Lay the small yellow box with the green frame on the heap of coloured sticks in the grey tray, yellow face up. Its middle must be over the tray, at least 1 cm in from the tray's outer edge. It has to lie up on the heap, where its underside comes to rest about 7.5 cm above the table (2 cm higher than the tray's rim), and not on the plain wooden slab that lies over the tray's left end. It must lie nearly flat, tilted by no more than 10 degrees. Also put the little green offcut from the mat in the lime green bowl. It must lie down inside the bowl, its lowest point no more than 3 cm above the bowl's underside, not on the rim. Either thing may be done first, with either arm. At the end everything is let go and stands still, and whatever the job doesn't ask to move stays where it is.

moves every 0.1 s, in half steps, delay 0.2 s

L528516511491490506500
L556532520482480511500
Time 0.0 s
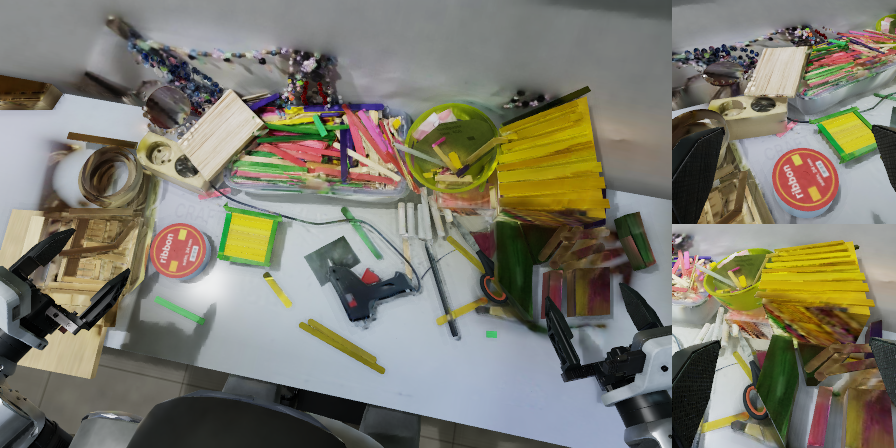C577 R565636262481531593598504519083e544639195 L427633276554528579583499444083e428640208

L586548529471472517500
L599556533465468519500
L621568527459472511500
L629572528461466499500e399432618
L613588520455458496500
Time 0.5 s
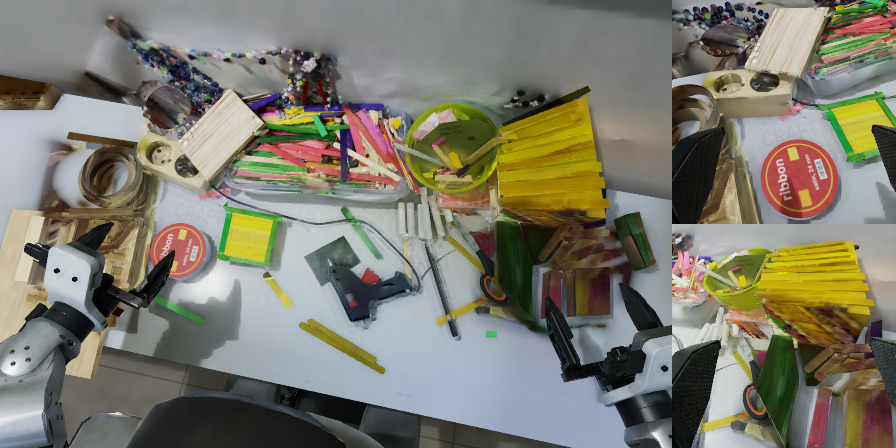C577 R565636262481531593598504519083e544639195 L438641282534548581591506459083e423634205

L590608506448460503500
L559610489451476509500
L538598485461488511500
L514556489479494508500
L506522497493498505500
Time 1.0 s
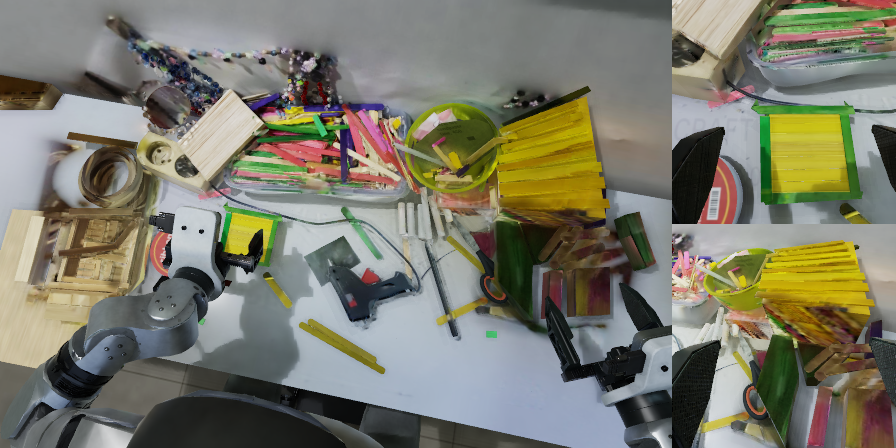C577 R565636262481531593598505519083e544639195 L460657289516568572598498481083e417634229

L498504500
hold
L499496504
L501496504
L501496504
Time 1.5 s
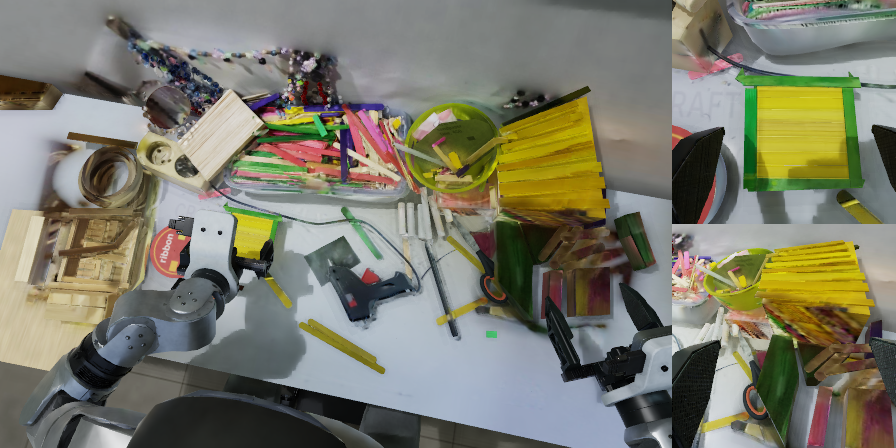C577 R565636262481531593598505519083e544639195 L461663287513573567598499482083e419637231

L501496504
hold
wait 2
L501508506
L504520513
L507528515
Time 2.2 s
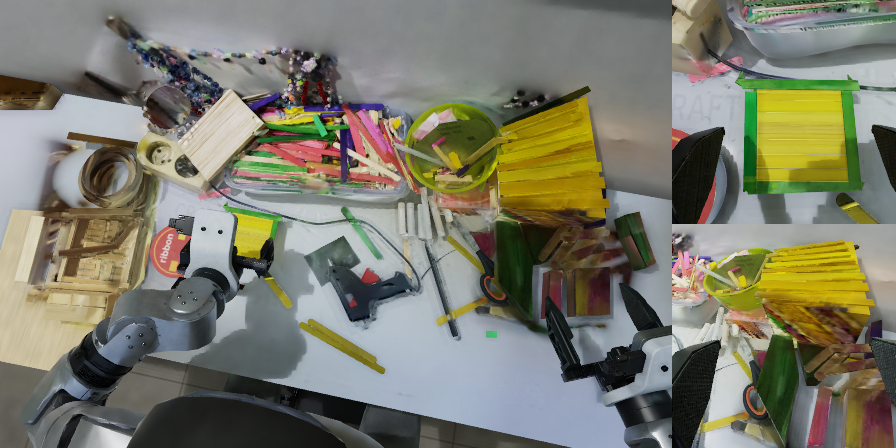C577 R565636262481531593598505519083e544639195 L461662288513572568598499482083e420637231

L506532513
L504532511
L504526509
L501524508
L503524506
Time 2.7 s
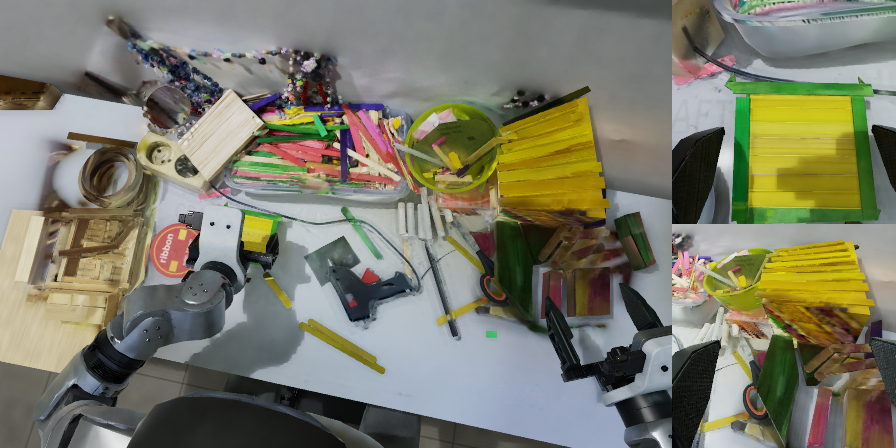C577 R565636262481531593598505519083e544639195 L462668291512572568598500483083e422639231

L503516504
L502508500
L502502498500500498479
L502502498500500498479
L502502498500500498487
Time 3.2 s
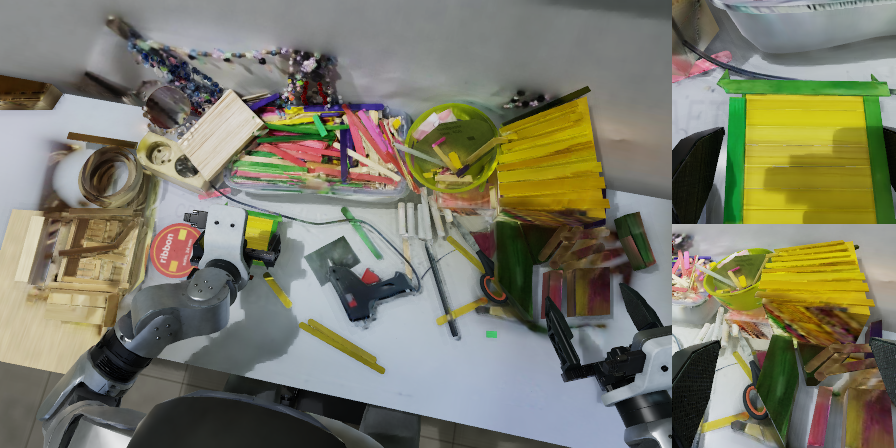C577 R565636262481531593598505519083e544639195 L462671292512572568598500483079e422639231

L502502498500500500487
L502502498500500500487
L501490496
L501478496
L501468496
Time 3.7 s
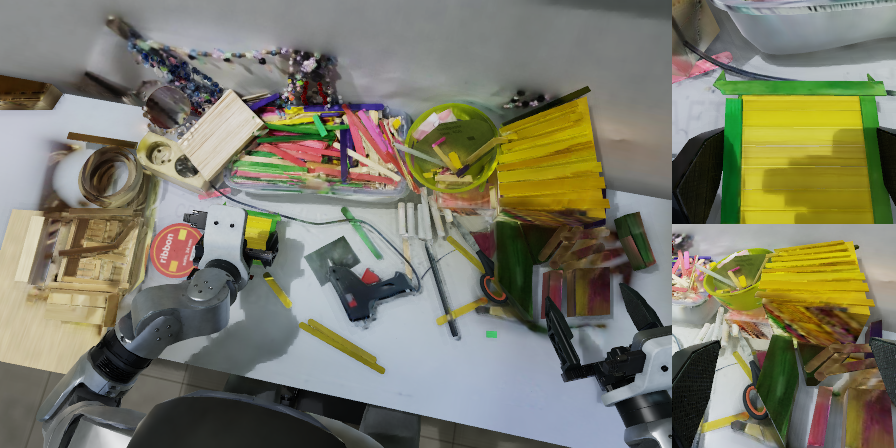C577 R565636262481531593598505519083e544639195 L462671292512572569599500483076e422639231

L498468500
L498468500
L498466500
L498462500
L498462500
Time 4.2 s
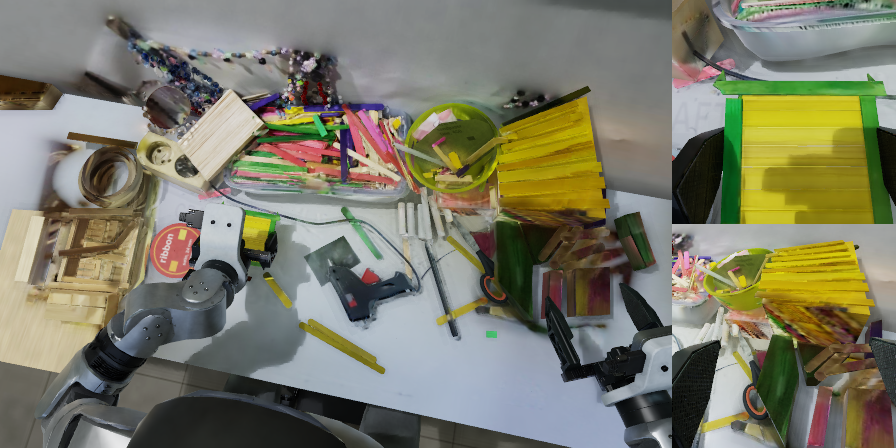C577 R565636262481531593598505519083e544639195 L462666291512572568599499483076e422639232

L498472500
L498484500
L498492502
L497494505
L497494505
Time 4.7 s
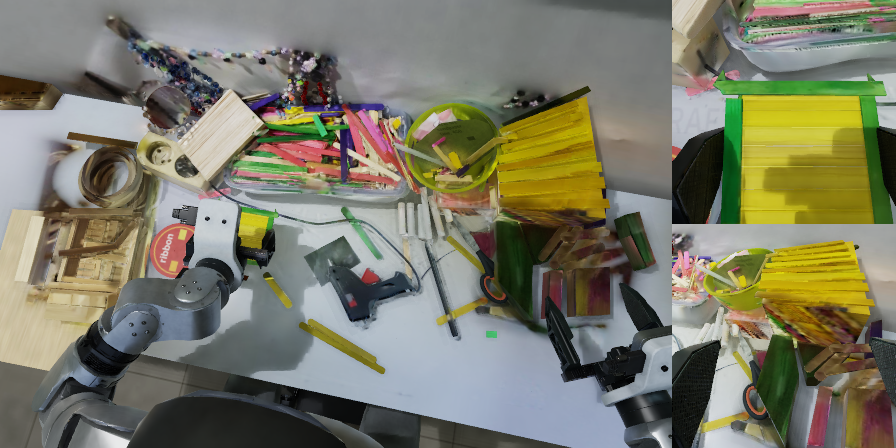C577 R565636262481531593598505519083e544639195 L463661290513572568598499483076e421638235

L496496503
L496496503
L498496502
hold
hold
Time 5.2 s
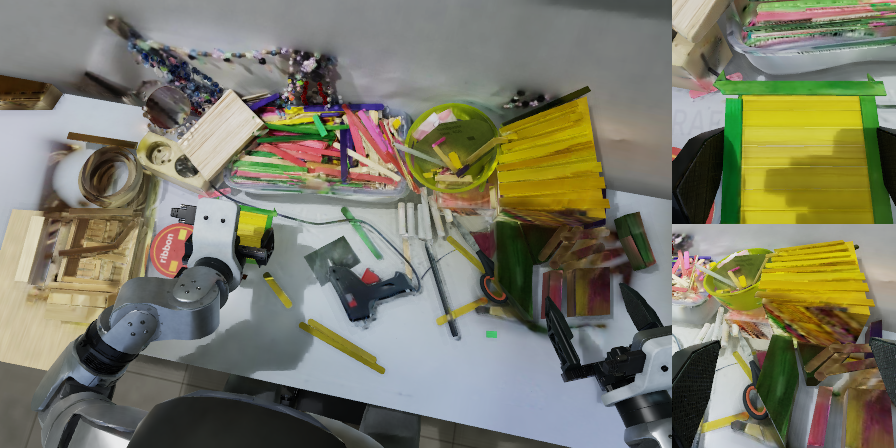C577 R565636262481531593598505519083e544639195 L462660291512572568599499483076e421637235

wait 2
L508462509500520500490
L517424517500542500490
L542412543498554498490
L566428563495558495490e481370599
L547468544491532496490
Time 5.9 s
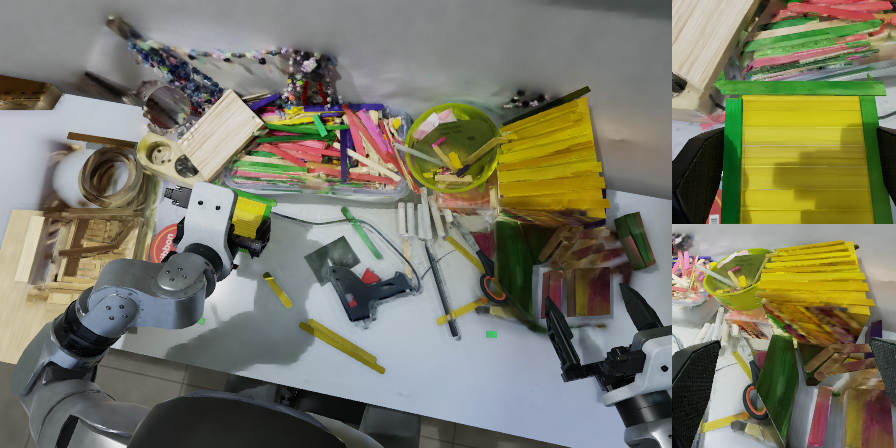C577 R565636262481531593598505519083e544639195 L464650295522570568594502467076e418631242

L521508513487512496490
L497518496490500500490
L496502503
L497498505
L497498505
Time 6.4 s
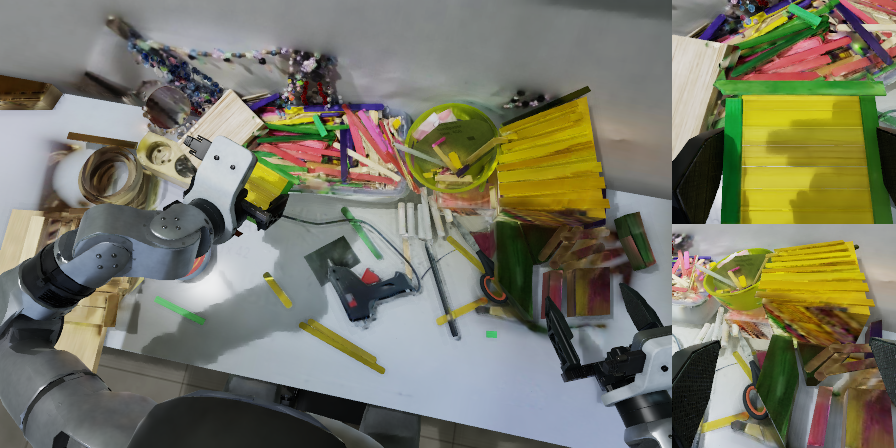C577 R565636262481531593598505519083e544639195 L472644301537571560586500448076e416616253

L497498505
L499498504
hold
hold
hold
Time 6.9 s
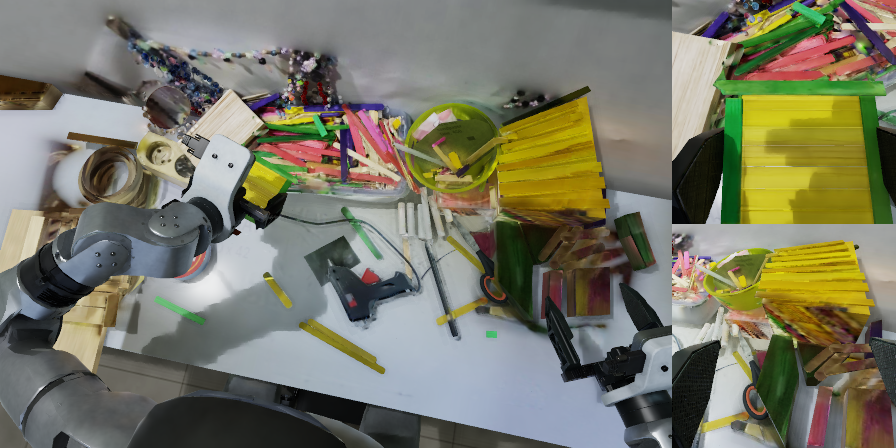C577 R565636262481531593598505519083e544639195 L471644301536571560586499449076e416616254

hold
L523498524500512500490
L546498551500524500490
L560506577499532504490
L562520584495536507490
L548536573496528509490
L527550560498520511490
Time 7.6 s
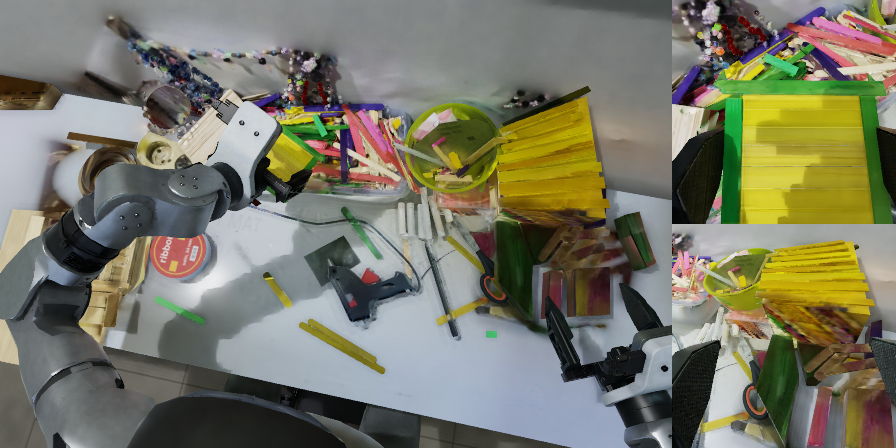C577 R565636262481531593598505519083e544639195 L483641311549569554576497436076e424616261

L513550538499510508490
L509538525503506504490
L504526511
L505518507
L505508503
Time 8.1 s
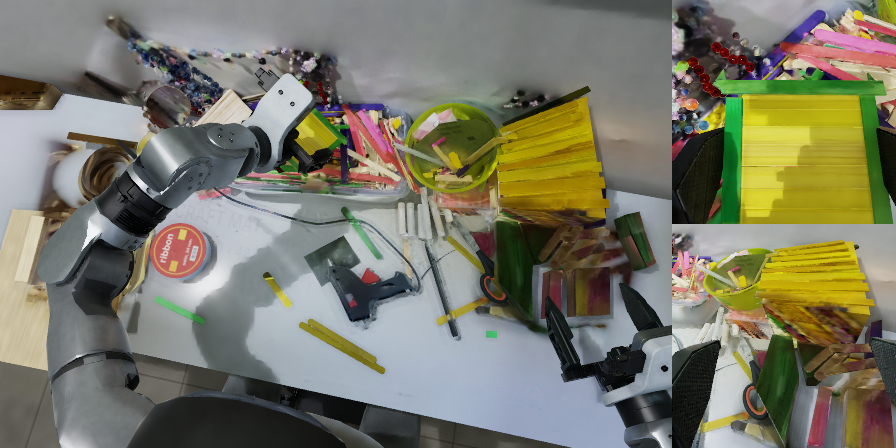C577 R565636262481531593598505519083e544639195 L488651320552572546568498427076e433615268

L505502503
hold
hold
hold
L502502498
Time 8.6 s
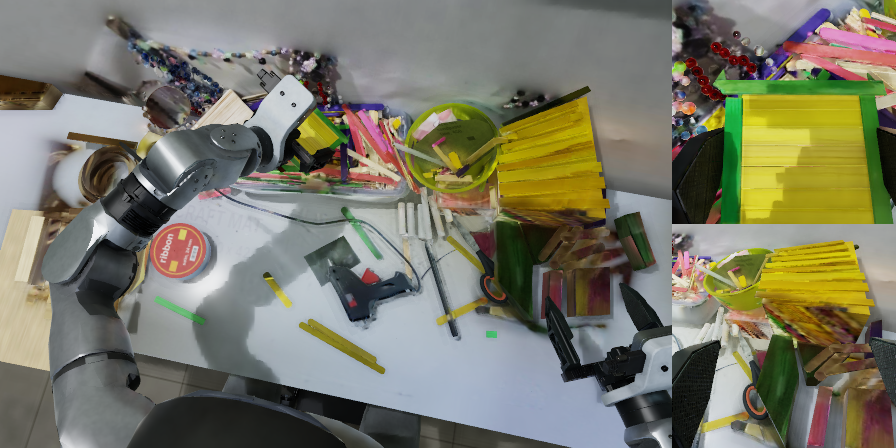C577 R565636262481531593598505519083e544639195 L489652321552571547568498427076e434616267

hold
hold
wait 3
R483528485487506496460 L502502498498500500514
R464558468474514492460 L502502498498500500507
R447584455461518489469 L500500500500500500505
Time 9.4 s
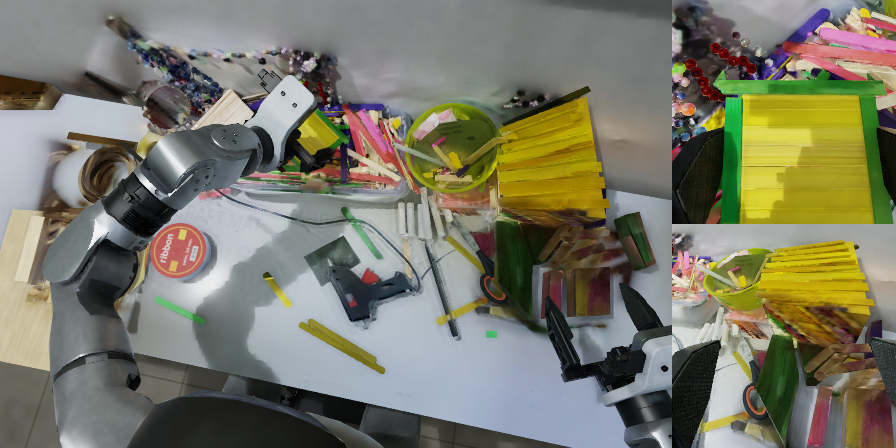C577 R565637261482532593598505518069e541639192 L489653321552572547568499426077e434616267

R441594454457520487488 L499494506
R444600457457518489500 L491468497
R446602461460516491500 L482442489
R459588473468508493500 L457428465507500493500
R471572483479504496500 L440428448512500486500
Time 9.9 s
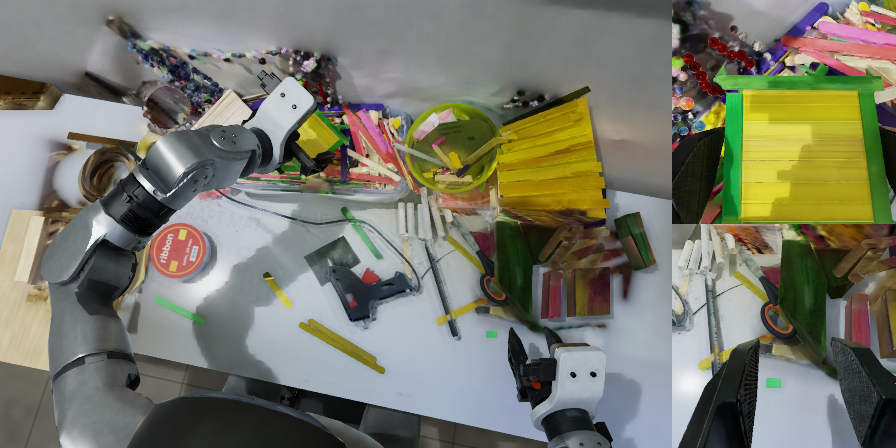C577 R554656251497559581600502502038e530639183 L488651320551572546568499426081e432615266

R485540495489502498500 L425434432518502476500
R491518497 L426432426525506471500
R496504501 L435432434529506470500
L454426447531508470500e443448388
L488430478526508475500e475474439
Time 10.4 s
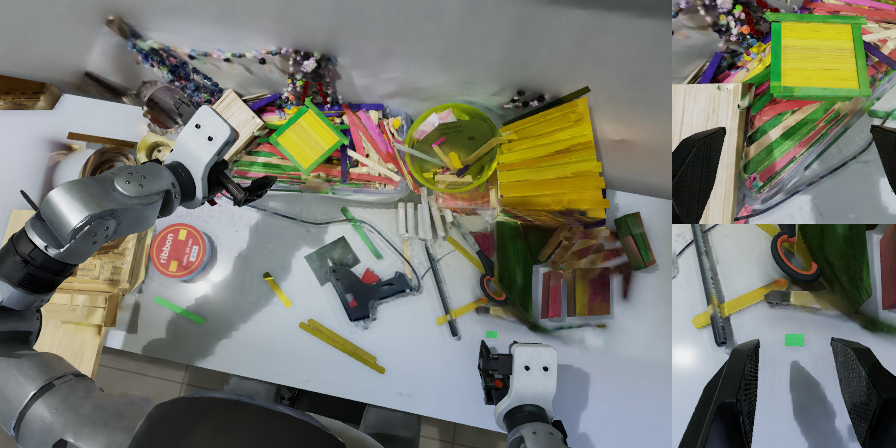C577 R550668248501569572600500499038e524638180 L467643307555565552570498429081e413610251

L505436505524506486500
L509452517517504495500
L499488506
L495496505
L495498505
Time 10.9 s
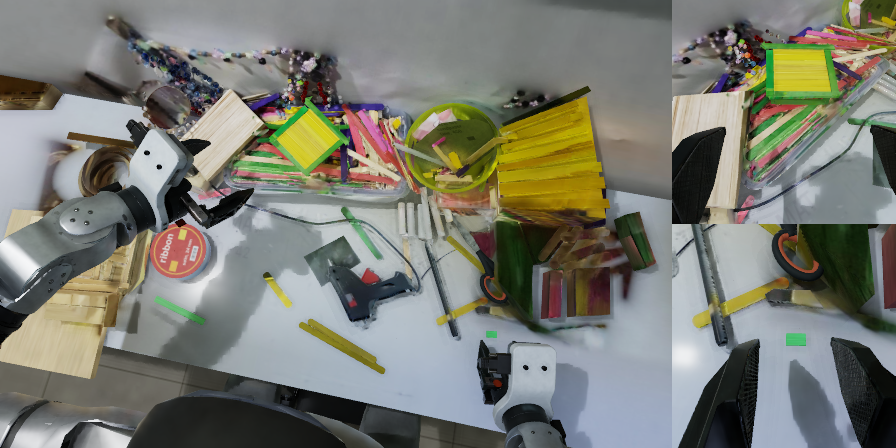C577 R550668248501569572600500498038e524638180 L464634302565551557567497426081e407604238

L494500503
hold
hold
hold
hold
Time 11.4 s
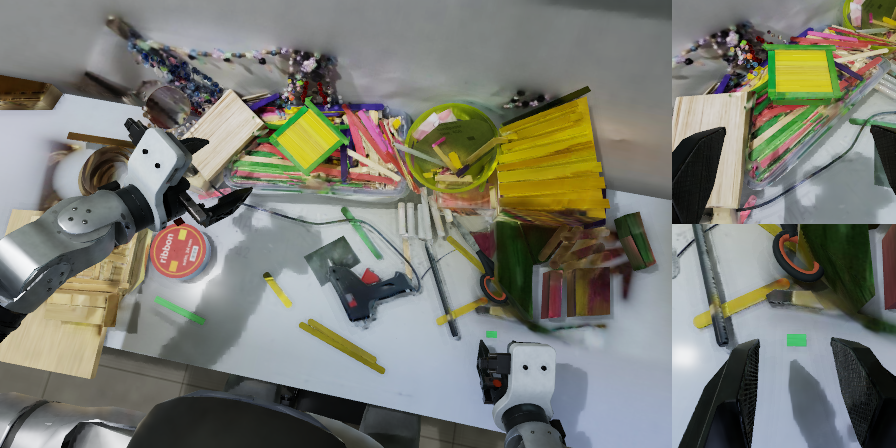C577 R549668248501569572600500499038e524638180 L464633302564551557567498426081e407604238

hold
R500512502500500500489
R503524506500498500489
R503532508500498500494
R503528508
R501522506
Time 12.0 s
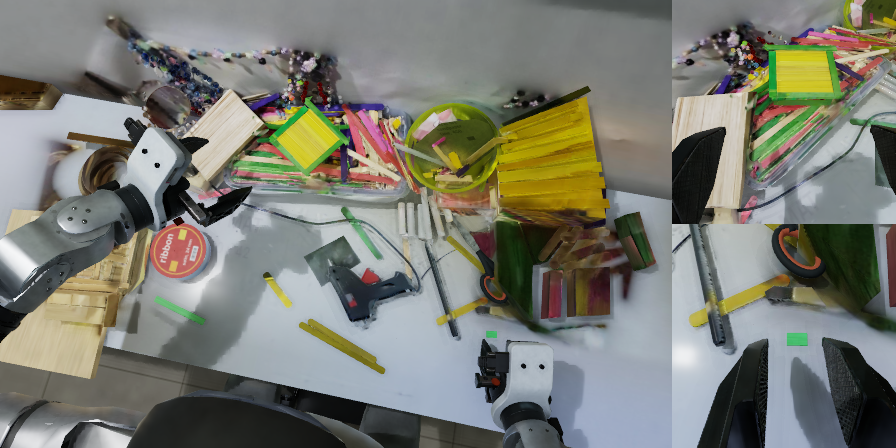C577 R550670248501569572600500499028e524638181 L464633302564551557567498426081e407604238

R501518504
R501516504
R501516504
R501512504
R500512502
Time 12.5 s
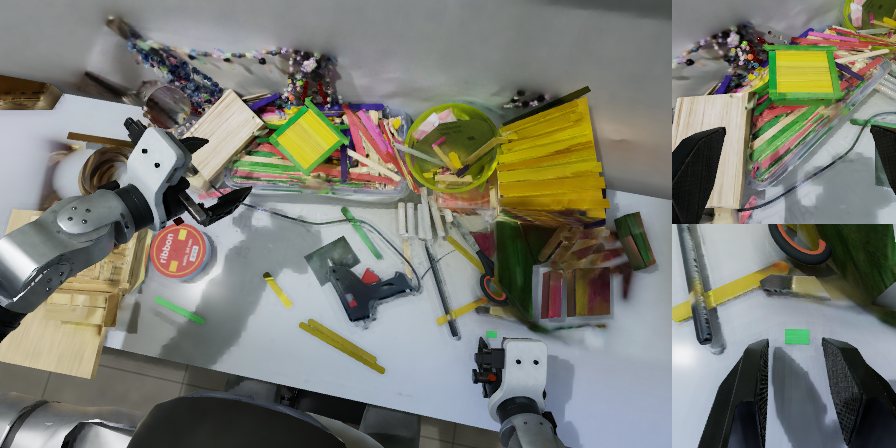C577 R550675249501569572600500499028e523639181 L464633302564551557567498426081e407604238

R500512502
R500508502
R500508500
R499508496
R499508496
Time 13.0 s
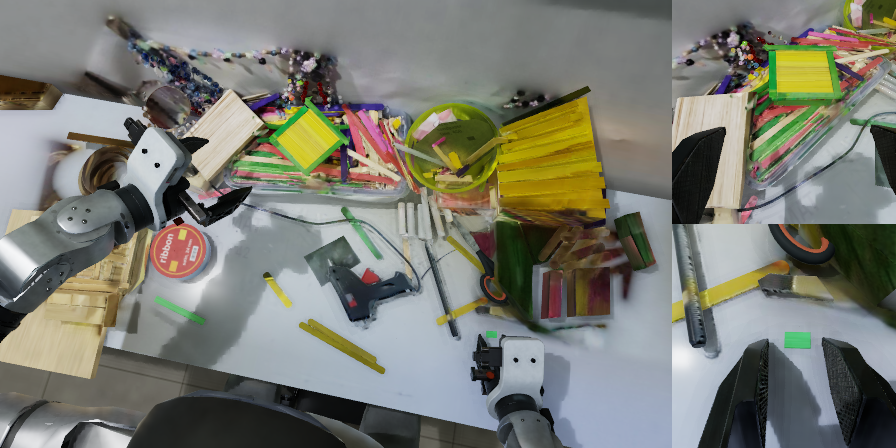C577 R550676250501568573600499500028e523639182 L464633302564551557567498426081e407604238

R499508496
R499508494
R499508494
R499508494
R501506494
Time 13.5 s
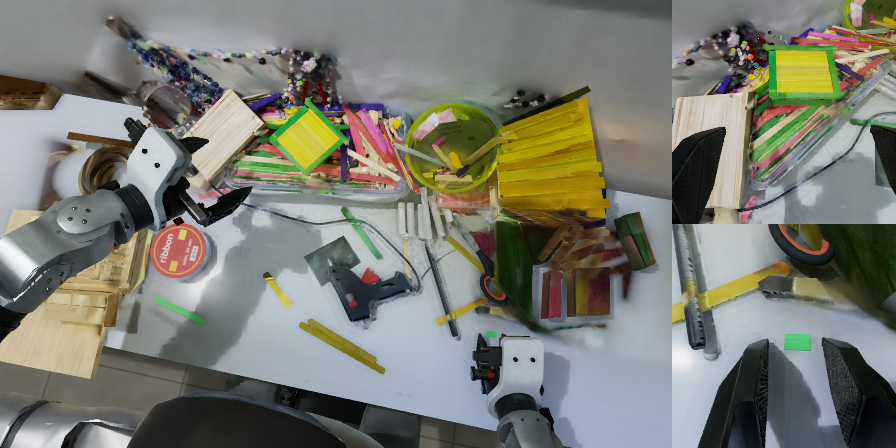C577 R550676250501568573600499500028e523639182 L464633302564551557567498426081e407604238

R501506494
R499508494
R499506496
R499506496
R501504496
R501504496
R501504496
R499504496
R499506496
R499504496
R501504496
R501504496
R499506496498502502494
R499506496498500502494
R501504496498502500488
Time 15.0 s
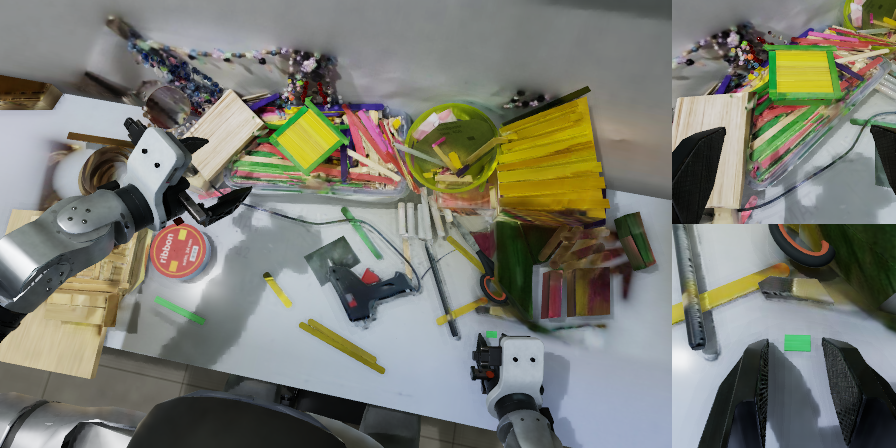C577 R550676250501568574600499500027e523639182 L464633302564551557567498426081e407604238

R503504495498502500488
R505504495498502500489
R505504495496502501492
R505504495498502500493
R505504495498504498495
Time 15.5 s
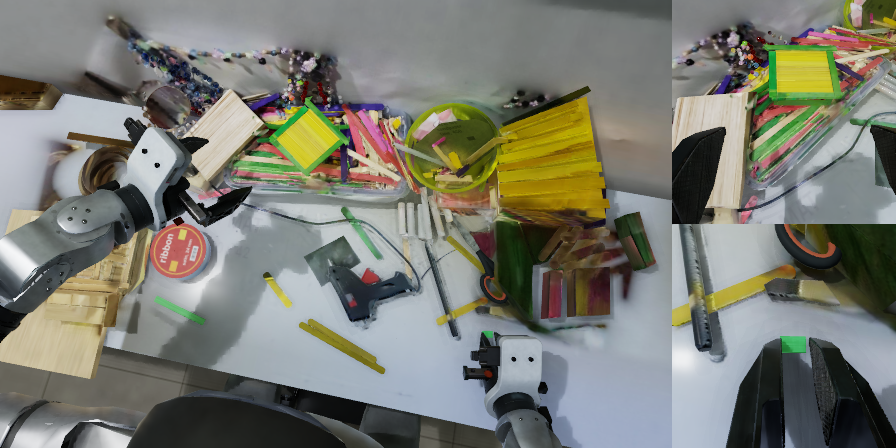C577 R549676251499567574600500501014e522639182 L464633302564551557567498426081e407604238

R505502495498504498495
R505486495498502498504
R503470493
R502446498
R497426507
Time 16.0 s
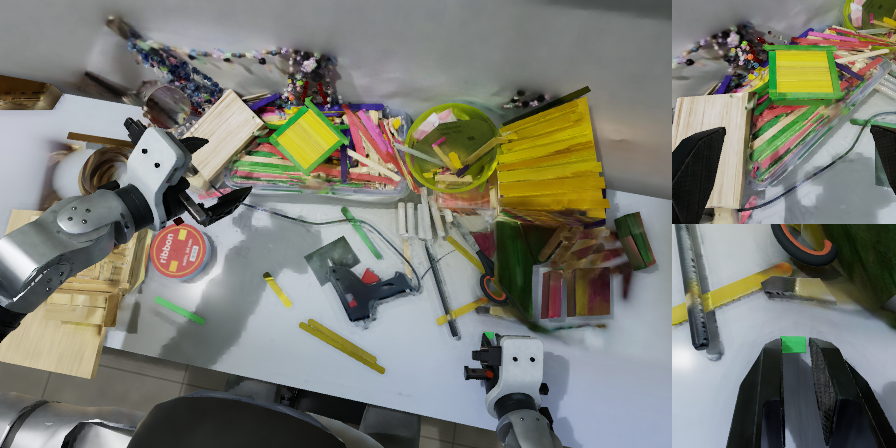C577 R550676249501569572600500499013e523639182 L464633302564551557567498426081e407604238

R496438513508496499500
R494462513508496501500
R494480511508494499500
R494482513508494499500
R492484514508494499500
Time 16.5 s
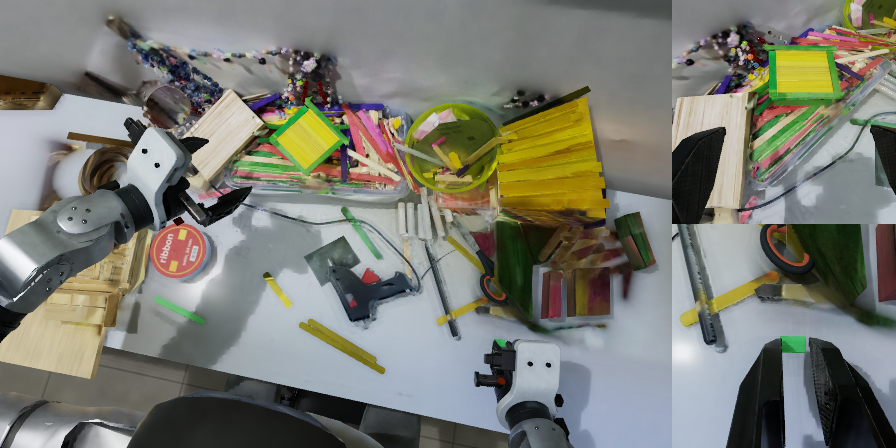C577 R551669247503572570600500496013e526638182 L464633302564551557567498426081e407604238

R493482516508494499500
R496488511506494497500
R497492507504496497500
R499496504
hold
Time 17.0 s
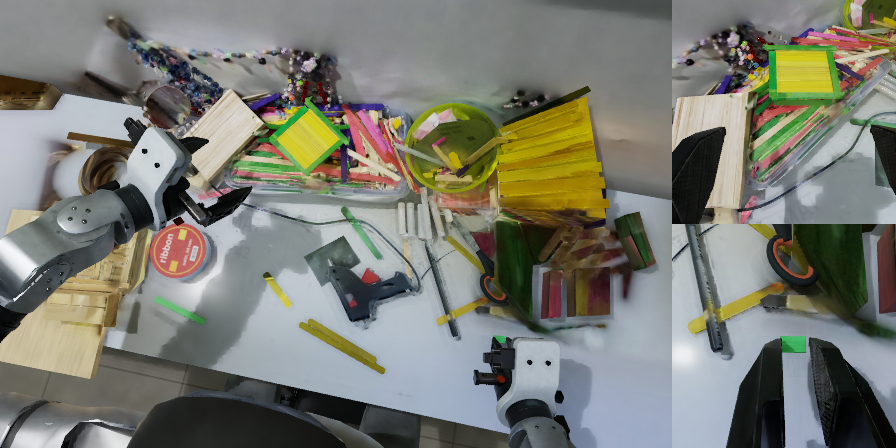C577 R551667249501570572600500498013e526639182 L464633302564551557567498426081e407604238

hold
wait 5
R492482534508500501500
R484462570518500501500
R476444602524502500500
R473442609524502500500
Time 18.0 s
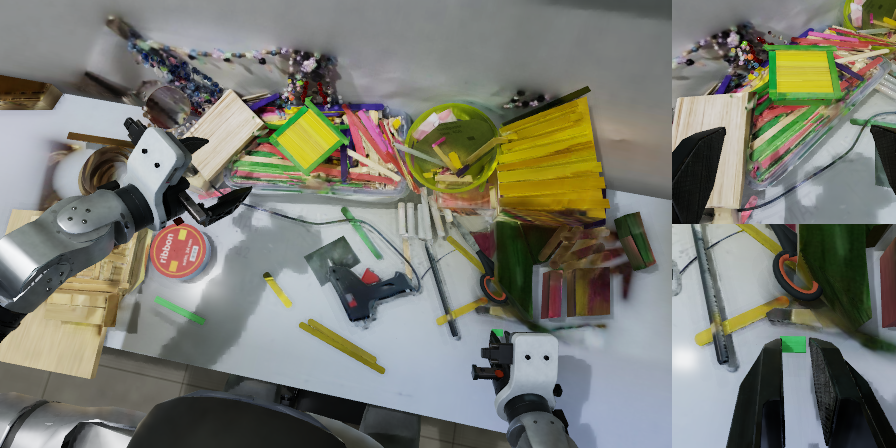C577 R549665253500566575600500500013e527640185 L464633302564551557567498426081e407604238

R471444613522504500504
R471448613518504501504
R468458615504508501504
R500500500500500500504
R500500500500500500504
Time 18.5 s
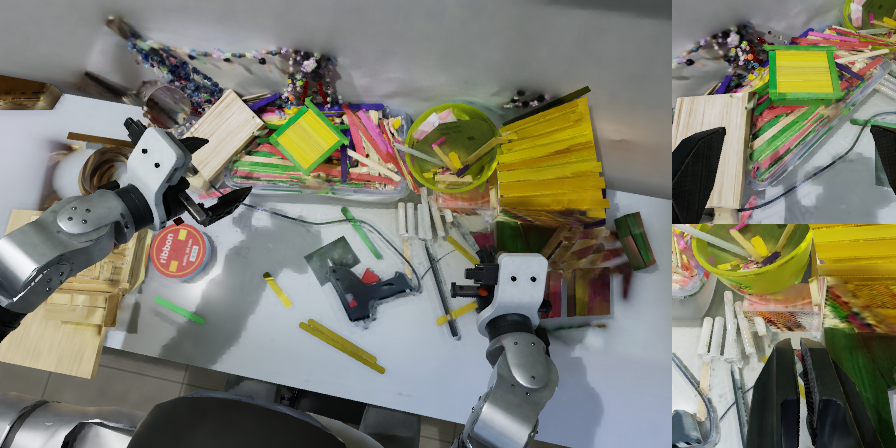C577 R543649281502549587600499498003e531647208 L464633302564551557567498426081e407604238

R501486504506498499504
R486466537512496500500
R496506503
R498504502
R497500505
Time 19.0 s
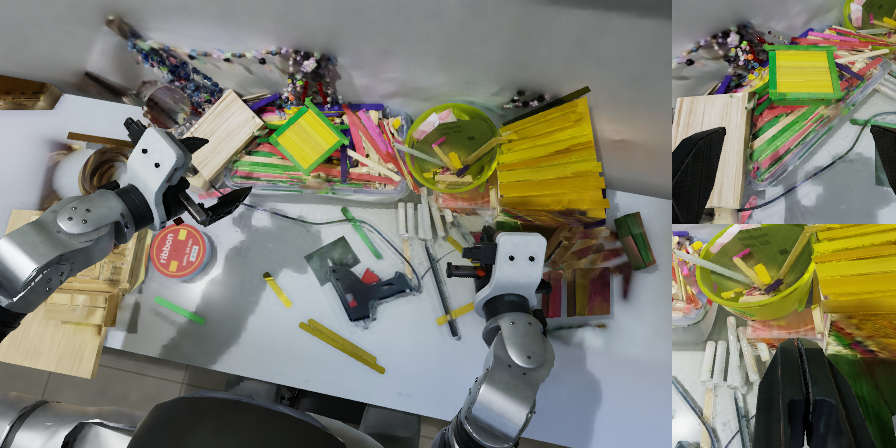C577 R543648283502548588600499498000e531647214 L464633302564551557567498426081e407604238

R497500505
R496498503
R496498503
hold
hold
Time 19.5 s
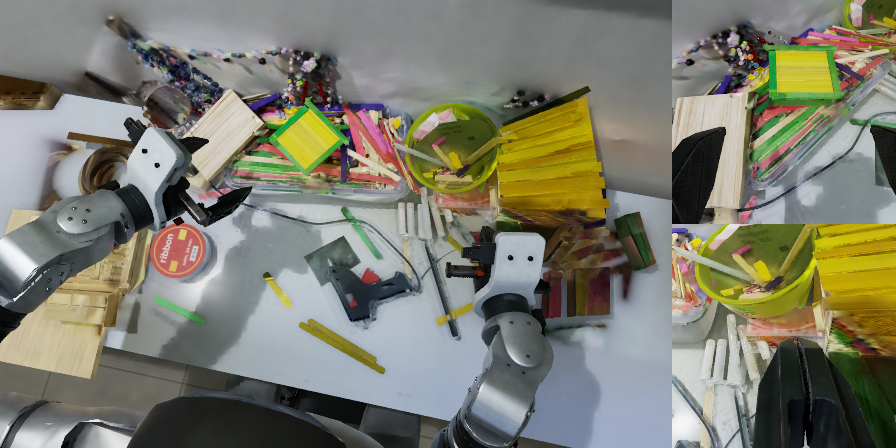C577 R543648283502548588600499498000e531647213 L464633302564551557567498426081e407604238

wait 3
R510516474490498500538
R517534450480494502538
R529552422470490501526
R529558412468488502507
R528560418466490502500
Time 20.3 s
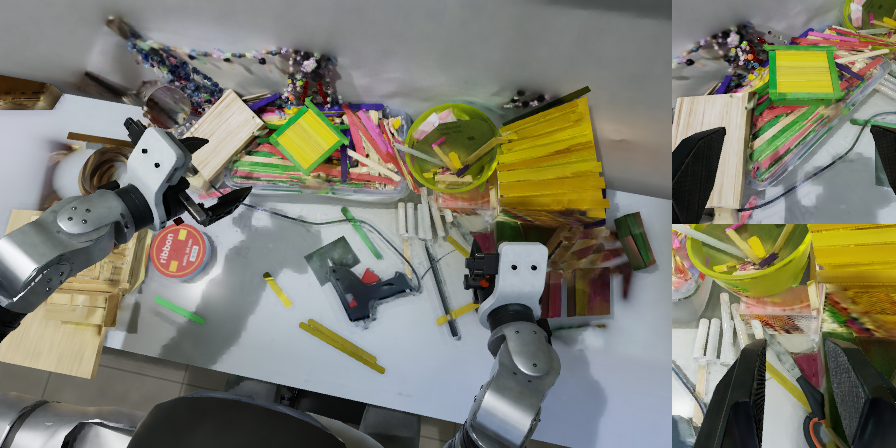C577 R545652278501555584600498500034e534646210 L464633302564551557567498426081e407604238

R522560431464492500500
R516554452464496500500
R510550466465500500500
R502534479478502502500
R503518485488502500500
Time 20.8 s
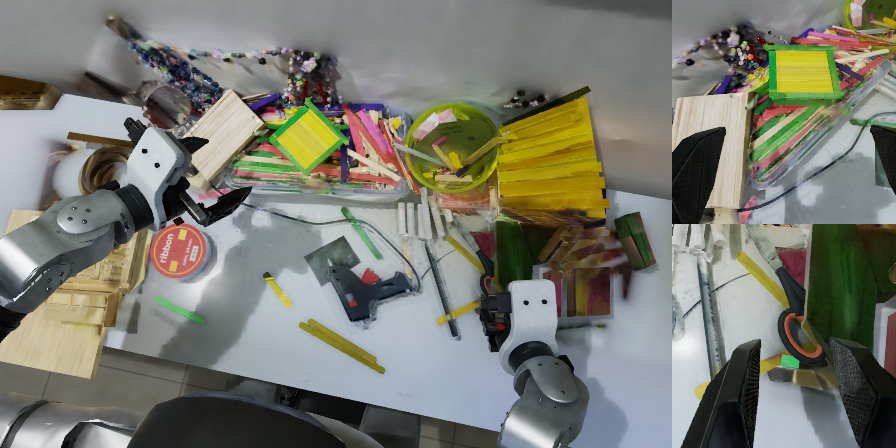C577 R549664263496575566600499508037e541642198 L464633302564551557567498426081e407604238

R506506491
R507504493
R507504495
R507504495
R505502495
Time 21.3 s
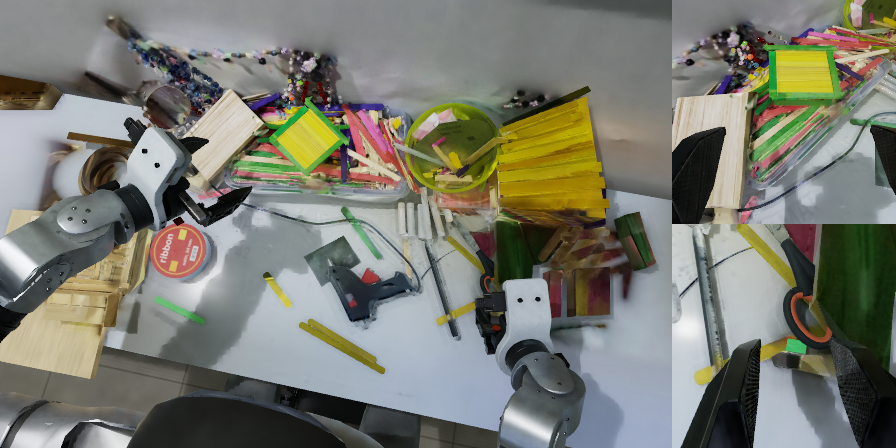C577 R549667261495579561600500508037e542641199 L464633302564551557567498426081e407604238

R504500497
hold
hold
hold
hold
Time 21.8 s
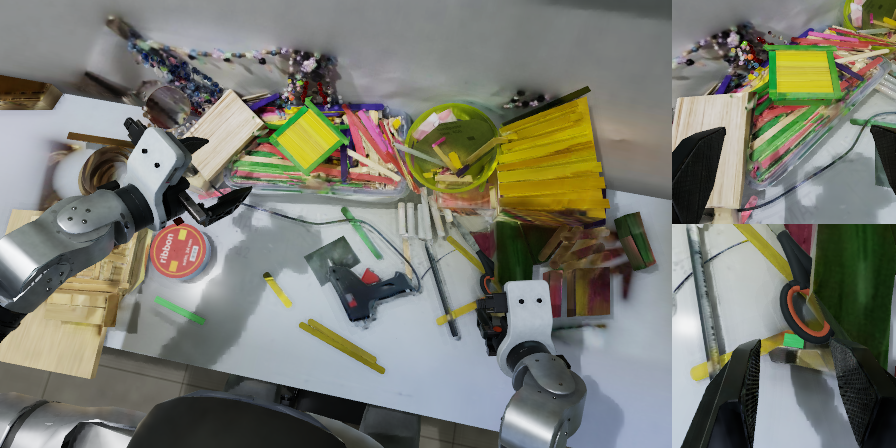C577 R549668261495580560600501507037e542641199 L464633302564551557567498426081e407604238

R498510502502500500494
R497518505502500500494
R495518505500500500488
R497516505500500500488
R497516505500500500488
R497518505500500500488
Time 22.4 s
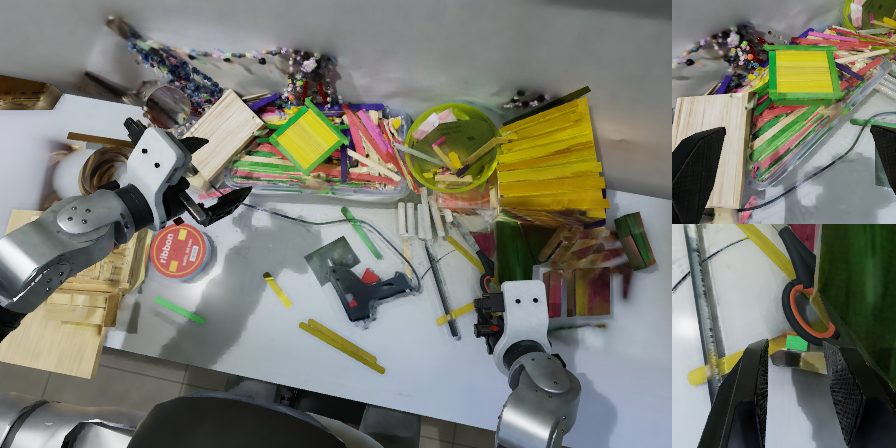C577 R549670261495579561600501507026e541642198 L464633302564551557567498426081e407604238

R496514503500500498489
R496514503500500498492
R496516503500498500494
R496516503500498500495
R496512503
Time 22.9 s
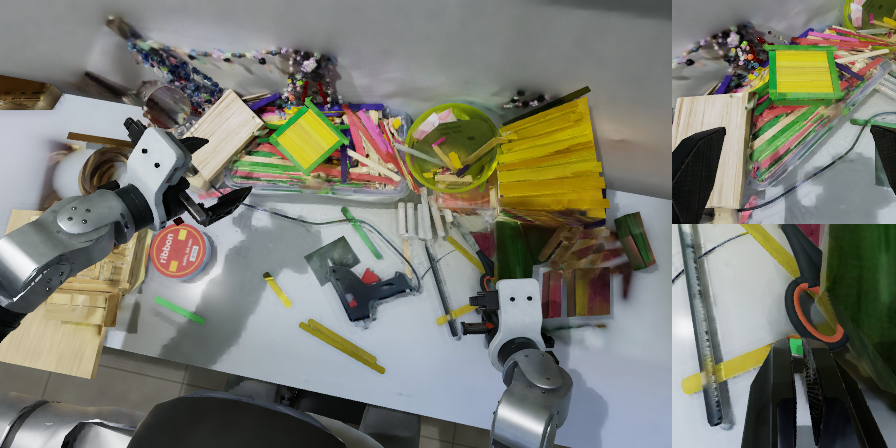C577 R548673262495579561600501507003e539642198 L464633302564551557567498426081e407604238

R496506503
hold
R498502500500500500504
hold
hold
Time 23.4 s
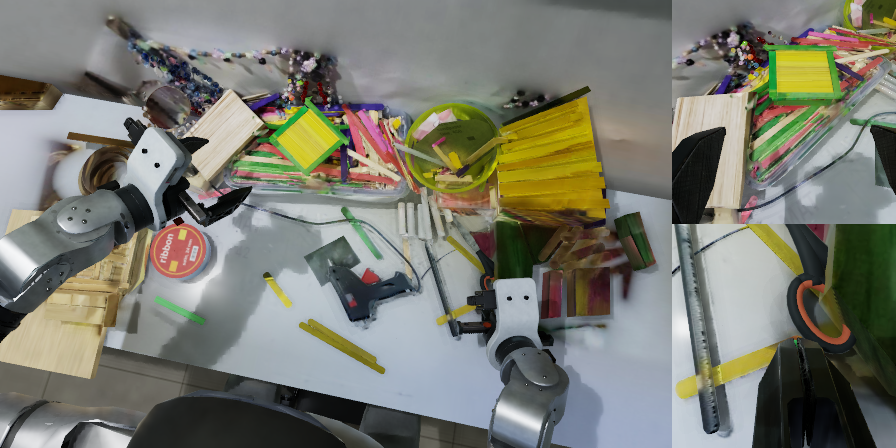C577 R548674262495579561600501508000e538643198 L464633302564551557567498426081e407604238

hold
hold
R502506498
R502510498
R502512498
R502510500
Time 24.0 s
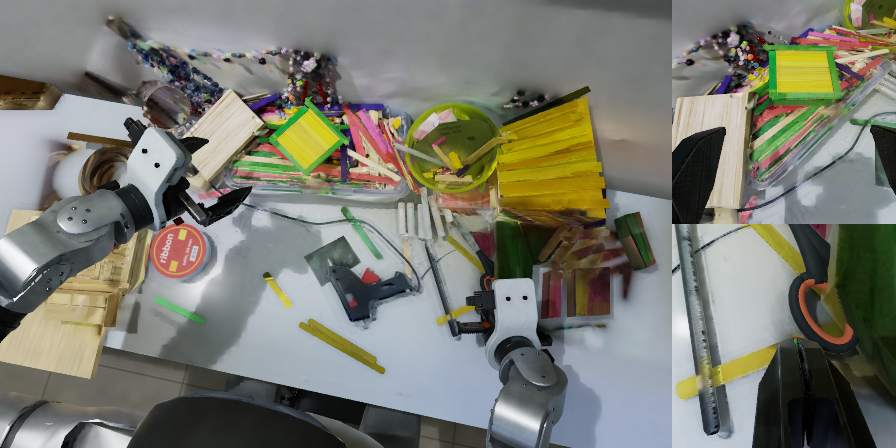C577 R548675262495579561600501508000e538643198 L464633302564551557567498426081e407604238

R502508500
R501506496
R501506494
R501506494
R501506494
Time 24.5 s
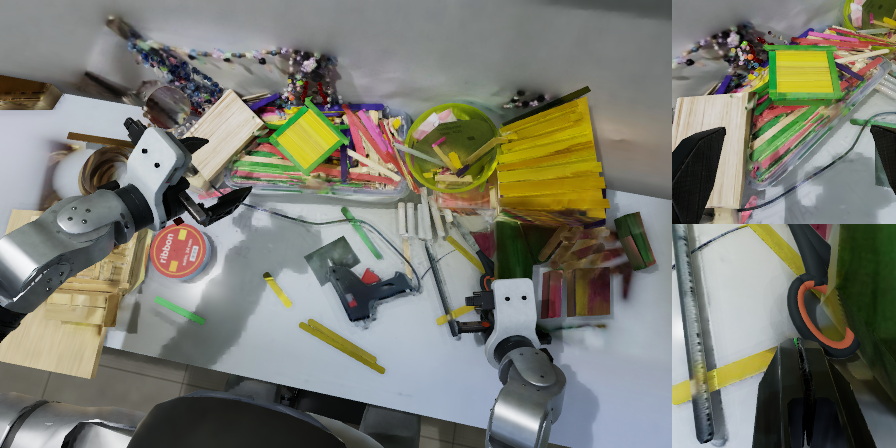C577 R548676263495578562600500508000e537643197 L464633302564551557567498426081e407604238

R501506494
R501506494
R499504496
R500504498
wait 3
R496504499
R492504499
R486504500
R482504501
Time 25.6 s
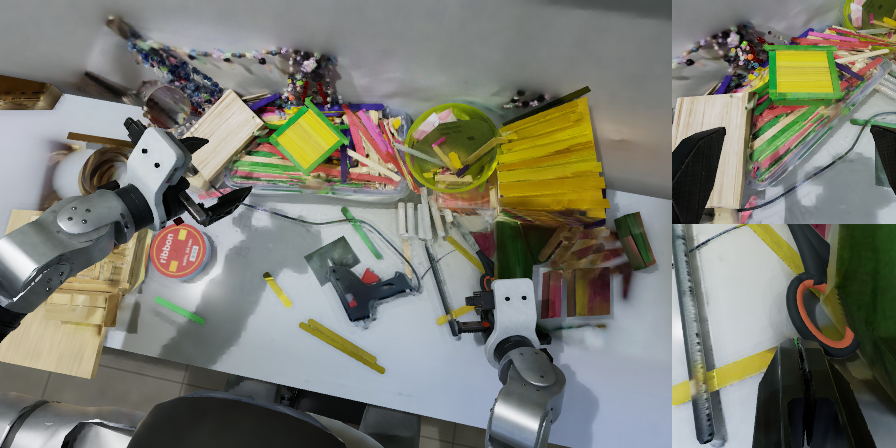C577 R548676263495578562600500508000e537643197 L464633302564551557567498426081e407604238

R484504501
R487504498
R489504498
R492502499
R492502499
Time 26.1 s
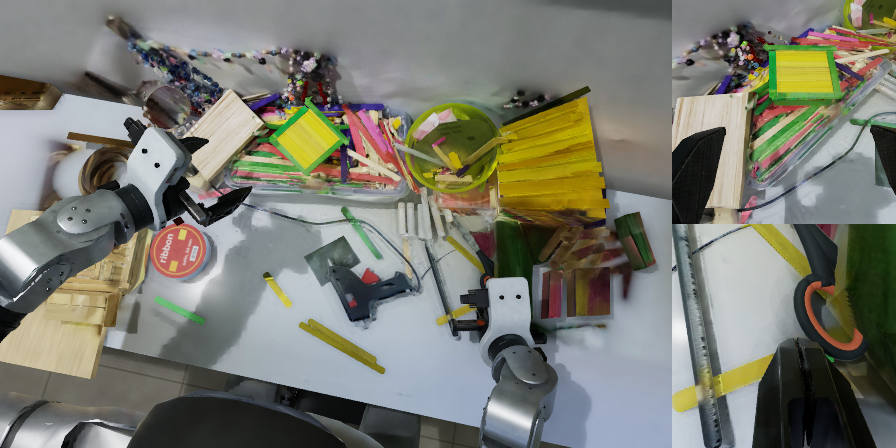C577 R547676263497578562600499507000e536643198 L464633302564551557567498426081e407604238

R494502499
R494500499
R496500499
hold
hold
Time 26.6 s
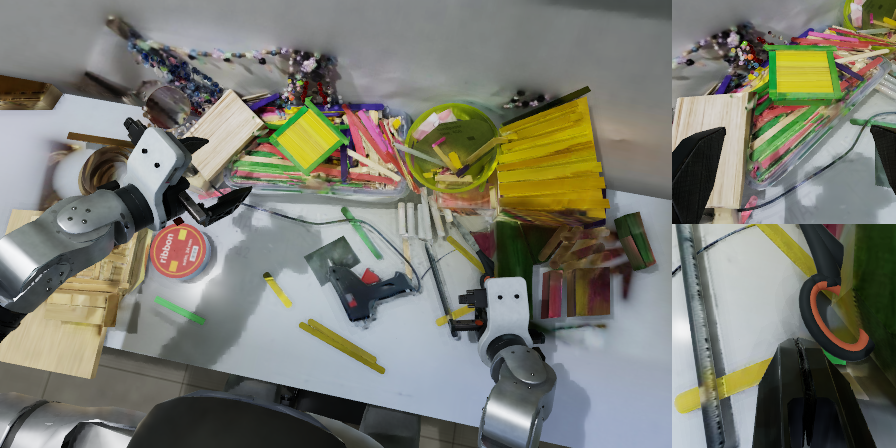C577 R547676263496578562600499507000e536643198 L464633302564551557567498426081e407604238

R498488500
R500478498
R506474491
R515470491508500497500
R517472495511500496500
R518476501513498496500
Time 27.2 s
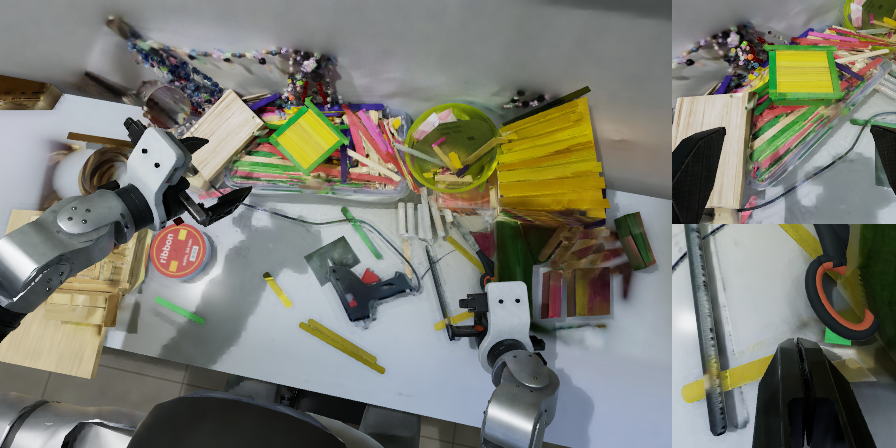C577 R546675260494581558600502507000e537643197 L464633302564551557567498426081e407604238

R515478505513498496500
R512480508511498496500
R510484510509498494500
R506484513509498494500
R506486513507498495500
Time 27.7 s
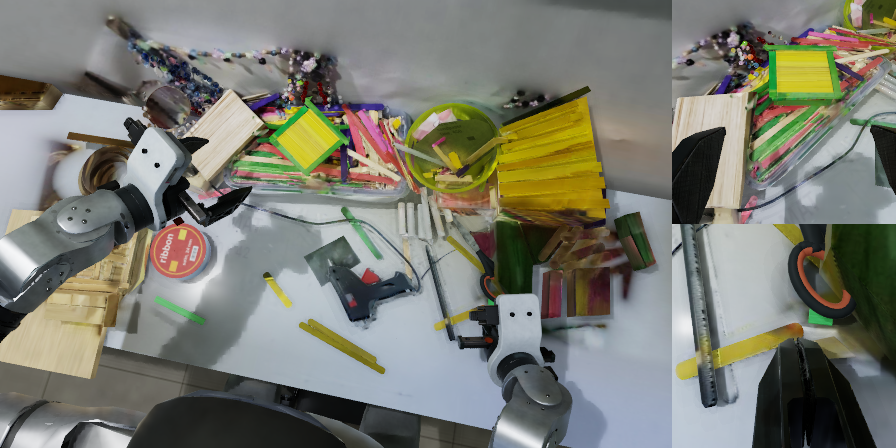C577 R548674257494579561600503506000e537642194 L464633302564551557567498426081e407604238

R506486511507498495500
R506486511507498495500
R506488509508500497500
R505494505
R503496504
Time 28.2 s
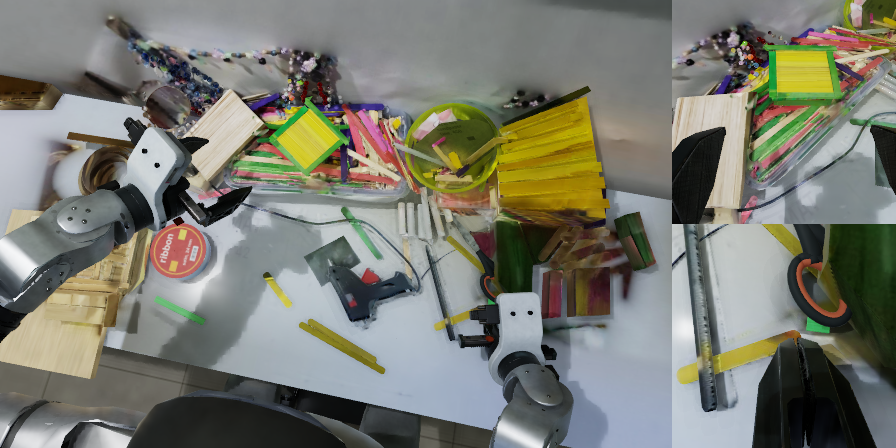C577 R548672258495578563600501507000e537642194 L464633302564551557567498426081e407604238

hold
hold
hold
R504504501500510500522
R507508503502520500522
R511510504504528499514
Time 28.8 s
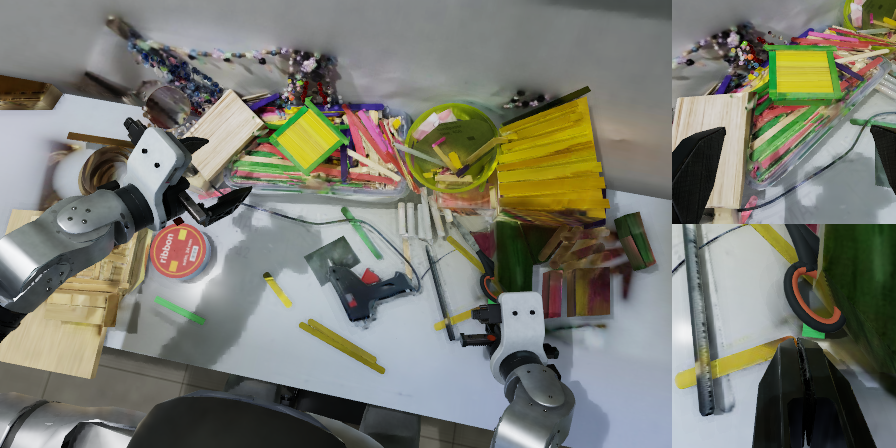C577 R549672259496577564600501506004e536642194 L464633302564551557567498426081e407604238

R515510503506530497500
R517510503505530495500
R517508503505530495500
R513506502503520495500
R509502503501508496500
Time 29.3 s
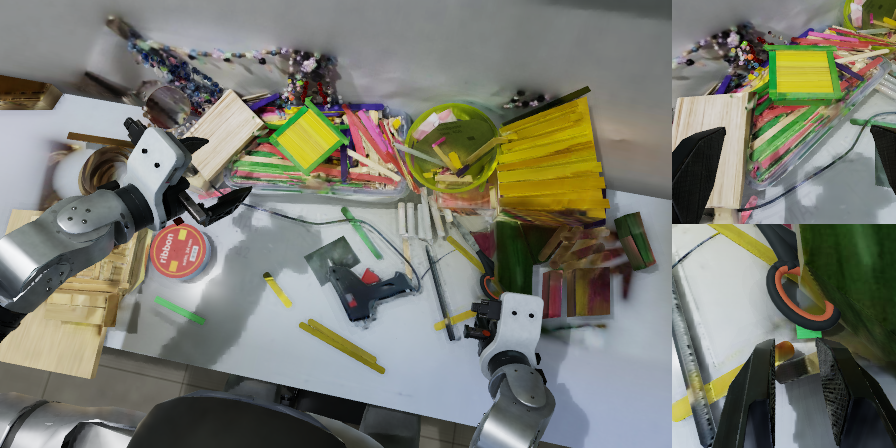C577 R550674260508575566599502486021e528645195 L464633302564551557567498426081e407604238

R506500501
hold
hold
hold
hold
hold
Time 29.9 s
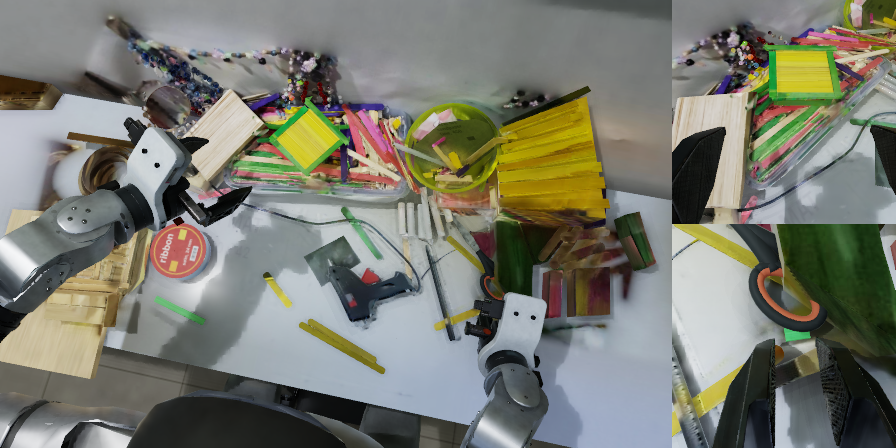C577 R551675260514574566598500479021e525645196 L464633302564551557567498426081e407604238

hold
hold
hold
R500502502498506500500
R503504504498512500500
R504508501498516500500
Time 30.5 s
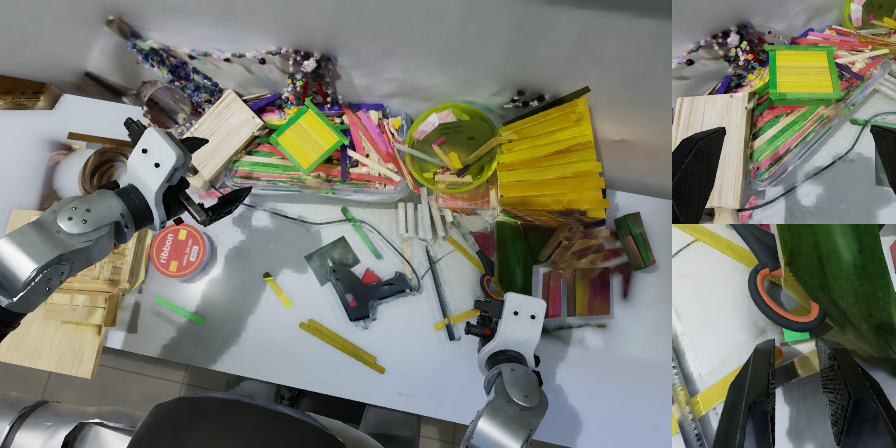C577 R551675260514574566598500479021e525646196 L464633302564551557567498426081e407604238

R504512501498514500500
R502512502498508500500
R500512502
R500508500
R498506498
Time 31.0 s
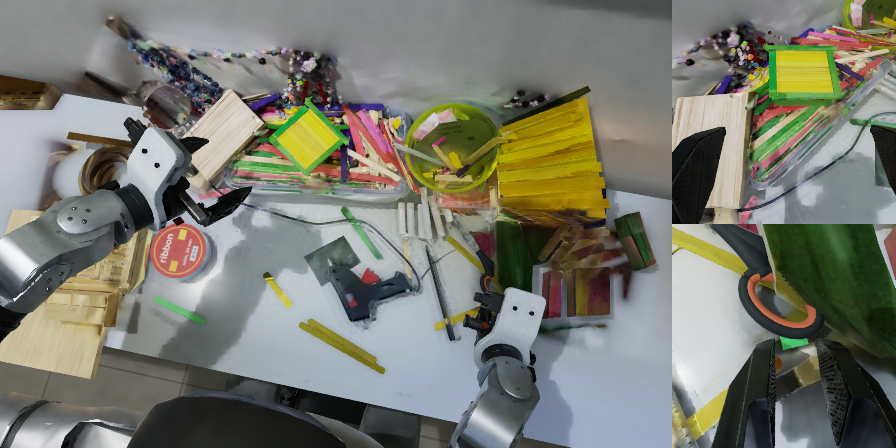C577 R552676261519574564596500472021e523646199 L464633302564551557567498426081e407604238

R497506496
R497506496
R497506494
R497506494
R497506496
R497506496
R497506494
R497504496
R497504496
R499504496
hold
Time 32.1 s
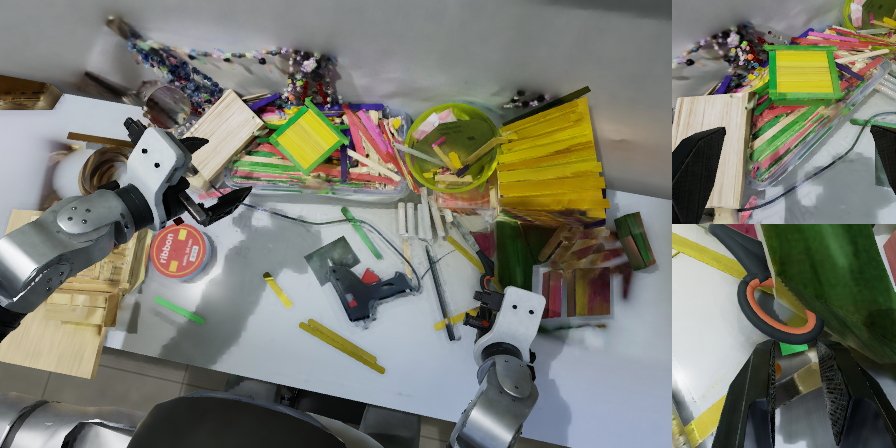C577 R552676262520573565596499471021e522647199 L464633302564551557567498426081e407604238

R500502498498500500494
R500502498498500500494
R500502498498500500489
R502502498498502500491
R504502497498502500492
R503502495498502498495
R503502495498502498495
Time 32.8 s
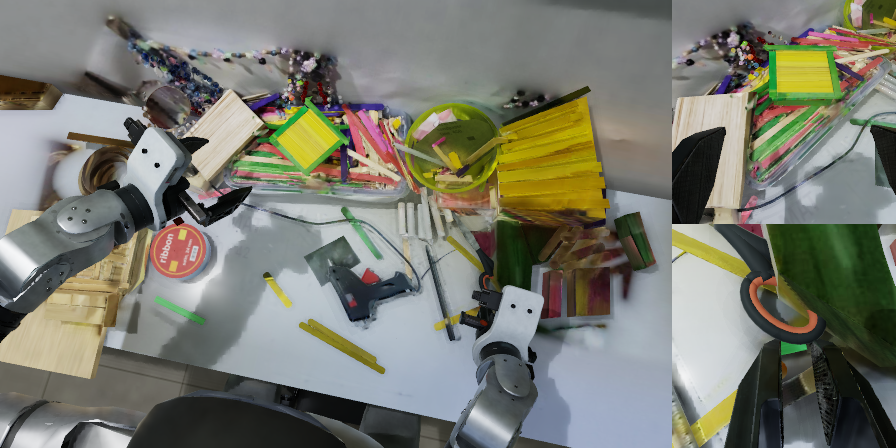C577 R551676262519573565596500472014e522647199 L464633302564551557567498426081e407604238

R504502497500500498504
R504500497
R504500497
hold
hold
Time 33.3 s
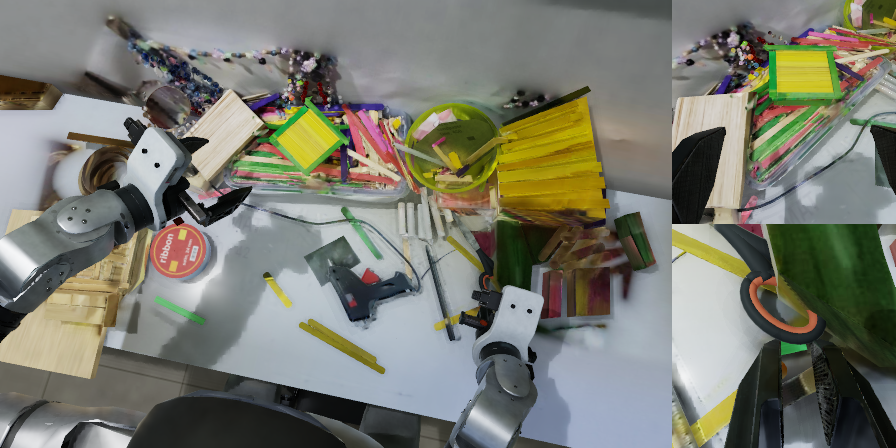C577 R551676262519573565596500472014e522647199 L464633302564551557567498426081e407604238

hold
R502496500
R500492500
R499488496
R497486492
R495482493
R495476495
R496466501508494499500
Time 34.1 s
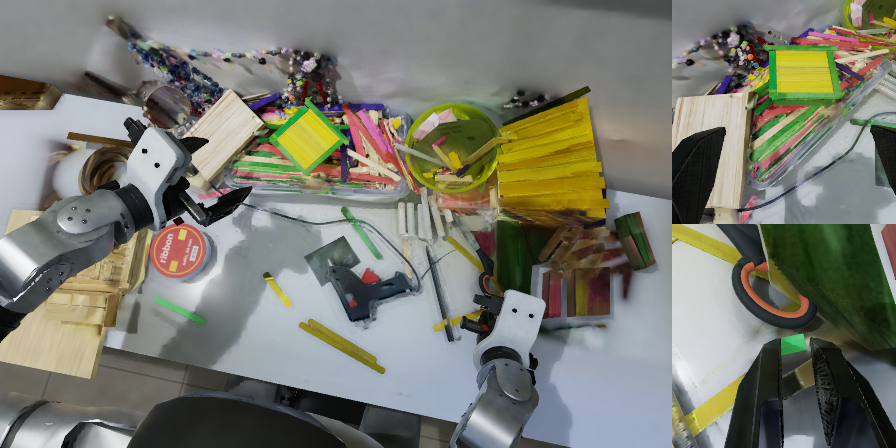C577 R552676259520576562595499470014e523646198 L464633302564551557567498426081e407604238

R497458507514488498500
R494450513520482496500
R495444517524478496500
R494452521520482498500
R495468519514488498500
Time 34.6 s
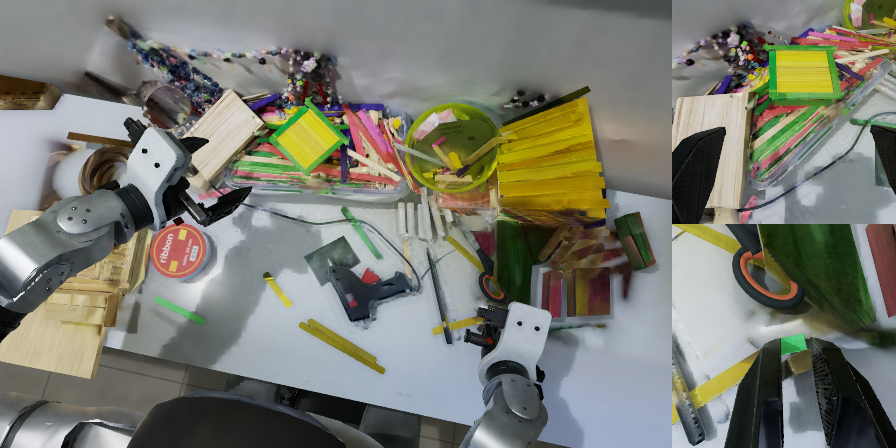C577 R552672256518574564597499475014e524645195 L464633302564551557567498426081e407604238

R495480515510494498500
R497484515510494498500
R495484515510494498500
R495484515510494498500
R498488511506498499500
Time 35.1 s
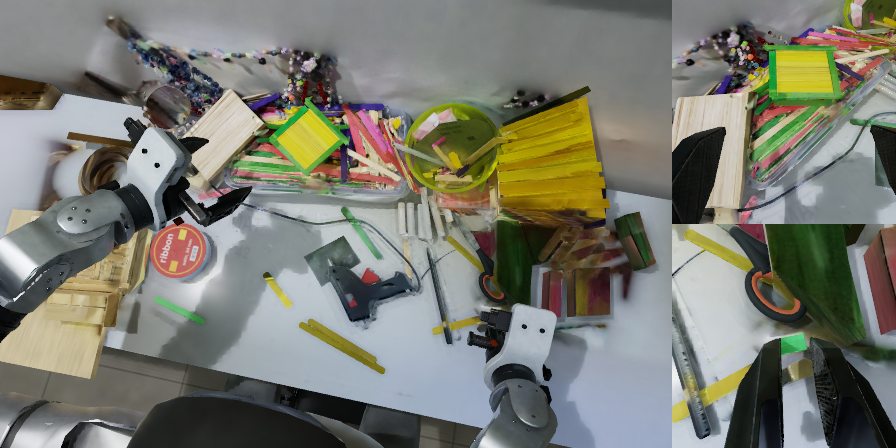C577 R552669257515571568598499479014e526645194 L464633302564551557567498426081e407604238

R497490507
R498496502
hold
hold
hold
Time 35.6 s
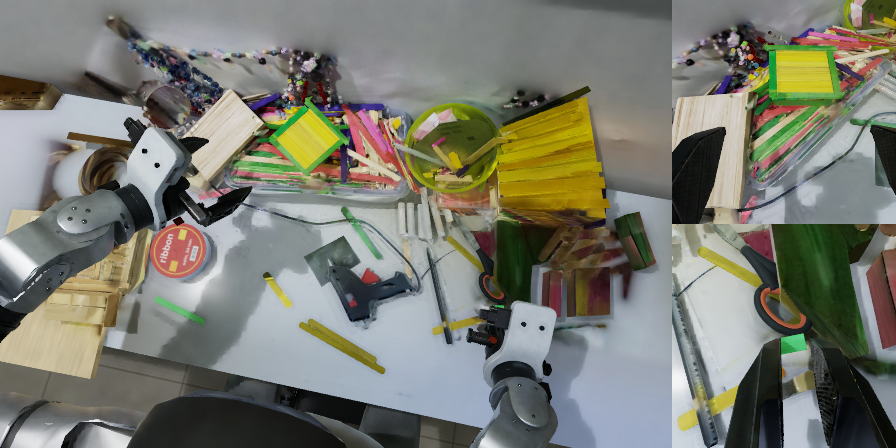C577 R551667259514569571598500481014e526645194 L464633302564551557567498426081e407604238

hold
R492484526508498499500
R486468549514494498500
R478454571520492496500
R475450578522492496500
R472448582520494496500
R474452582517494495500
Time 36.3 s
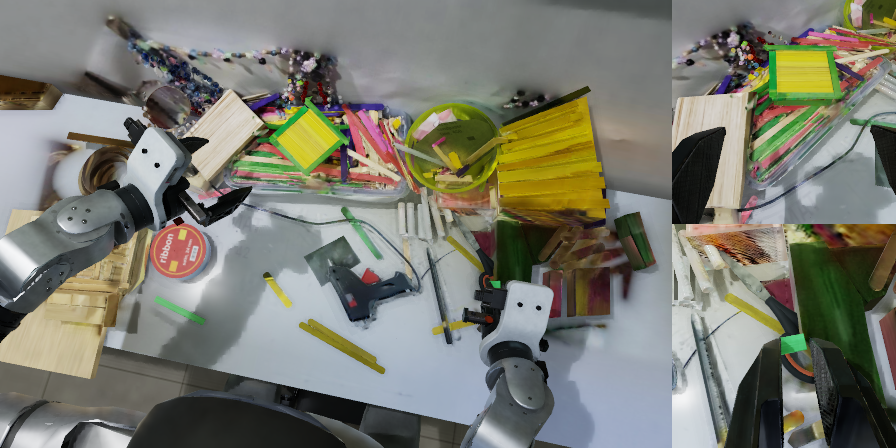C577 R548660269512561578599501485014e527646201 L464633302564551557567498426081e407604238

R474460582509496496500
R472464582
R469472587490500500500
R468480585480502502500
R471494586462508503500
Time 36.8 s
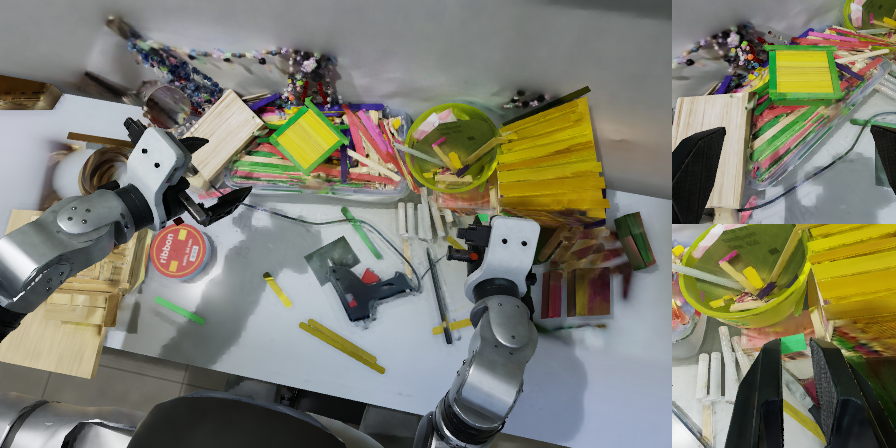C577 R542648289509550586599500489014e527645222 L464633302564551557567498426081e407604238

R478500583447514497500
R487534573440514496500
R492568558443512500504
R496588537458508501504
R491582528474500503500
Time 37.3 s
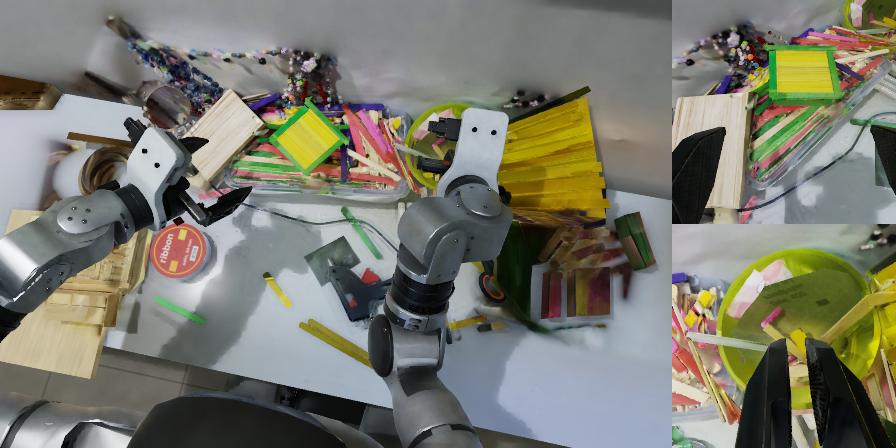C577 R535648309510572569599502484008e515630248 L464633302564551557567498426081e407604238

R500500500500500500504
R500500500500500500500
R507488503501502494504
R500498510499498496504
R494484513503496495500
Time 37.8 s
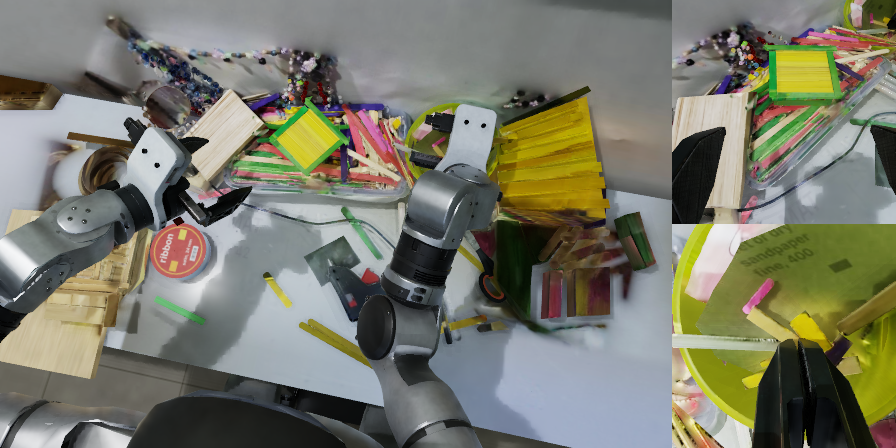C577 R535660309509583555598503479000e513626251 L464633302564551557567498426081e407604238

R496478513505496495500
R496480513505496495500
R496478513505496495500
R498482511505498495500
R499488506
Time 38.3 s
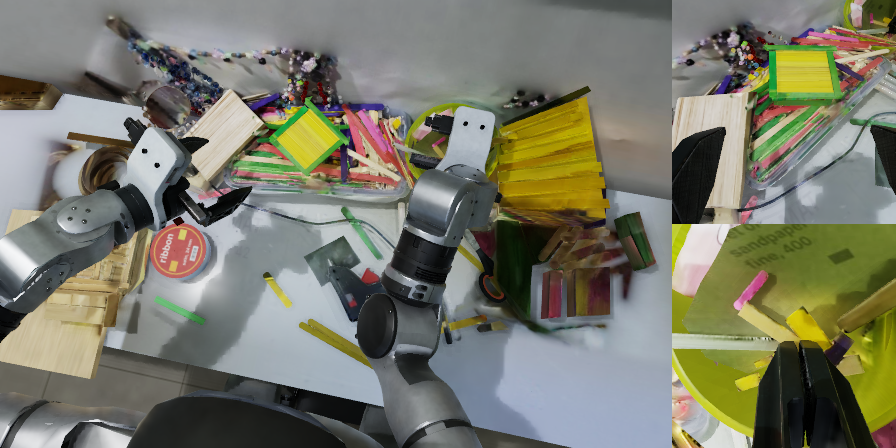C577 R535661310510583554598502479000e513625251 L464633302564551557567498426081e407604238

R501494504
R500496502
hold
hold
hold
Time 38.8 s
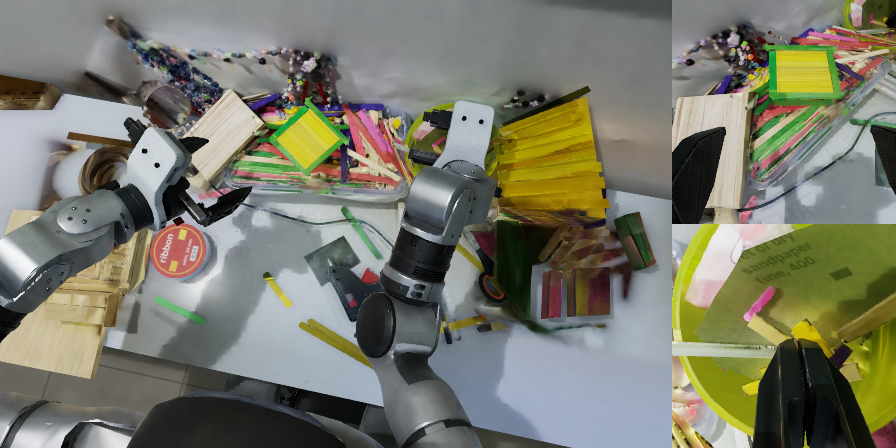C577 R535659311511582556598501480000e513625252 L464633302564551557567498426081e407604238

hold
R499476492508496499540
R497450484515494495540
R501436471521488492537
R500432467525484491518
R498454478517486495506e513524483
R494476491510494498500
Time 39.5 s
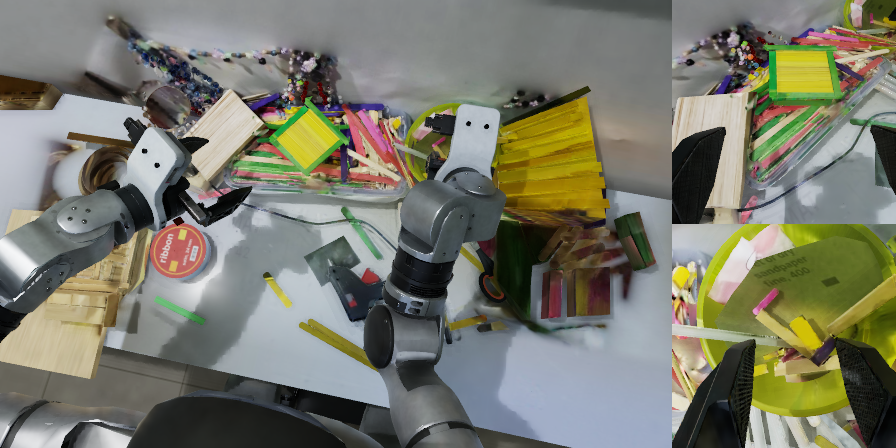C577 R535650307508575565599500487048e514629249 L464633302564551557567498426081e407604238

R503496495
R508500497
R508504497
R506504497
R504504497
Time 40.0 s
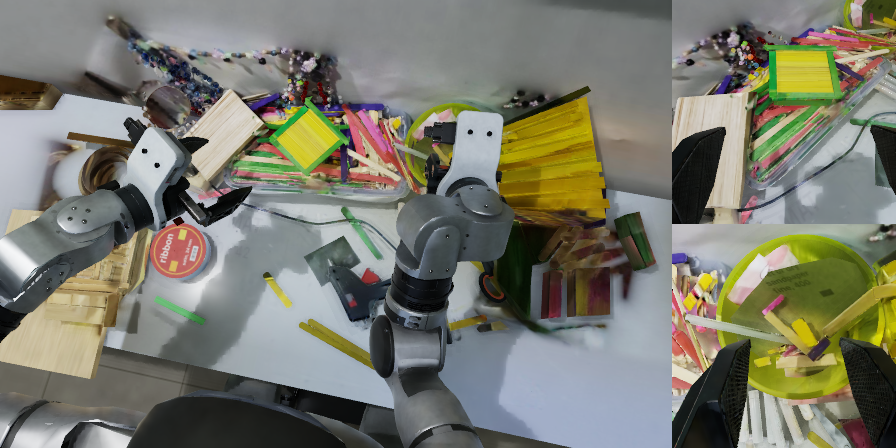C577 R534647306507572569600500491049e516631247 L464633302564551557567498426081e407604238

R504504497
hold
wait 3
R504488477516484499500
R508476452532468498500
R512464429546458498500
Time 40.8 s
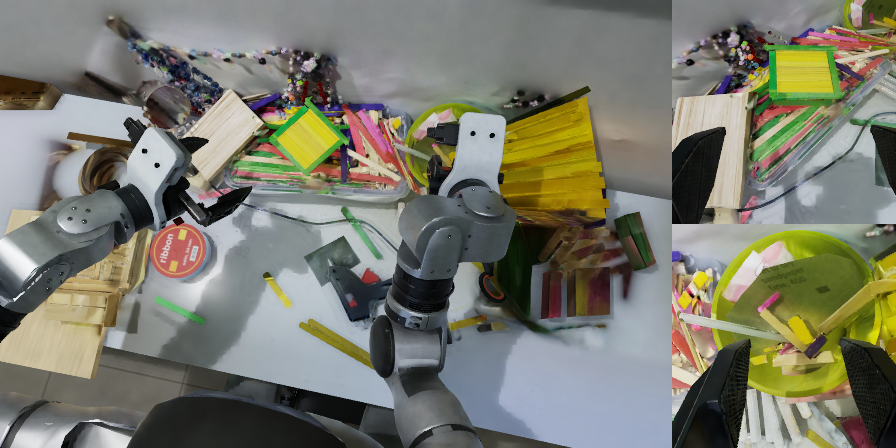C577 R535648305505571570600501492049e517634243 L464633302564551557567498426081e407604238

R504456420553450501500e527560400
R505468416547454504500
R513478416541462505500
R509484450527476503500
R503484481516488501500e513506471
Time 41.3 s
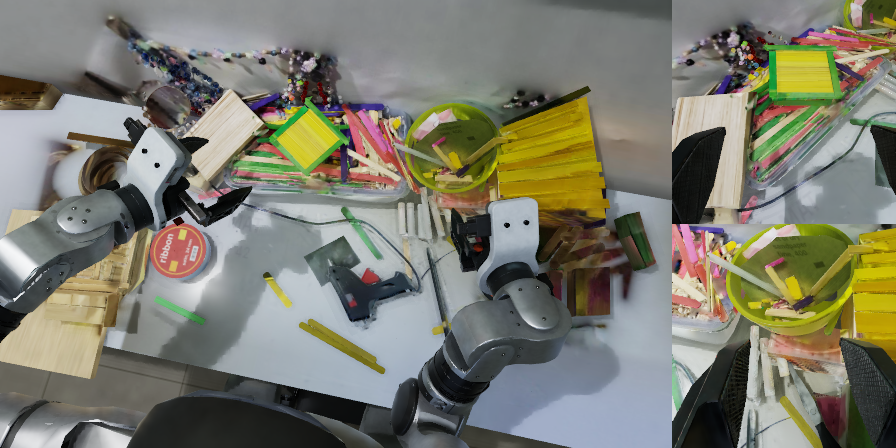C577 R539646288484551585598501518049e522645227 L464633302564551557567498426081e407604238

R498488498506496501500e512502490
R498496498
R496500499
hold
hold
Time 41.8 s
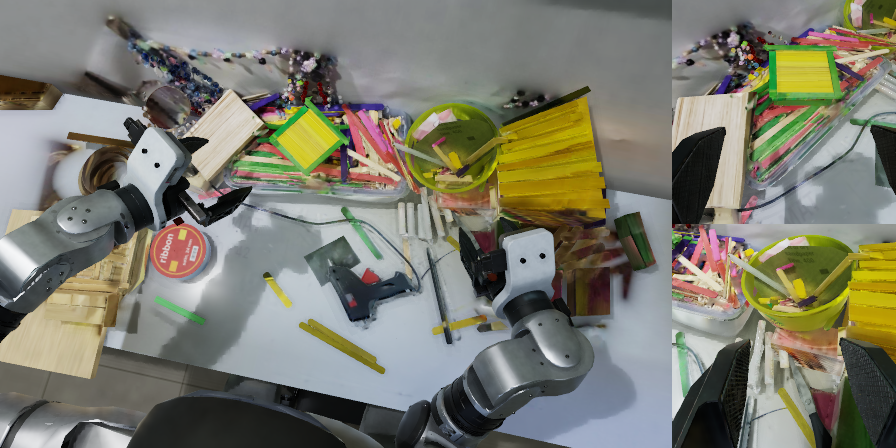C577 R540644284477543587597499525049e524647221 L464633302564551557567498426081e407604238

hold
hold
hold
R501504496e501502494
R504514489498500498500e501504482
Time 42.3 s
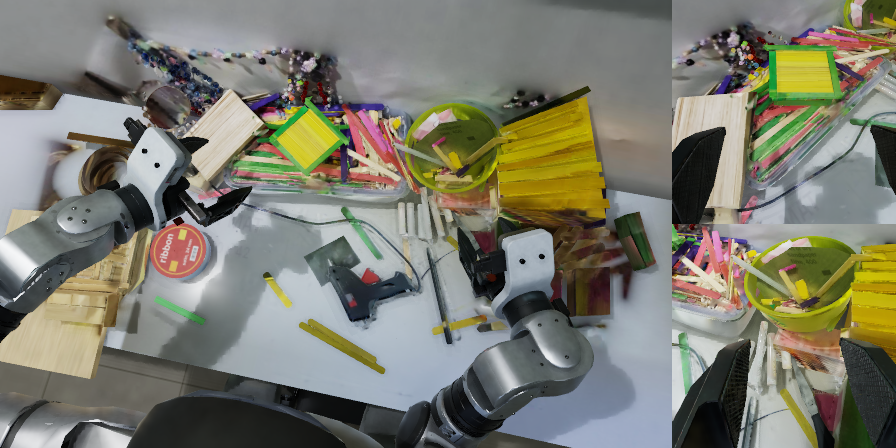C577 R540644284477543587597500526049e524647220 L464633302564551557567498426081e407604238

R508528476495502495500e500506464
R512540463493502493500e498506445
R512546453493504493500e498504429
R512546445493504493500e496498419
R511542439495506495500e492492412
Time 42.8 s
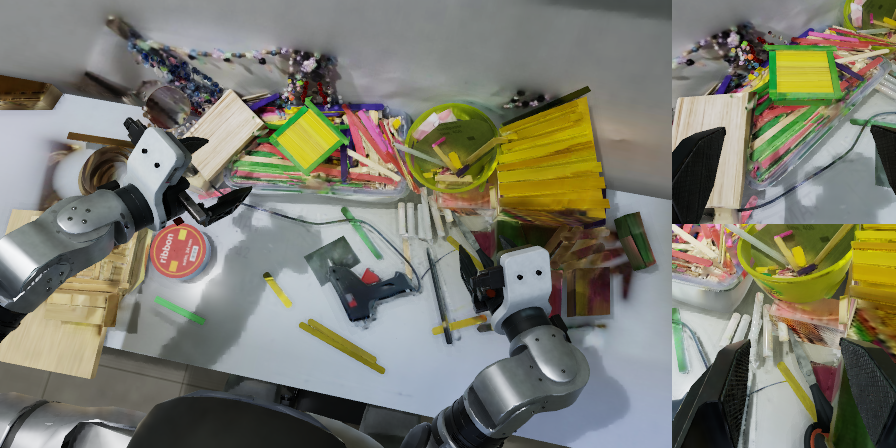C577 R542652277480549585597499523049e524647210 L464633302564551557567498426081e407604238

R509534435497506496500e490484408
R506526434498510498500e488474409
R506518434498512498500e486468413
R505508438500512500500e486462421
R505502446502512502500e486460431
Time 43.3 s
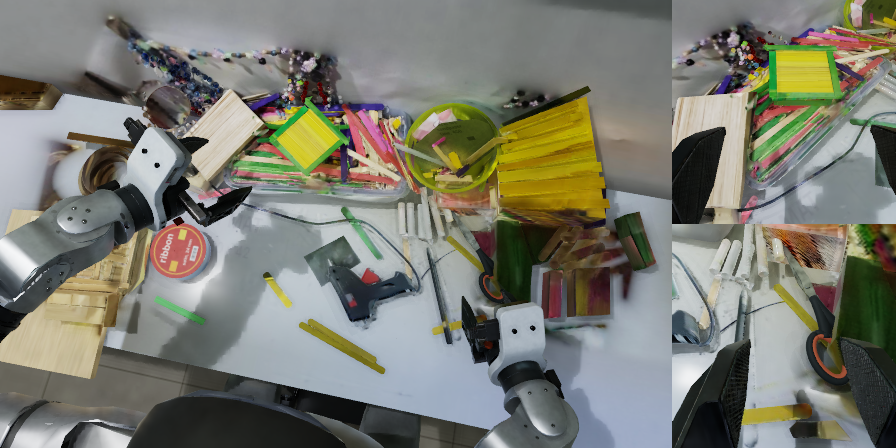C577 R544662262487555582598498517049e522644192 L464633302564551557567498426081e407604238

R506496454502512502500e488462443
R506494464502512502500e491468459
R506494479502508500500e493480475
R506494489e498490488
R505496495
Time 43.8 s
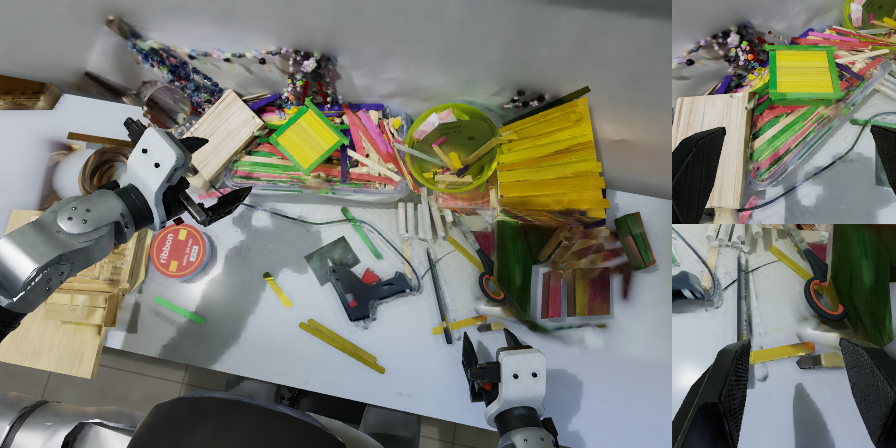C577 R544663251493555583600500509049e519637179 L464633302564551557567498426081e407604238

R505500493
R505500493
R505502493
R505500495
R504500497
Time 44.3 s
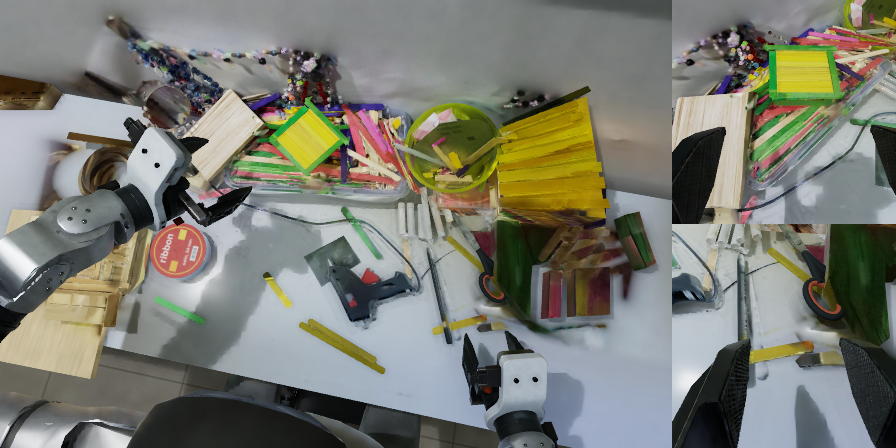C577 R544662250493555583600500508049e519636178 L464633302564551557567498426081e407604238

hold
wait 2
R500518498496504501494
R497534496492508501494
R495548495490510500488
R495550495490510500488
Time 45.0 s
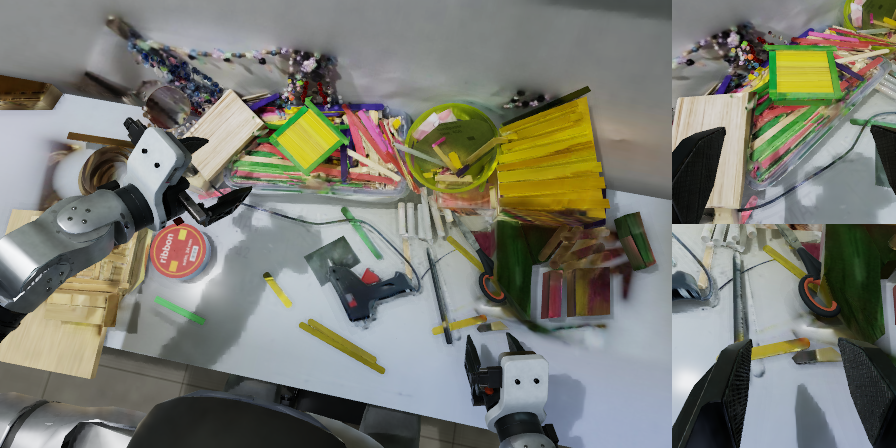C577 R545663250495556583600500506045e518636178 L464633302564551557567498426081e407604238

R495548497492508499492
R496546499494506499500
R496540501
R496532503
R496518511
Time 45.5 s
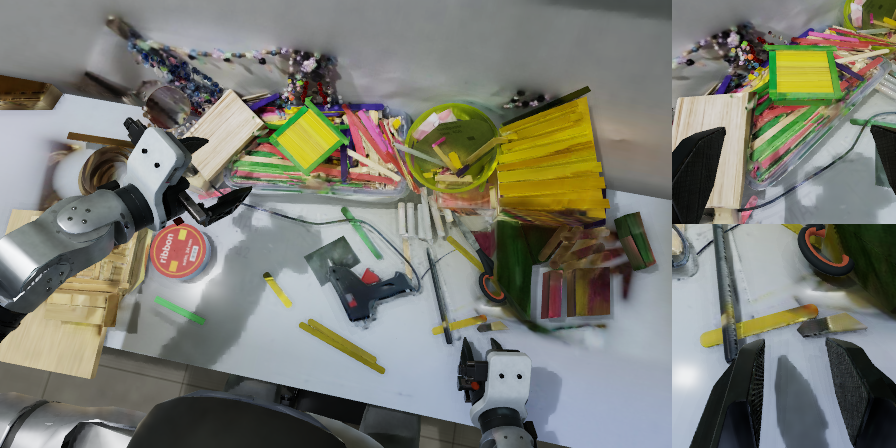C577 R544674249501561579600500498033e515636179 L464633302564551557567498426081e407604238

R497508517
R498504521
R499506518
R499504516
R499504516
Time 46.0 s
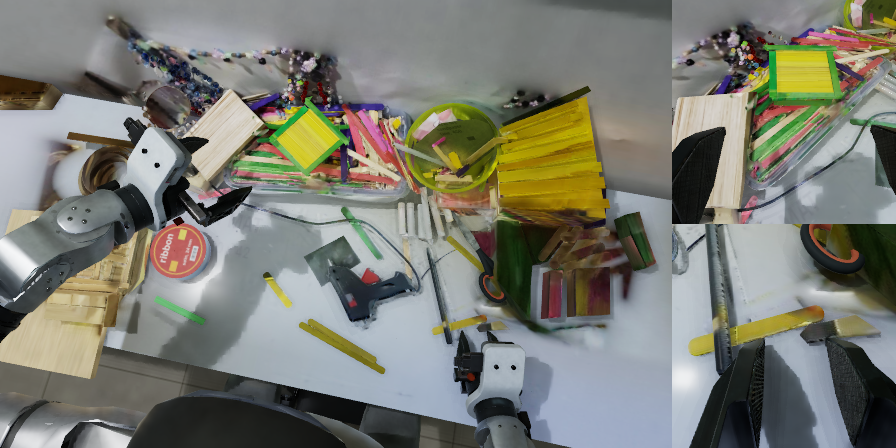C577 R544676252501560580600500499033e515638181 L464633302564551557567498426081e407604238

R498504513
R498502513
R497504515
R498504513
R497504507
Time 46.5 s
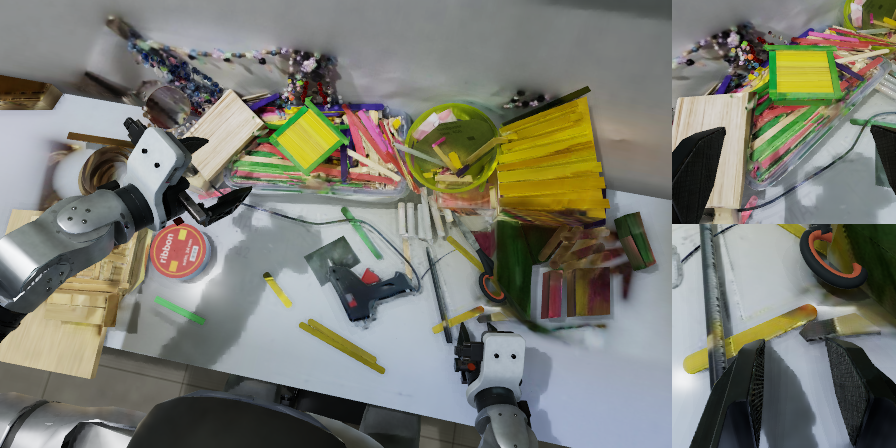C577 R545676254501560580600500498033e517639183 L464633302564551557567498426081e407604238

R496504503
R496502503
R496502503
R496502503
hold
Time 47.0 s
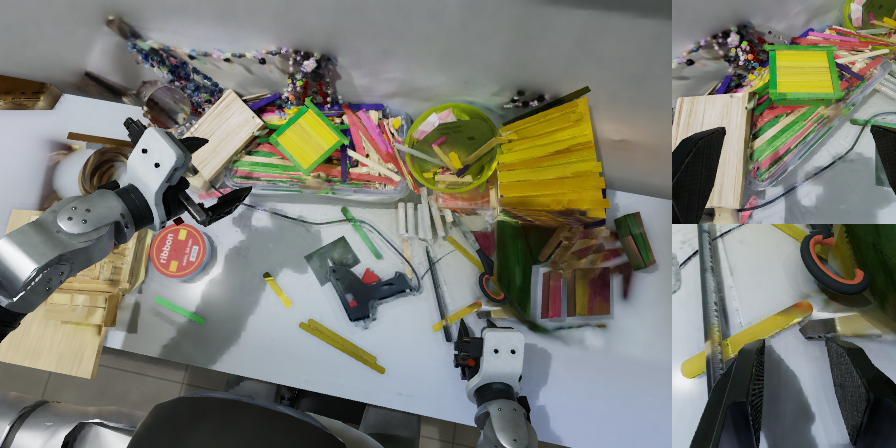C577 R545676255501561580600500499033e517640184 L464633302564551557567498426081e407604238

hold
hold
hold
R500484490
R501466482
R511442482506498499500
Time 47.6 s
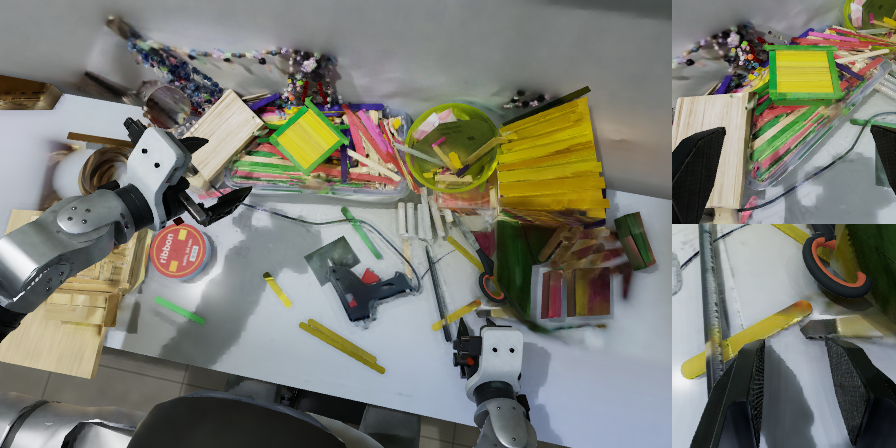C577 R544676256501561579600500499032e517640184 L464633302564551557567498426081e407604238

R524426488516494497500
R535416492524490500540
R542408495529486501540
R542408497529486501536
R540412495529488501517
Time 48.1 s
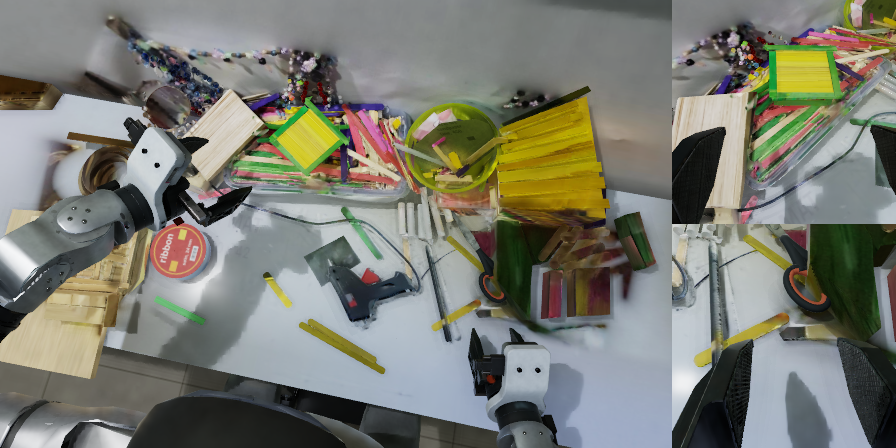C577 R549665252498556583600500502055e519638181 L464633302564551557567498426081e407604238

R526444495518494501506
R516472497510498500500
R504488499
R504492499
R502492500
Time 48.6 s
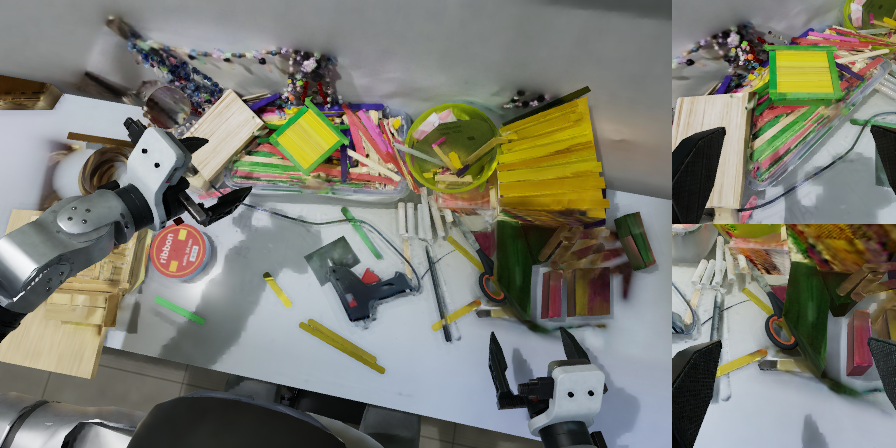C577 R554653251493544589600500508081e525638180 L464633302564551557567498426081e407604238

R502492500
R502494500
hold
hold
hold
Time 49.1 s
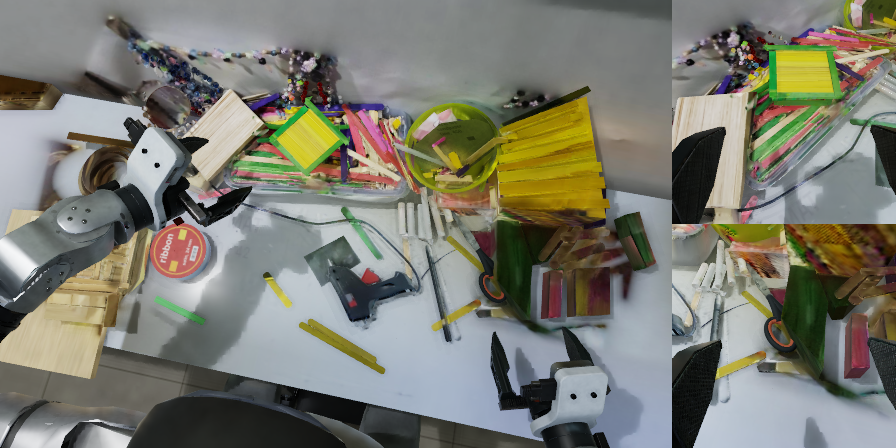C577 R555652251493543590600500508081e525638180 L464633302564551557567498426081e407604238

hold
hold
hold
hold
hold
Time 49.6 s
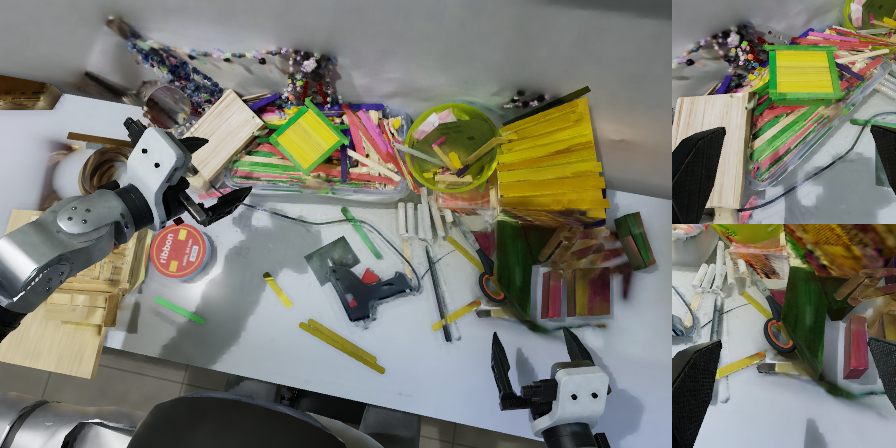C577 R555652251493543590600499509081e525638180 L464633302564551557567498426081e407604238

hold
hold
hold
hold
hold
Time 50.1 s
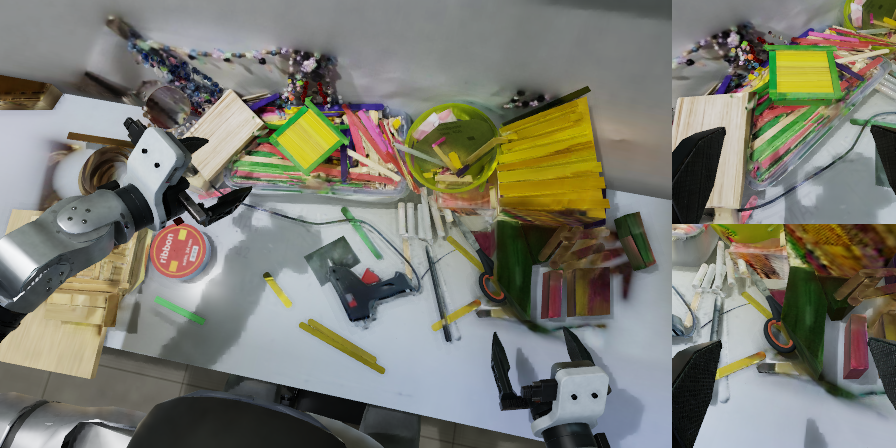C577 R555652251493543590600499509081e525638180 L464633302564551557567498426081e407604238

hold
hold
hold
hold
hold
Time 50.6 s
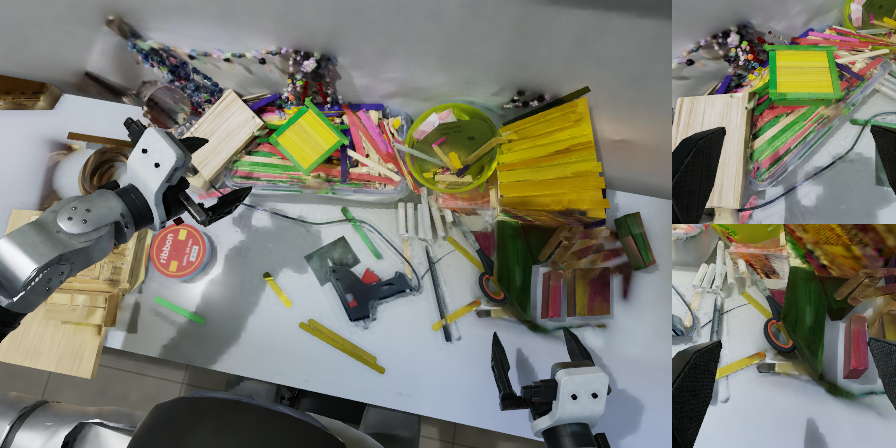C577 R555652251493543590600499509081e525638180 L464633302564551557567498426081e407604238

done
